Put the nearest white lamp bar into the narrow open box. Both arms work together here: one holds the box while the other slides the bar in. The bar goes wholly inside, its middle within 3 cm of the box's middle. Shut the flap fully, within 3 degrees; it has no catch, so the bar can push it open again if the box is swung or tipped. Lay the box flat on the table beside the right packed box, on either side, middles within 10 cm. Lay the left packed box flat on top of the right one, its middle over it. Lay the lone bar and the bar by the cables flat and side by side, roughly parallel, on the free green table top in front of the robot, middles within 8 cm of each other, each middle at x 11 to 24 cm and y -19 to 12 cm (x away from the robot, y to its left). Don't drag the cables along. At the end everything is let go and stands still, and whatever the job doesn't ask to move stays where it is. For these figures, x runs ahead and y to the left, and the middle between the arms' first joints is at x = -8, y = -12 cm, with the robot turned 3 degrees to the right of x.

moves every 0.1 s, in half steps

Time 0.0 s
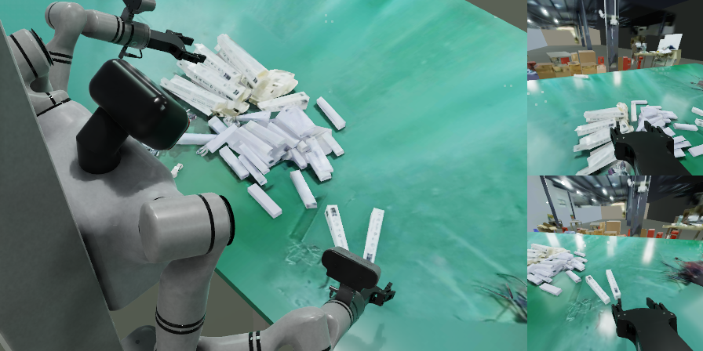C550 R550776417543559569585500447064e463734355 L459744552573557538546500411064e388734485

R490502507498494500500 L504504494500504502500
R479502513498488500500 L507508487500508502500
R458502525496476498500e509484459 L514520471500518506496
R442504534494466496500e516480449 L517528461501526508500
R438506530490462497500 L519532455501530508494e474492508
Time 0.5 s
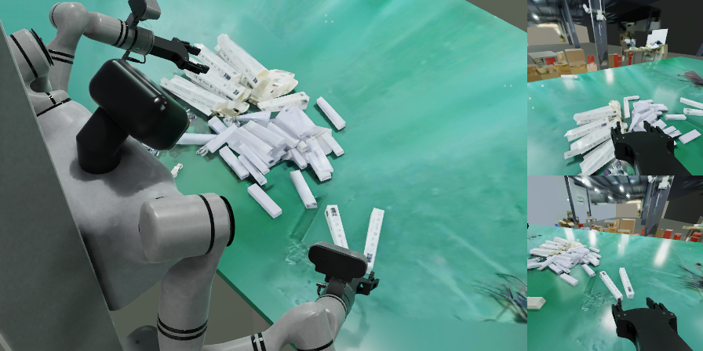C550 R540777423530561573593497464064e465732349 L463748545575560527532503405061e387734486

R438506532490464497500 L519532455503530508500e475492510
R461502523496478498500 L510520473502516506500
R461504523496478498495e524488474 L512520473500516506500
R448506530494468496495e534486472 L517526461501526508500
R461502521494476498500 L512520469500520506500
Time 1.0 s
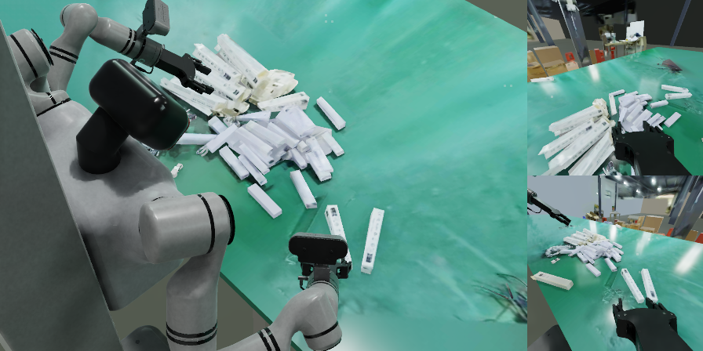C550 R528778430512565575599495489060e471730344 L467755536576564513512505401058e385732488

R463502521494478498500 L512518473502518506493
R446504530494468496500 L517526463503526508493
R460502525496476498500 L516518469500518506495
R463502523494476496500 L514518471500518506500
R448506530492468497500 L517528461501526508500e501490518
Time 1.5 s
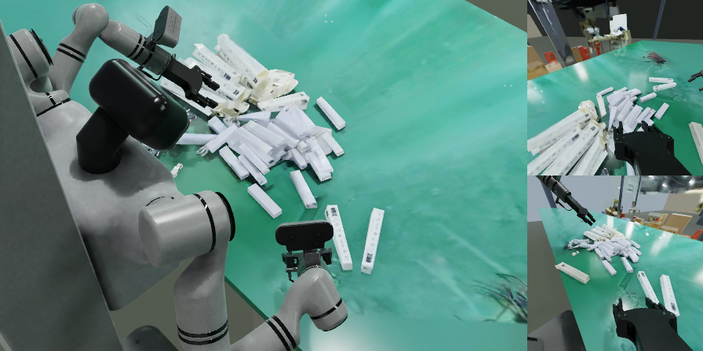C550 R517779436496569573599493512060e478730345 L470761528573569500493507401051e386731490

R459502523496476498500 L514520471500518506500e497492514
R463504523496478498495 L514516475502518504494
R446506530494468496495 L517524463502526506494
R459502523496476498500 L514518469500518506500
R463504523494478498500 L514518471500518506500
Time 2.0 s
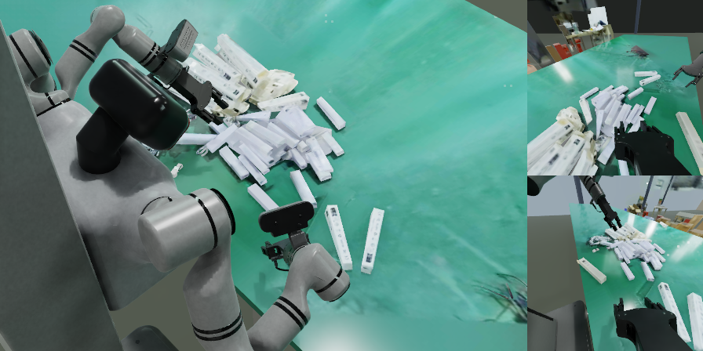C550 R506780442482572567594493533056e486731349 L474766520568572488475507404045e388730494

R448508528492470499500 L517528463503526508500
R460502525496476498500 L512520471500520506500
R462502525496476496500 L514516473500518506494
R448506530494468496500 L518524465503526508494
R460502525496476498500 L514518471502520506500
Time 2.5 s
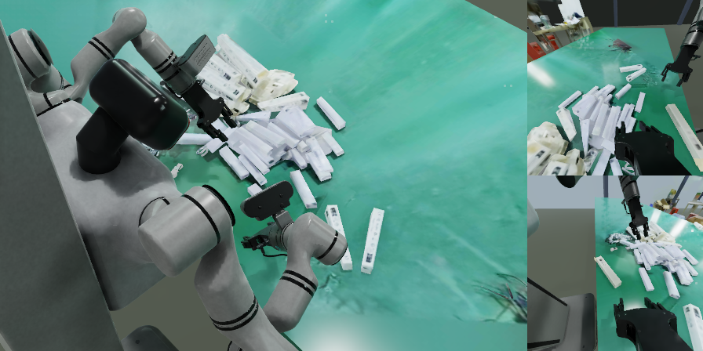C550 R494781449468575557583493555056e495732358 L478772511560576475455506411040e394728498

R462504525496478498495 L512518475502518506500
R446506530494468498495 L516526467503526508500
R458500525496476498500 L514518475500518506500
R460500525496476498500 L516516477500518506500
R446506530494468498500 L518524469503526508500
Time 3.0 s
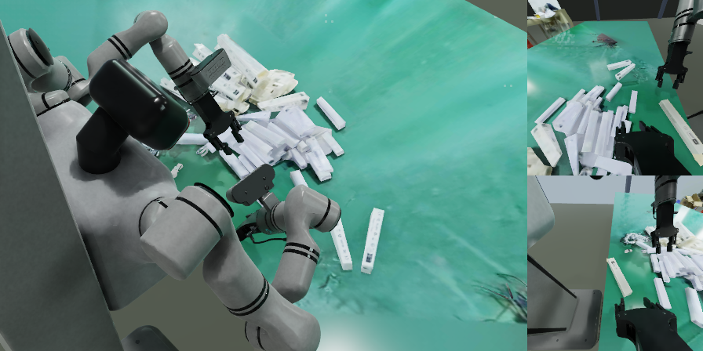C550 R483783455457579545569496573051e502731369 L482777504550580466439504421040e400725501

R458502527496476498500e531488548 L514516477502518504500
R461500523496480498500e529486546 L515512481500516504500
R463504523496476498500 L513518479500520506500
R460500527496476498500 L517514479502520506500
R475500514498486498500 L511508489502510504500
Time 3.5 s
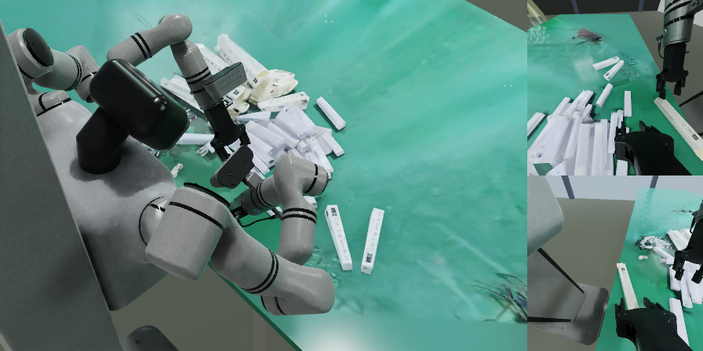C550 R473783461451581533553498585051e508728383 L485781499540582460428502431040e409722503

R479500512498488500495 L509506491500508502500
R479504510498488500495e518484529 L507510489500510502500
R475500514498488500500e520482529 L509508487500510502500
R487500509498490498500 L507506489500508502500
R489500509498492498500 L505504492500506502500
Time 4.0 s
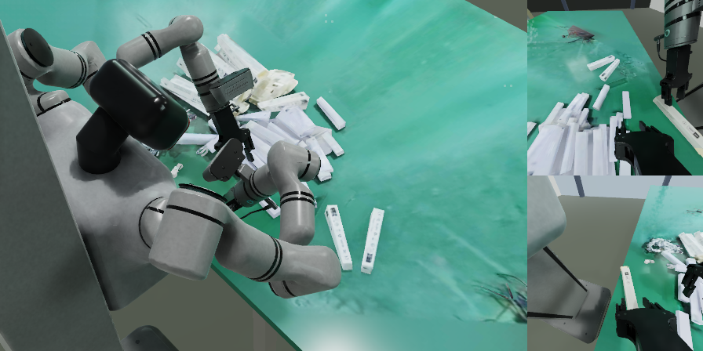C550 R469784463449582527545499589047e511725389 L486783497536583458423501437040e413720504

R486500507500494500500 L505504492500506502500
R486500505500494500500 L505504492500506502500
R486502505498494500500e513486517 L505504492500506500500
R486500507498492500500e515482519 L506504494500506500500
R496500506 L504504494
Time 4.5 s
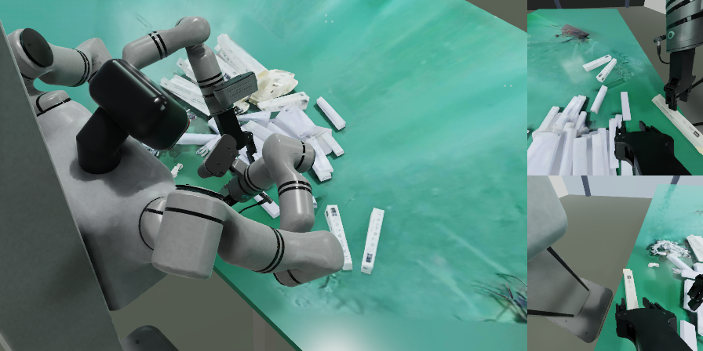C550 R466784464447582523540500592047e512723393 L487784496533584456420500440040e416719504

L504502496
hold
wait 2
R496508502 L509504489
R492514507 L517506479
R483528511 L529518462500498500500
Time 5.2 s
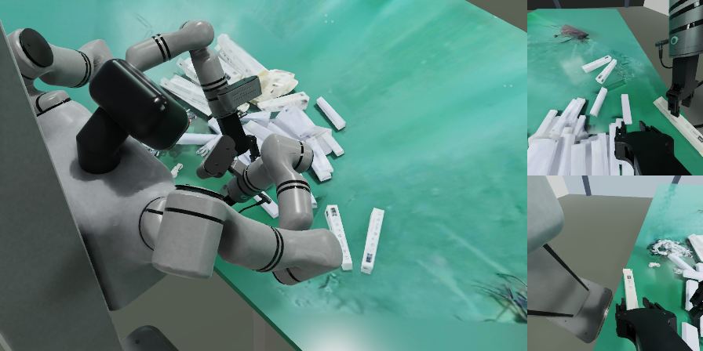C550 R465786465448582523540500592047e511723394 L490785493533584456420500440040e418719502

R477538514 L539530453
R482526507e498498504 L526520466
R484522507e504496504 L516528477
R485526511 L519546479
R481528509 L514542475
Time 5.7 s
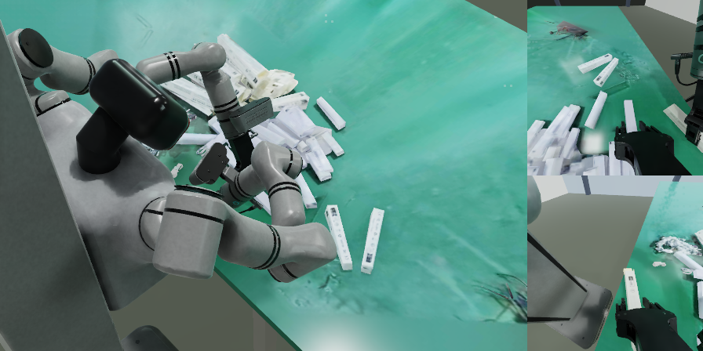C550 R460794468448582523540500592047e509724396 L496794486533584456420500440040e422721498

R480524507 L513528481
R490514505500502500460 L507514491500498500460
R496504502500502500460e508494501 L502504496500498500460e496498506
R498500500500500500465e510492499 L500500500500500500473e495496508
R502498500500500500473 L498500506500500500477
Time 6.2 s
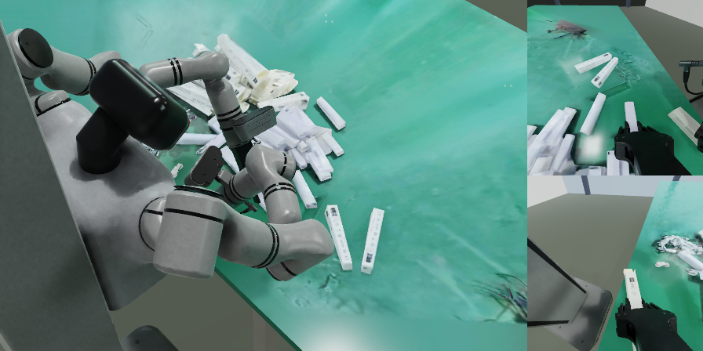C550 R458796468448582523540500591027e509724397 L497796483533584456420500440023e422721497

R502500500500500500473 L500500506502498500477
R502500500500500500473 L500500504502498500477
L505498484
L509496463
L509498461
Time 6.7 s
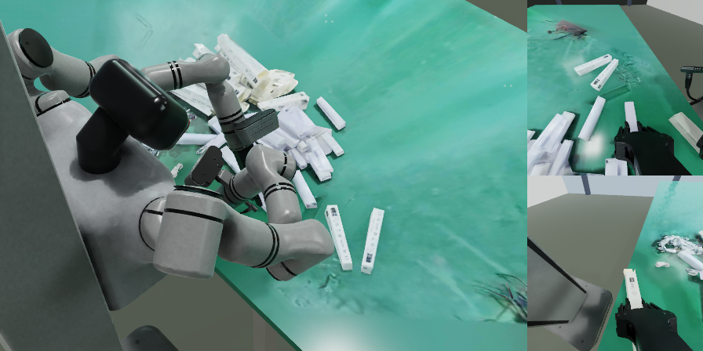C550 R458796468448582523540500592028e509724398 L498796479534584457421501439023e422722496

L506504474
Re514488501 L503504488500500500514
Re514488501 L502500496500500500511e501494508
L500500500500500500509e499494510
L500500506
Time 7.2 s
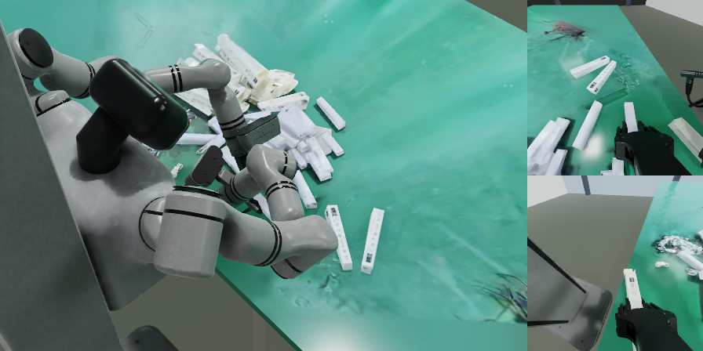C550 R459796468447582523540500592028e510723398 L499796477533584457420500439033e422723495

L500500504
hold
L489500517
L480502529
L478502530
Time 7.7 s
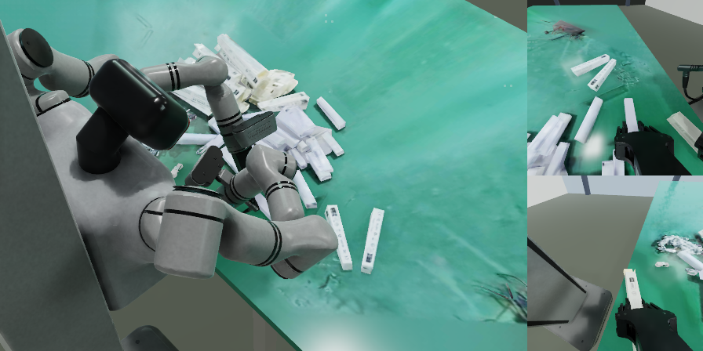C550 R459796468448582523540500591028e511723398 L497797480533584457420501440033e421723496

L483502521
Re510490501 L493500511498500500466
Re510490501 L496500506498498500466
L498498504500498500477
L498498502500500500477
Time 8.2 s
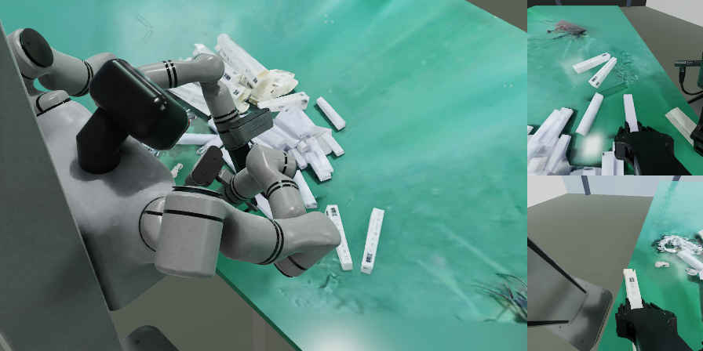C550 R459796468448582523540500591028e512722398 L495797482534583456421500439023e419723497

L498500502500500502477
R500488500 L500488502
R500476500 L500476504
R504452498502502500490 L494452506
R510434493502506500490 L487434509e476486532
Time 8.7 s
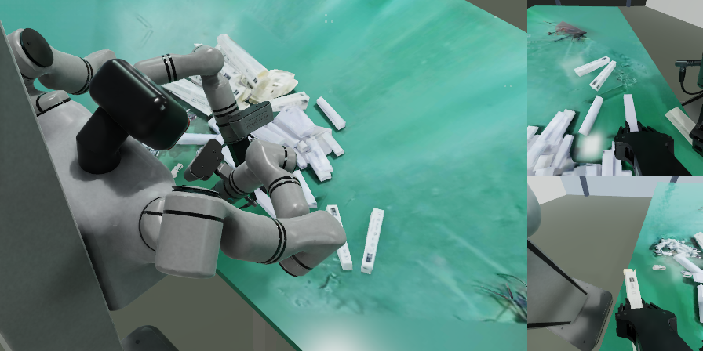C550 R459789468447582524542501591028e514720396 L495790481533584456421499439023e418722499

R529454482502514498490 L463450523e456492533
R544482469500522498490 L438476534
R546496465498524498490 L434490535
R544496465500526500490 L438490532
R546496465502528500490 L436492535
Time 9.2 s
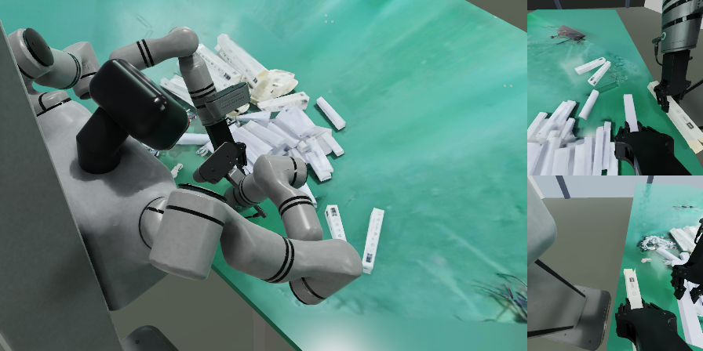C550 R468784461453582534560501580028e519720382 L481783488533584456420500440023e406721504

R546500467500526498490 L438494532
R546498469500524498490 L438494532
R544496469502524500490 L438492530
R542500469500524500490 L440494528
R527500480500516500490 L461496519
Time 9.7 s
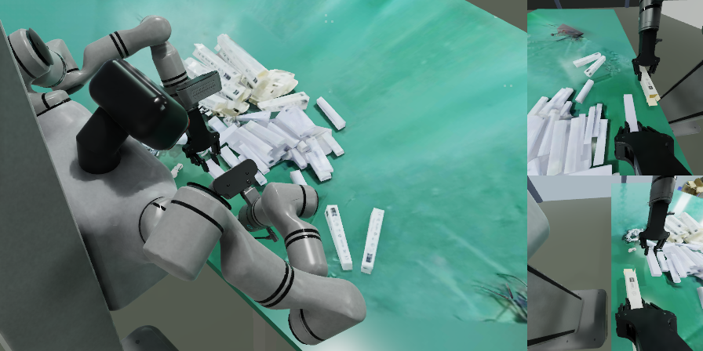C550 R478784453461582543575501566028e518720367 L467782495533584456421500439023e394721506

R526498494500508498490 L466500506
R526498504500506498490 L470500498
R526500504 L468502498
R520500503500504500490 L474500500
R518498503 L478500500
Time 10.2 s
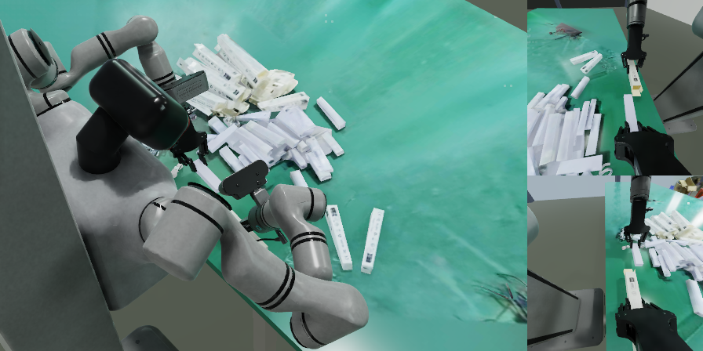C550 R483784453464582544578500563028e518719365 L461782494533584456421500439023e389722505

R514498503 L484500499
R512500503500502500490 L486500499
R512500503 L486500499
R512498503502502500490 L486500499
R512498503 L486500501
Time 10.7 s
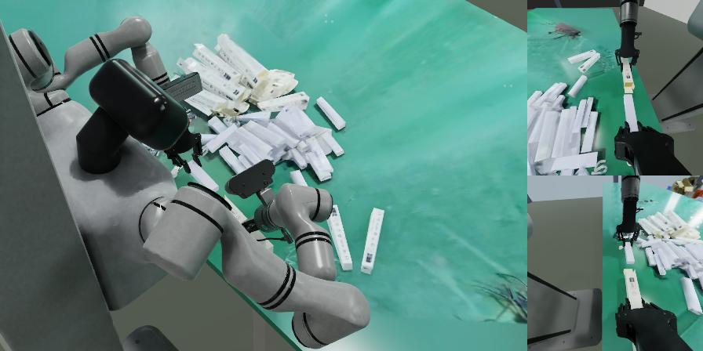C550 R486783454465582545579500562028e519718364 L458782494533584456421500439023e386722504

R508500501500502500490 L490500501
L494500500
hold
hold
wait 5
L507500491
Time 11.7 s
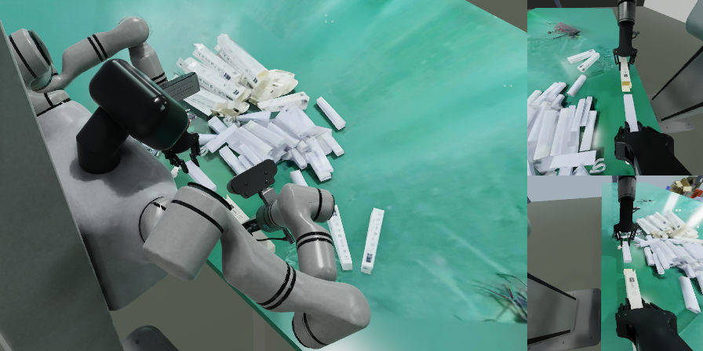C550 R487783454465582545579500561028e519718364 L457782494533584457421499439023e385722503

L515500483
L524500470
L530500466
L530500464
L530502466
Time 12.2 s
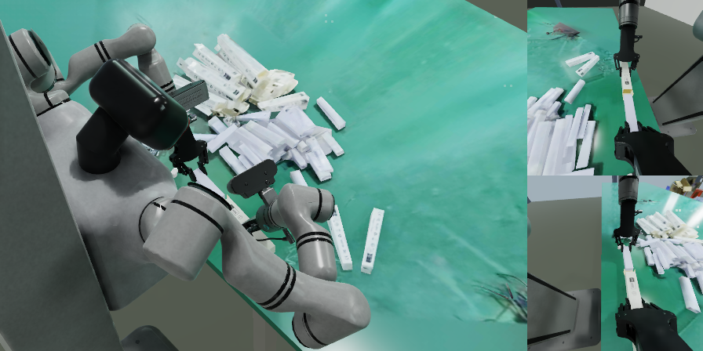C550 R487783454465582545579500561028e519718364 L462782487533584457421499439023e388724502

L530502464
L532500464
L533500460
L535502459
L533502462
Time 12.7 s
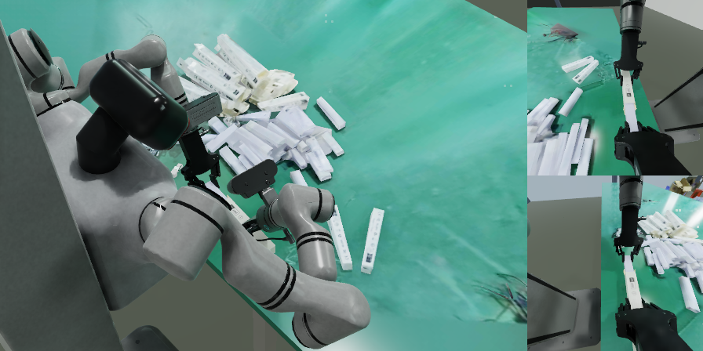C550 R487783454465582545579500561028e519718364 L469783478533584457421499439023e393727499

L530502466
L519500479500500498514
L507498491500500498510
L502500500500500500508
hold
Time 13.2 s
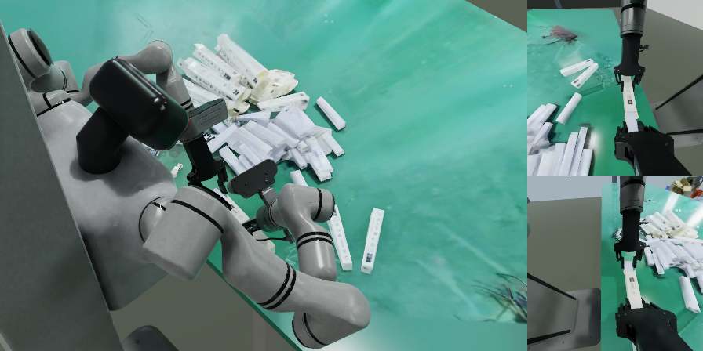C550 R487783454465582545579500561028e519718364 L472783474533584457421500439033e396728498

hold
hold
L498502504
L495502508
L483502519
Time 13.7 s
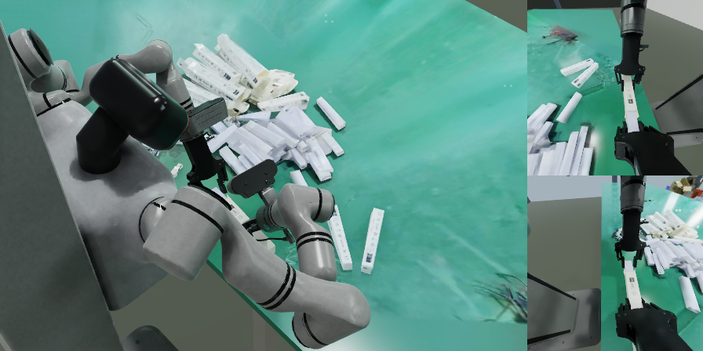C550 R487783454465582545579500561028e519718364 L471783475533584456421500439033e395728498

L476504528502498500500
L476504528
L482502523
L489504515500498500467
L492508507500498500467
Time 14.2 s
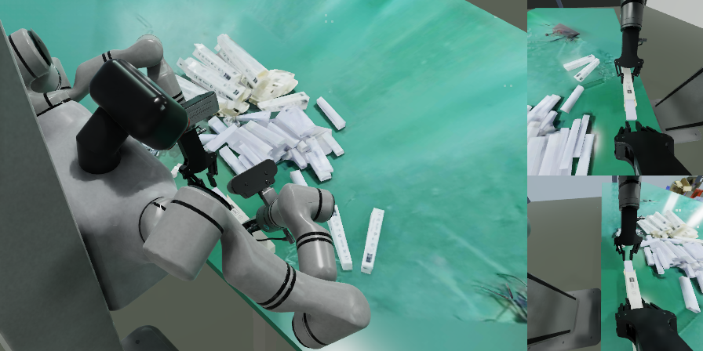C550 R487783454465582545579500561028e519718364 L467784481534584457422500438011e391727499

L500508500500500500479
L504508496
L511504487
L515500481
L524500470
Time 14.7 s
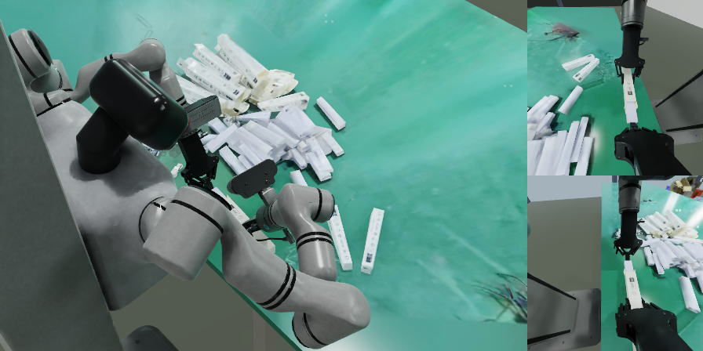C550 R487783454465582545579500561028e519718364 L469785478533584458422500437000e393728498

L528500468
L522498472
L519498479
L517500481
L515500481
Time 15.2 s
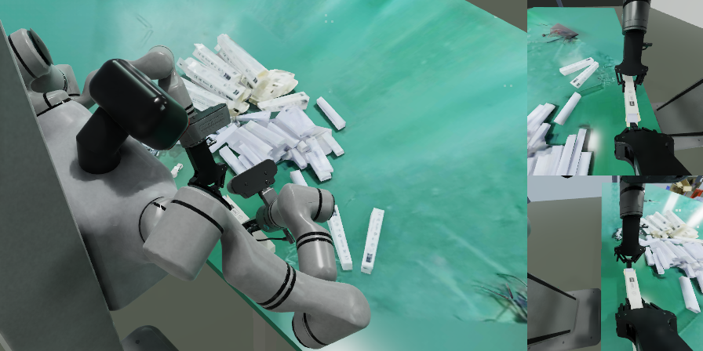C550 R487783454465582545579500561028e519718364 L473785473534584457422500438000e396729496

L511500485
L511500487
L511500489
L511500487
L509500487
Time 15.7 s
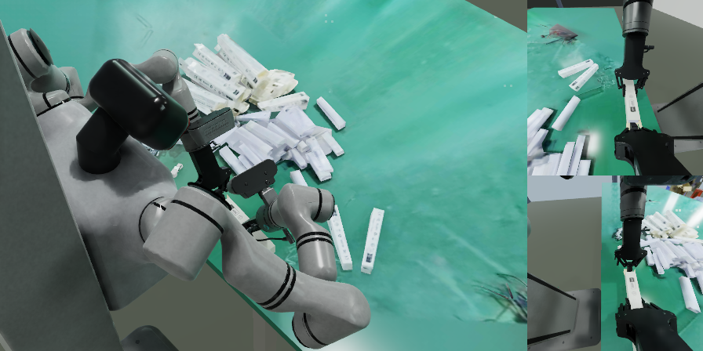C550 R487783454465582545579500561028e519718364 L476785470534584458422500438000e398729495

L507500489e501494510
L506500496e497492512
hold
hold
hold
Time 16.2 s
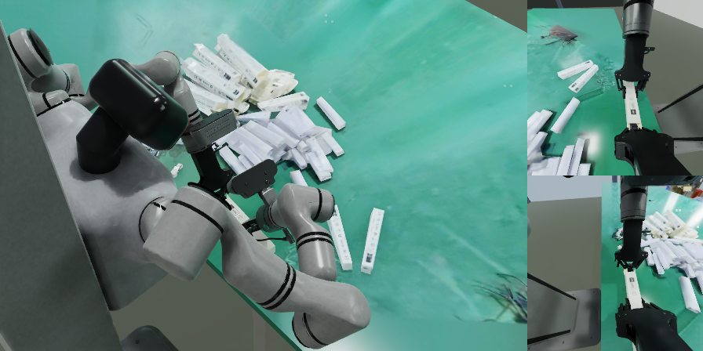C550 R487783454465582545579500561028e519718364 L476785469534584457422500438000e398729497

hold
L489498513
L478498524
L470502536
L469504538
L476520530
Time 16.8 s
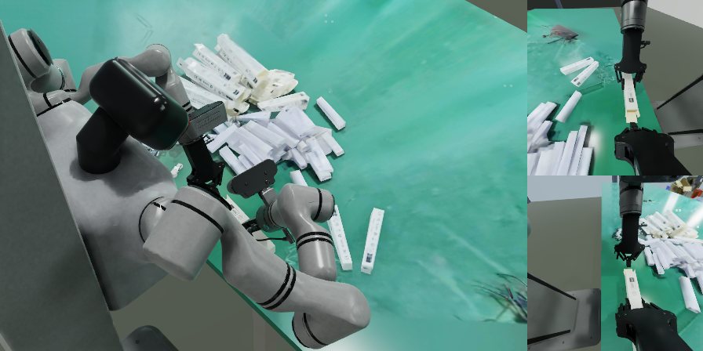C550 R487783454465582545579500561028e519718364 L471786476534584457421500438000e394727498

L483534517
L496538502
L505538492
L515522481
L516508477
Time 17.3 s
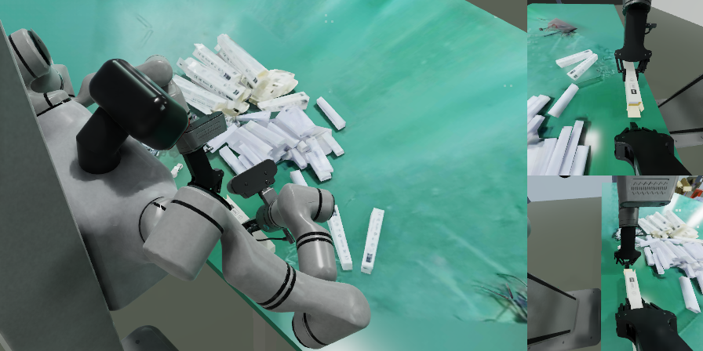C550 R487783454465582545579500561028e519718364 L471793475533584458422500438000e393729496

L515486481
L509472487
L506466494
L504466496
L507470491
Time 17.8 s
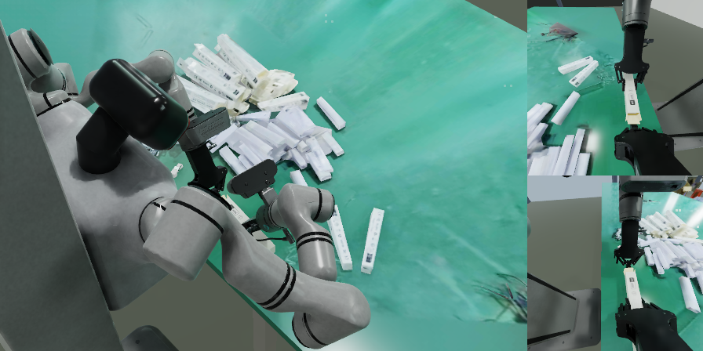C550 R487783454465582545579500561028e519718364 L473786472534584457422500438000e395728497

L511476487
L511484487
L511492487
L509496487
L507496489
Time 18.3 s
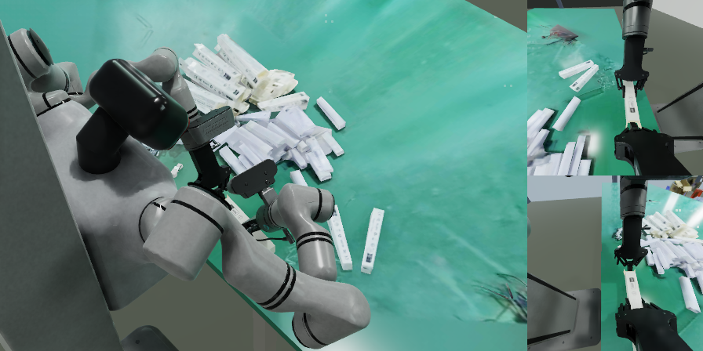C550 R487783454465582545579500561028e519718364 L476784470534584458422500438000e398728497

L504498494
L502498496
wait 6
L496490504
L491480511
R510498499500504500490 L478466530500498500514
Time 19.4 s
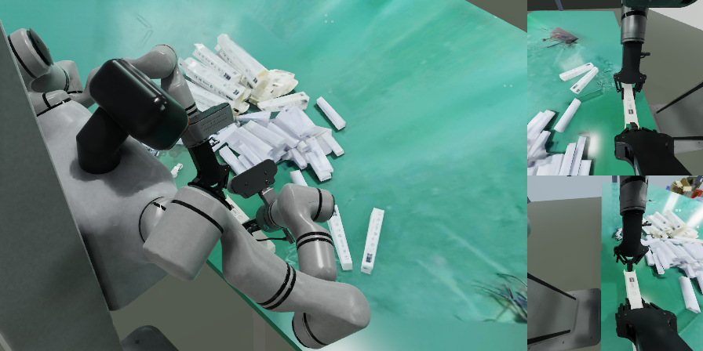C550 R487783454465582545579500561028e519718364 L475780470534583457421500438001e397727498

R522498498500508500490 L467460546502496502505
R520500499500506500490 L477476538
R540500495500512500490 L479490542502492504500
R564500496500520500490 L474492554502484506505
R564502494498520500490 L474496552504484506507
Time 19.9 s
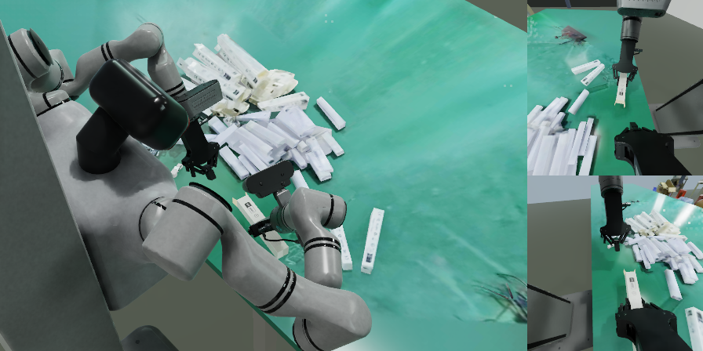C550 R497783454470582550585500552028e519717361 L469775480536585460426499432002e392724502

R560500494498518500490 L477502544504484504508
R568498493498522500490 L479506546502482504506
R578498493498524500490 L480510552504480506500
R552500492500516500490 L485508537504486506500
R554500494500516500490 L485506537502488504506
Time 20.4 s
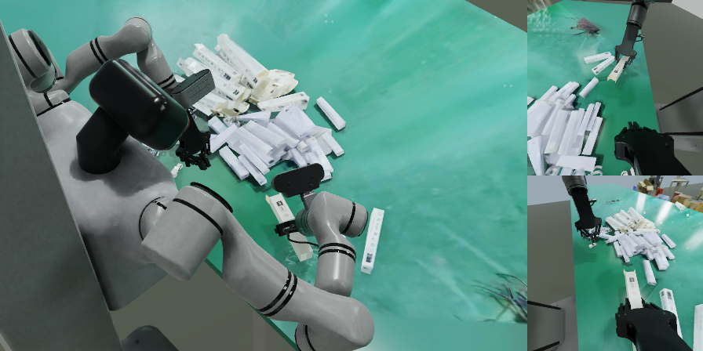C550 R511782453478582554593500537028e520715358 L465775489538586466436498423008e388724502

R566502493498520500490 L483506543502484506506
R582500494500524498490 L480510552504480506500
R552500496500516500490 L484506535504486504500
R552502494498516500490 L483506537502486506505
R564502494498520500490 L481506543502484506505
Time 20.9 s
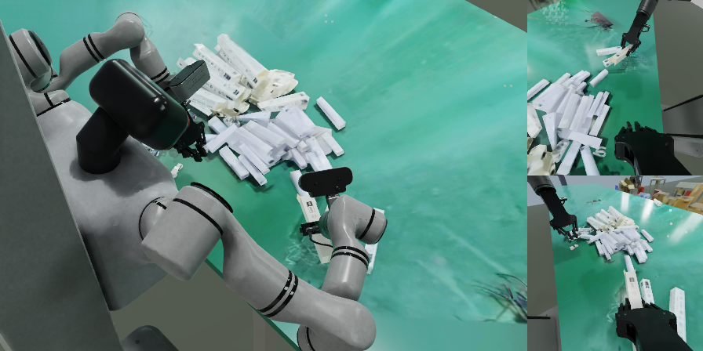C550 R527782453487582556598500522028e520714357 L462776498539588473447497415016e384723503

R580500494500524500490 L478508552504480506500
R552500496500516500490 L482508535504486504500
R552500496500516500490 L483506537504486504505
R566502495500520500490 L481506543502482506505
R580504494500524498490e501504512 L478508552505480508500
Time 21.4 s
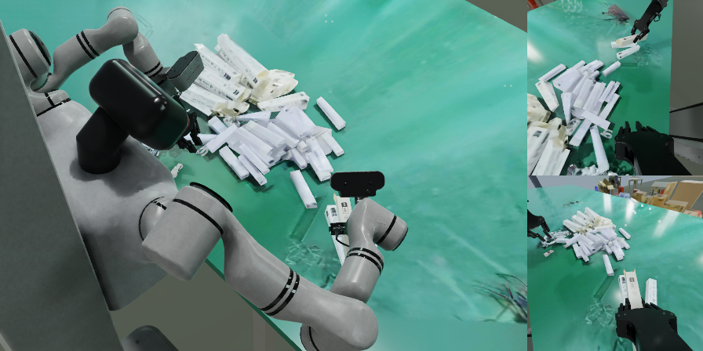C550 R543782452498582558600500504028e521713357 L458778507539590480459497409022e382722503

R550502497500514500490e501506510 L485506537502486506500
R548504497498514500490 L485506537502486504505
R560506496498520502490 L481506543504482504505
R576504497500524500490 L476508552504480506500
R550504499500516500490 L483506537502488506500
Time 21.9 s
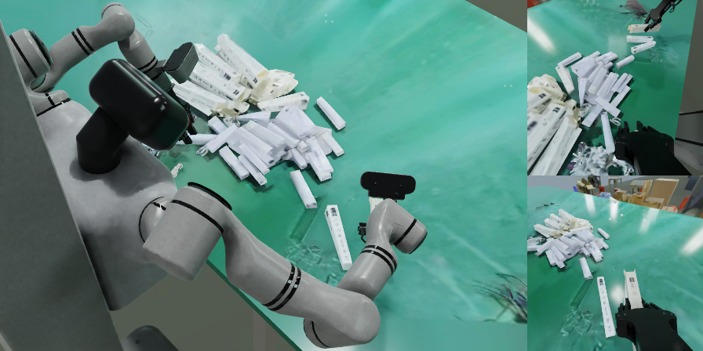C550 R558784451507582557599500488028e522713361 L455779516538591486472498404027e380721503

R550504499500514500490 L483504537502486506505
R562510498500520500490 L481504543504482506505
R576510497500524500490 L476506554504480506500
R542506499500512500490 L482506535502488504500
R522528500500506500490 L479506544504482506505
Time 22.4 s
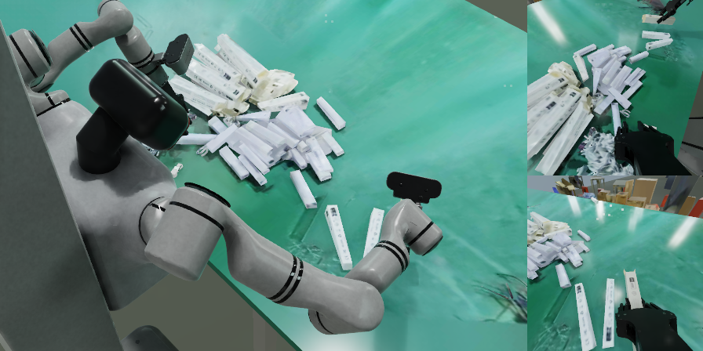C550 R572786450515582556597500474028e524712366 L452780524537593493485498401032e379720504

R516558501500506500490 L472508560505474508505
R510546499 L475506550504482506500
R498530504 L489502521502494502500
R500528504 L496500506
R498522500500500502515 L494500506
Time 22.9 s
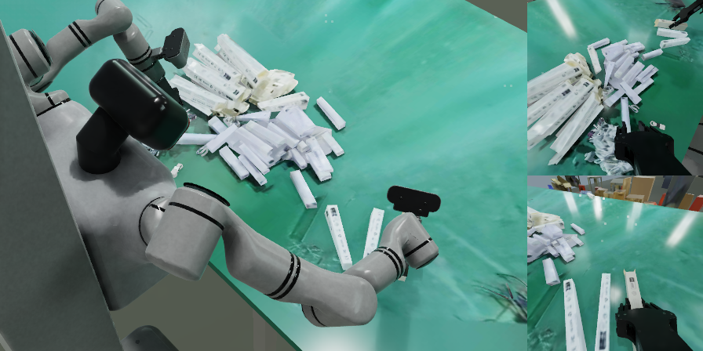C550 R573796450516582555596500473028e522716370 L449781530535594497494499400036e379719504

R498506502500500502515 L494500506
R500498502502502500513 L494502506
L496502504
R500502496 L498500502
L498500502
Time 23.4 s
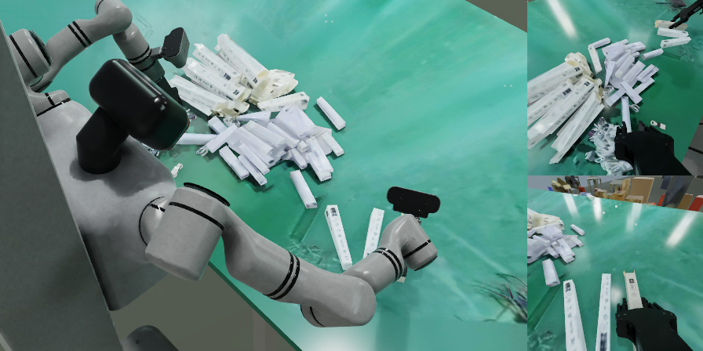C550 R573796450516582556596500472041e522716369 L449781531535594498494500400036e379719505

hold
R497488490
R495474480
R484458469498494500500
R473450462496490500500
R478460467496492498500
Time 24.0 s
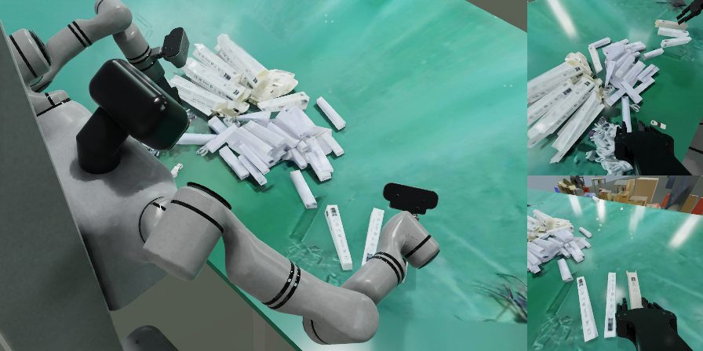C550 R569787446513582556597501476041e522713362 L448781531535594498495500400036e379719505

R461478483496486498500
R440488496494476500500
R440492500494476500500
R442492504494476500500e496504498
R440494502494476500500e496504500
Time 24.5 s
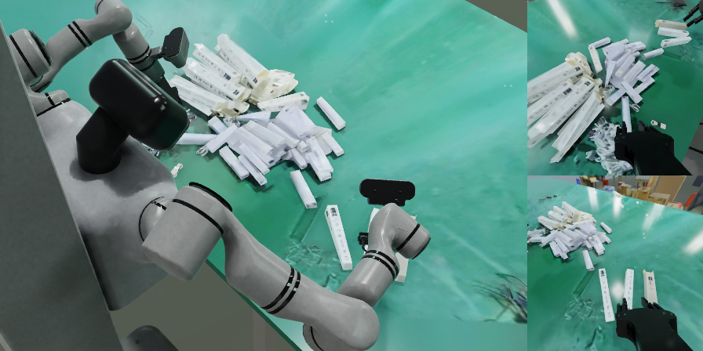C550 R555784445503584554600499495041e522712358 L448781531535594498495500400036e379719505

R442494506496478500500
R466498502498488500500
R474498500498490500500
R472498500496488500500
R472498502496488500500
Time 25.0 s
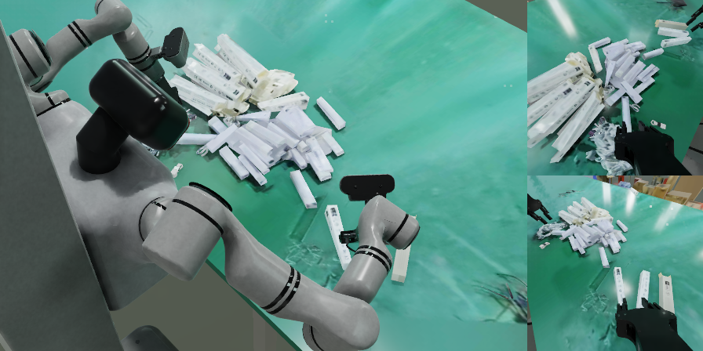C550 R545783446496586551600500507041e522712358 L448781531535594498495500400036e379719505

R478496504498490500500
R482496501498492500500
R486498499498494500500
R488498501
R486498501500496500500
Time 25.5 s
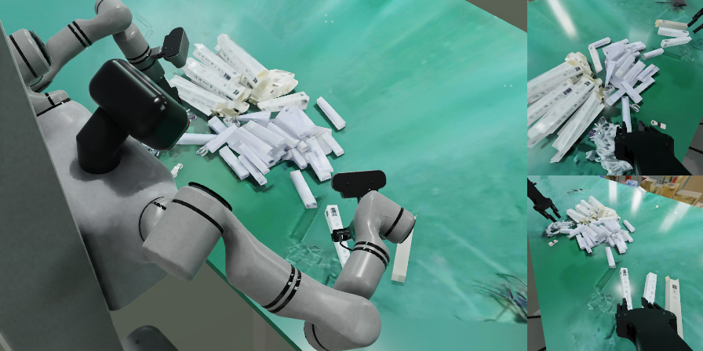C550 R541782447494586550599500513041e522712359 L448781531535594498495500400036e379719505

R488498499498494500500
R488500497498494500500
R492500501
hold
hold
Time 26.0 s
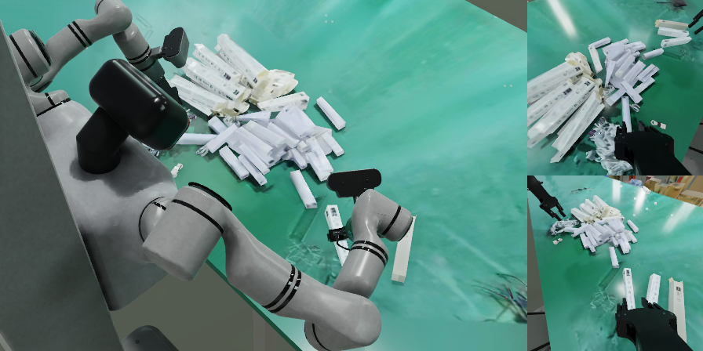C550 R539782447492586550599500516041e522712359 L448781531535594498495500400036e379719504

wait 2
R500508504 L504510502
R499516508 L508520501
R497536518 L520542499
R496548528 L528556498
R492550531 L528558496
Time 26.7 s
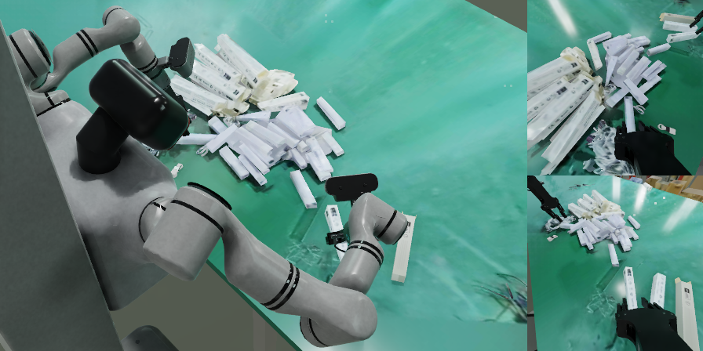C550 R539790450492587549599500516041e521715363 L451790532534594498495500400036e381722503

R492544531 L526552496
R496532522 L520540497
R497522516 L516528495
R499510510500502500460 L510514497500500500464
R498504504500502500460 L506504496500500500464
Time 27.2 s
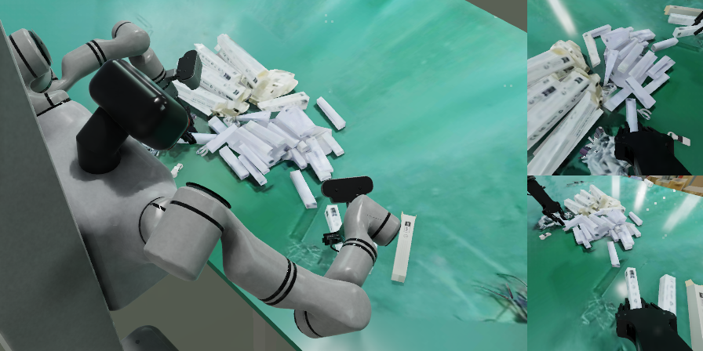C550 R538796454492587549599500515024e520718367 L454797532534594498495500400024e385724501

R500500502500500500471 L504500498500500500476
R500500500500500500482 L504500498500500500476
R500500500500500500482 L504500498500500500476
R498500500500500500482 L506500498
R500492500 L506494498
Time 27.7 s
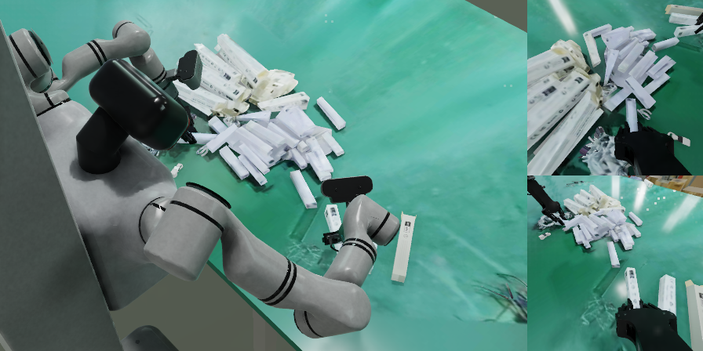C550 R538796454493587549599500515019e520718367 L454797532534594499496500400024e385724502

R500484500 L504486498
R502466500 L504466500
R502450502 L502452500
R504440502 L504440502
R504436500 L502438500
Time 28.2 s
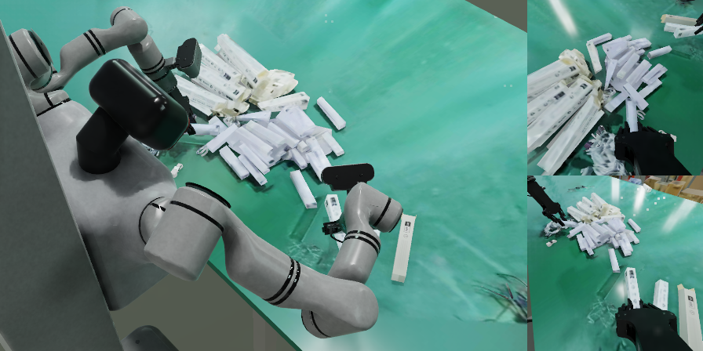C550 R538786454492587549599500515019e522715366 L455787531534594498496500400024e384722504

R504460498 L502462502
R504486500 L502488500
hold
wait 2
R510500497500506500490 L505500484500506498490
R518500497500510500490 L506500468500512498490
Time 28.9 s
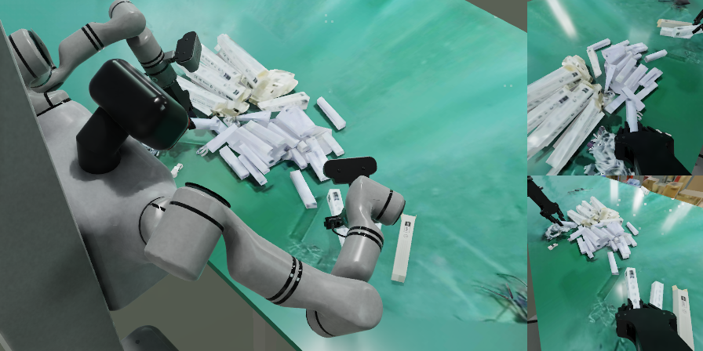C550 R539783454494587550599500513019e524713365 L455783530534594498493501400024e384721505

R532502496500518500490 L506504443498520500490
R540500495500524500490 L507504429498526500490
R538502493500524500490 L509504429498524500490
R538502495500524498490 L507504431500524500490
R538502497500524498490 L509504427500526500490
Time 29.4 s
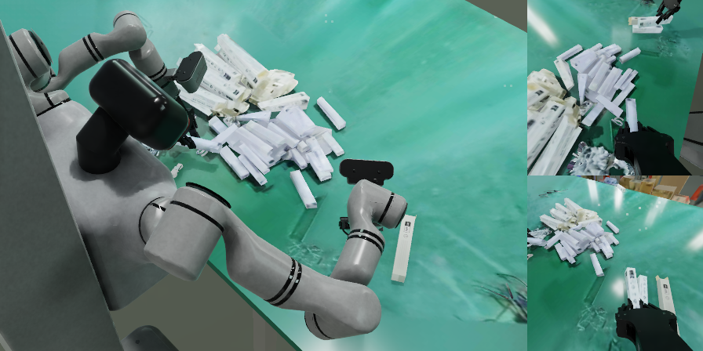C550 R548783453504587549600500491019e523713364 L457784514533594491472500404024e384723502

R536500498502522500490 L507504429498524500490
R532512498502520500490 L509502429498524500490
R530524496500520500490 L509502427500526500490
R524526496500516500490 L511502429500526500490
R512524499500508500490 L509502429500526498490
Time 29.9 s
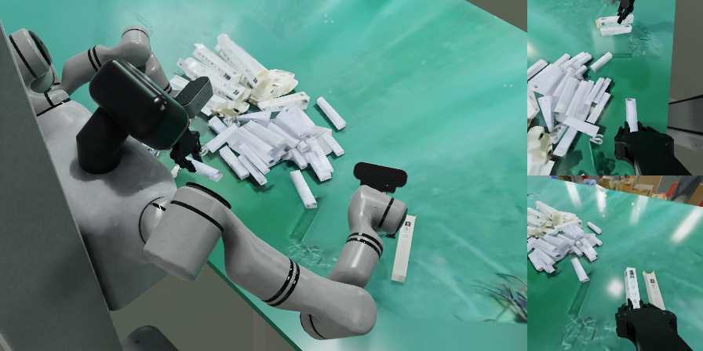C550 R556787452512587548597500475019e521715365 L459784496530594484451500413024e387725500

R502524500 L511502427500526498490
R498522502 L509502427498526500490
R500512500500500500520 L511506429500526500490
R500504500500500500520 L511510429500526500490
R500500500500500500517 L510510435500524498490
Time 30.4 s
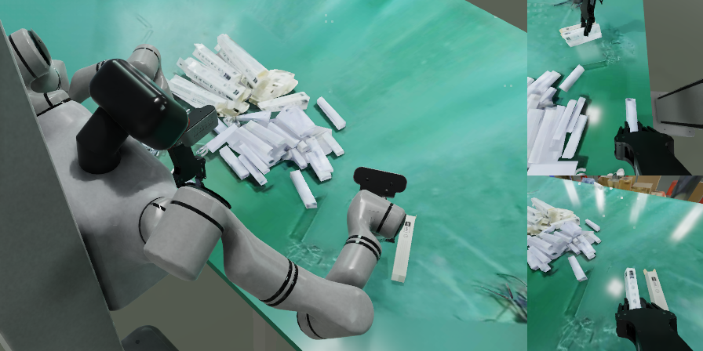C550 R556790452512587548597500475035e521716365 L461786478525594477433500426024e391728497

R497486492500500500505 L507534461500514498490
R495472484 L507558479500506498490
R485452485502494500500 L501554492
R471442488502488500500 L502536494
R479460493500492498500 L502518498
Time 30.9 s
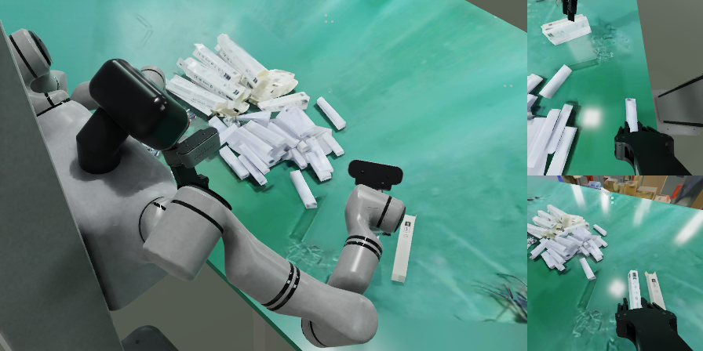C550 R551781450510586550598501480038e522714362 L461796474524594476429501429024e390730493

R473490516500486498500 L500508498498500500514
R459506541502476500500 L502502498498500500514
R455504549504476502500 L502500498500500500513
R457502549504476502500 L500490500
R451504551502474502500 L496480502
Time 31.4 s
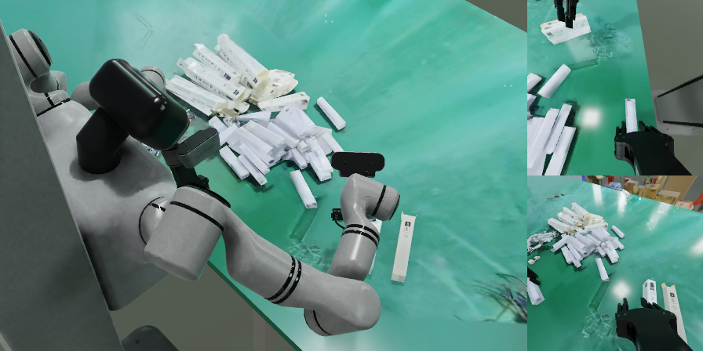C550 R542781459500586552600500500038e523714367 L461796474524594476429500429037e390730494

R453504549502478502500e497512542 L496480504
R453504551502476500500e495512544 L491468511
R452506553502474500500 L485454517
R453504549504476502500 L485456519
R453504549504476502500 L476462528500500500508
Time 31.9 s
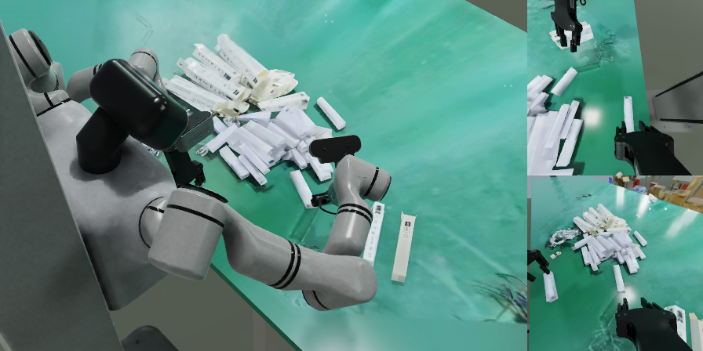C550 R531783471489585552598500521038e523715378 L458786478525594476429500429039e388727498

R449506552502474502500 L467462538500500500508
R451502551502478502500 L465470541500500502506
R472500530502490502500 L463472543500500502510
R491500511 L463474545500500500509
L463478543500500500506
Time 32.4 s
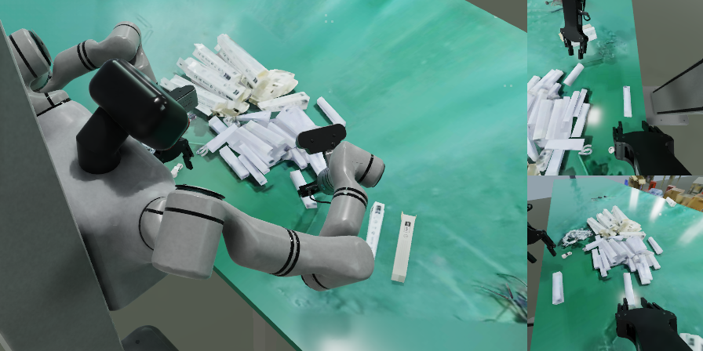C550 R524783478482584551595500533038e523715386 L450778488525594476429500429053e382722503

L476488524
L481490519500498502510
L481488519500500502510
L482488523500500500506
L485492517
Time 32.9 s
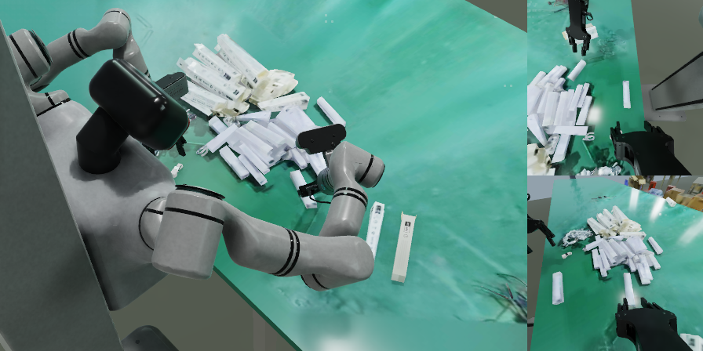C550 R524783478482584552595500533038e523715386 L445775494525594476429500429063e378719505

L487494513
L489494511
L491496511
L493496509
L493496509
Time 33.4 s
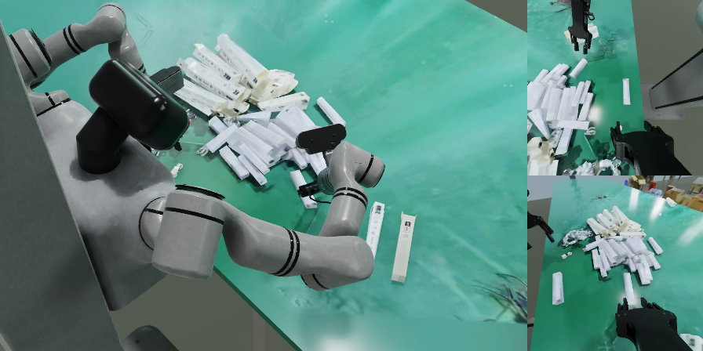C550 R524783478482584552595500533038e523715386 L443774496525594476429500429063e376717505

L491496509
L492498507
L496500502
hold
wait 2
R498508504
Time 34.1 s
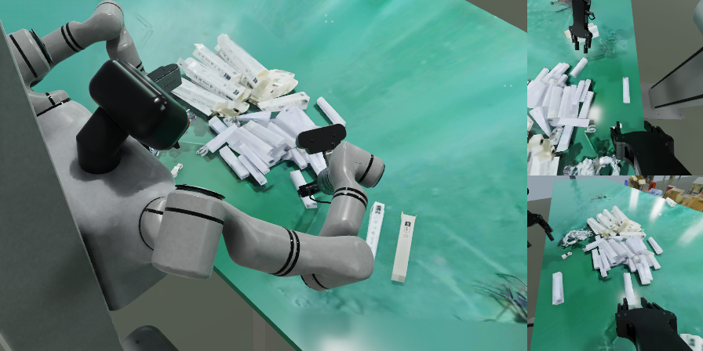C550 R524784479482584552595500533038e522715386 L442773497524594476429500429063e375717506

R497516508
R493534519
R490548527
R486550529
R486544527
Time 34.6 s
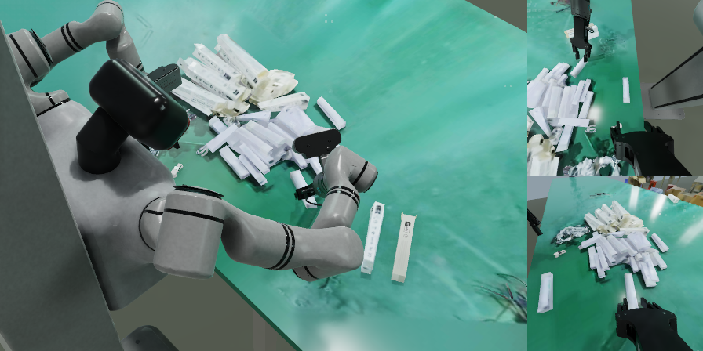C550 R523793484482584552595500532038e519717392 L442773497524594476429500429063e375717506

R489532521
R491522515
R495510508500498500462
R498502502500500500462
R500500500500500500474
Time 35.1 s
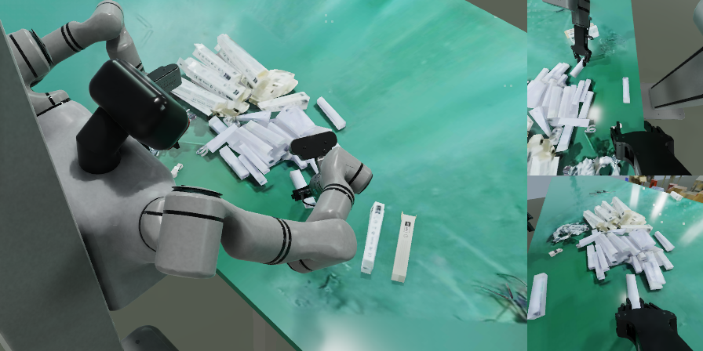C550 R521797486482584552594500533024e517718396 L442773497524594476429500429063e375717506

R500500500500500500477
R500500500500500500477
R500500500500500500477
R500492500
R498486500
R500470496
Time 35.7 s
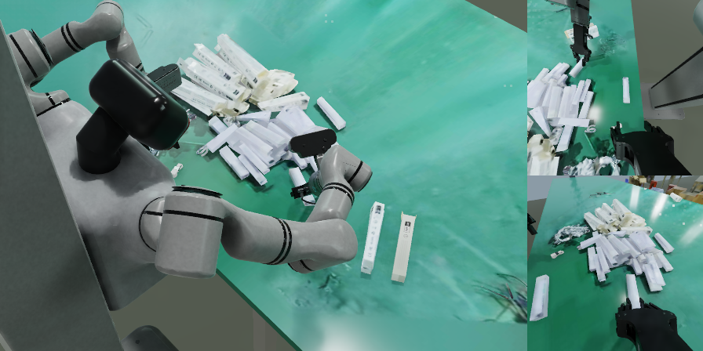C550 R520795487481583552594501533024e518717395 L442773497524594476429500429063e375717506

R499460490
R499450490
R499446488
R503468492
R508490493
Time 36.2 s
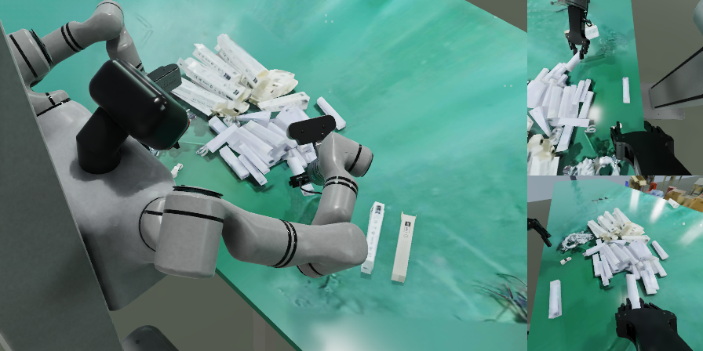C550 R519784485481583552594500533024e521715392 L442773497524594476429500429063e375717506

R504502496
R502502498
R502502498
hold
R486500495500496498490
R472502494500492498490
R447502492500486500490
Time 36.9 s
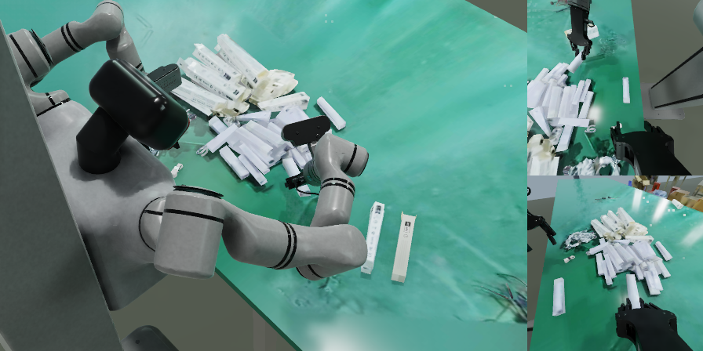C550 R516784485480584551593499537024e520716391 L442773497524594476429500429063e375717506

R433502491498482500490
R433500493498482500490
R435500492500482500490
R429500491500480500490
R429502489500482500490
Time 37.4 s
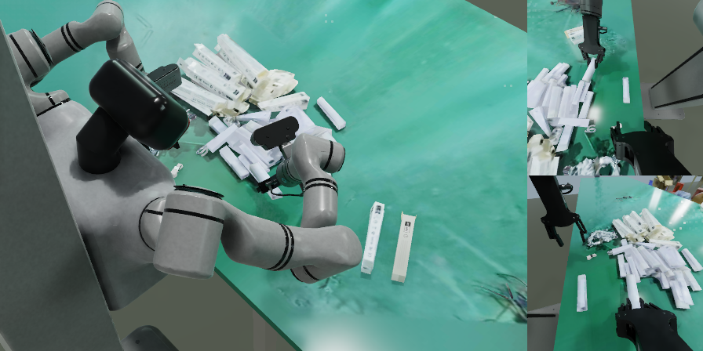C550 R498784483472584547586500551024e518718392 L442773497524594476429500429063e375717506

R429502493500482500490
R427502491500480500490
R429500491500480500490
R431506493500482500490
R429516493500482500490
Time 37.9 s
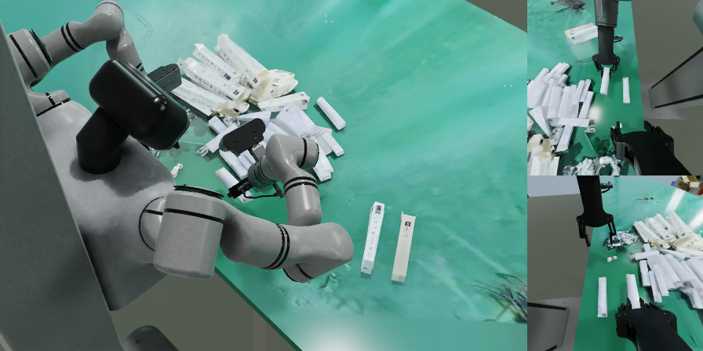C550 R481786480465584542576500564024e515720394 L442773497524594476429500429063e375717506

R441514494500484500490
R470532498500492500490
R490554501
R496552496
R496534498
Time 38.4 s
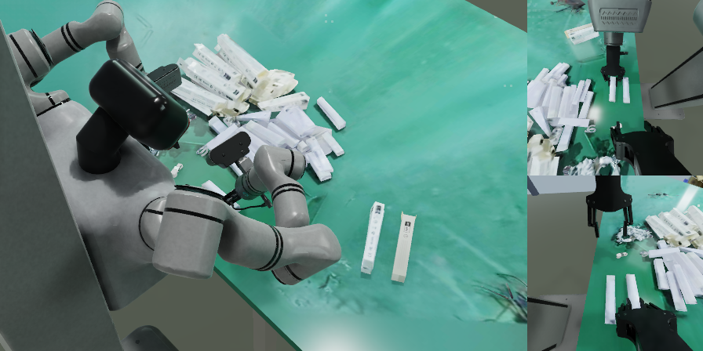C550 R475795480463584540573500568024e511723395 L442773497524594476429500429063e375717506

R498516500500498500515
R500508498500498500515e506494502
R498500500500500502513e508494501
hold
hold
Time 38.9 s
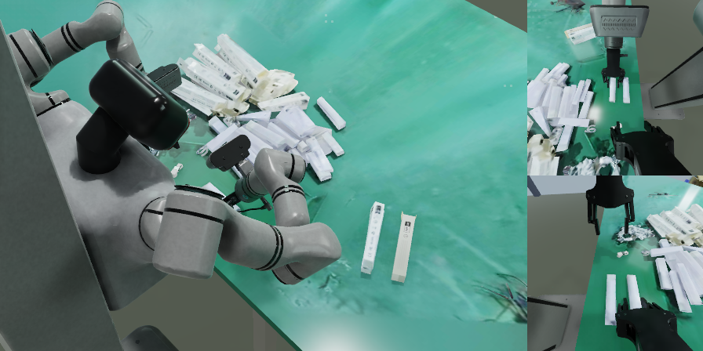C550 R475797480462584539572500569037e512723395 L442773497524594476429500429063e375717506

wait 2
R508488495
R511476489
R523452478500500498506
R530438468500500498506
R540426463502500498525
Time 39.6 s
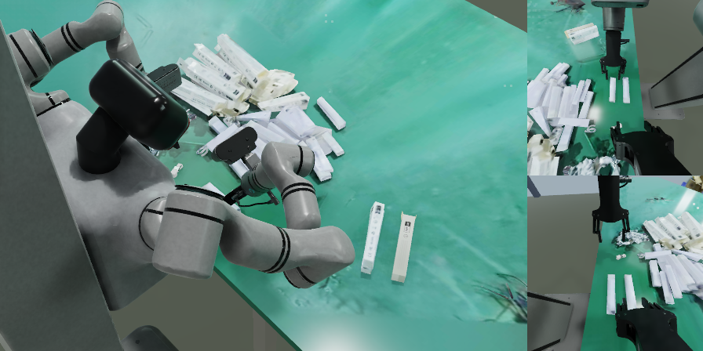C550 R479786475462584540573500569045e517720391 L442773497524594476429500429063e375717506

R541422457500500500522
R528454472498500500515
R511488489
R500502496
hold
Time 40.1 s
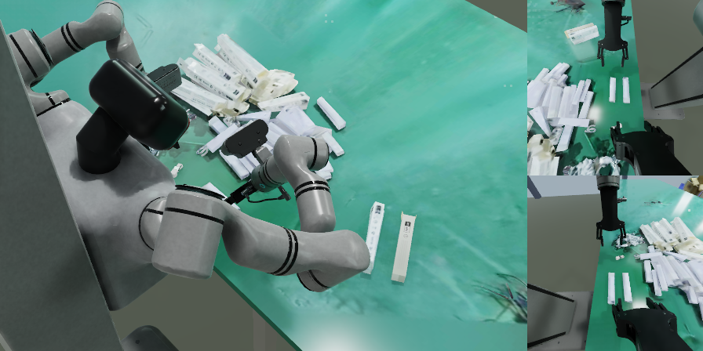C550 R483778471462584540573500568063e521716387 L442773497524594476429500429063e375717506

hold
hold
hold
hold
hold
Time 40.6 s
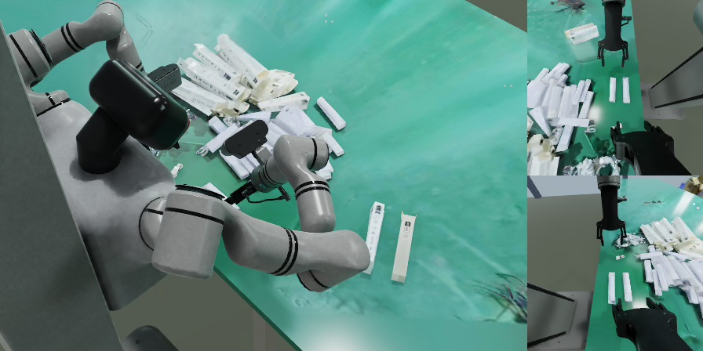C550 R483778471462584539573500568063e521716387 L442773497524594476429500429063e375717506

hold
hold
hold
hold
hold
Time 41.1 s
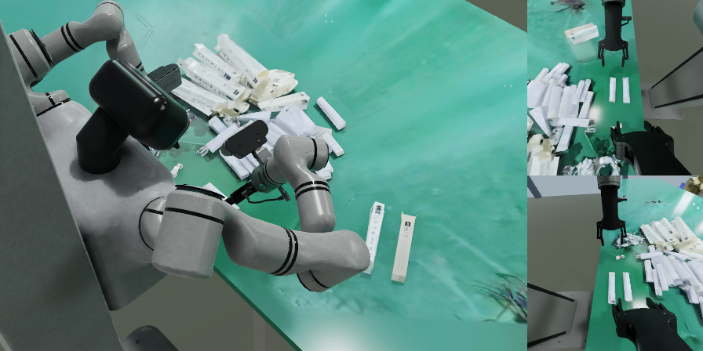C550 R483778471462584539573501569063e521716387 L442773497524594476429500429063e375717506

done
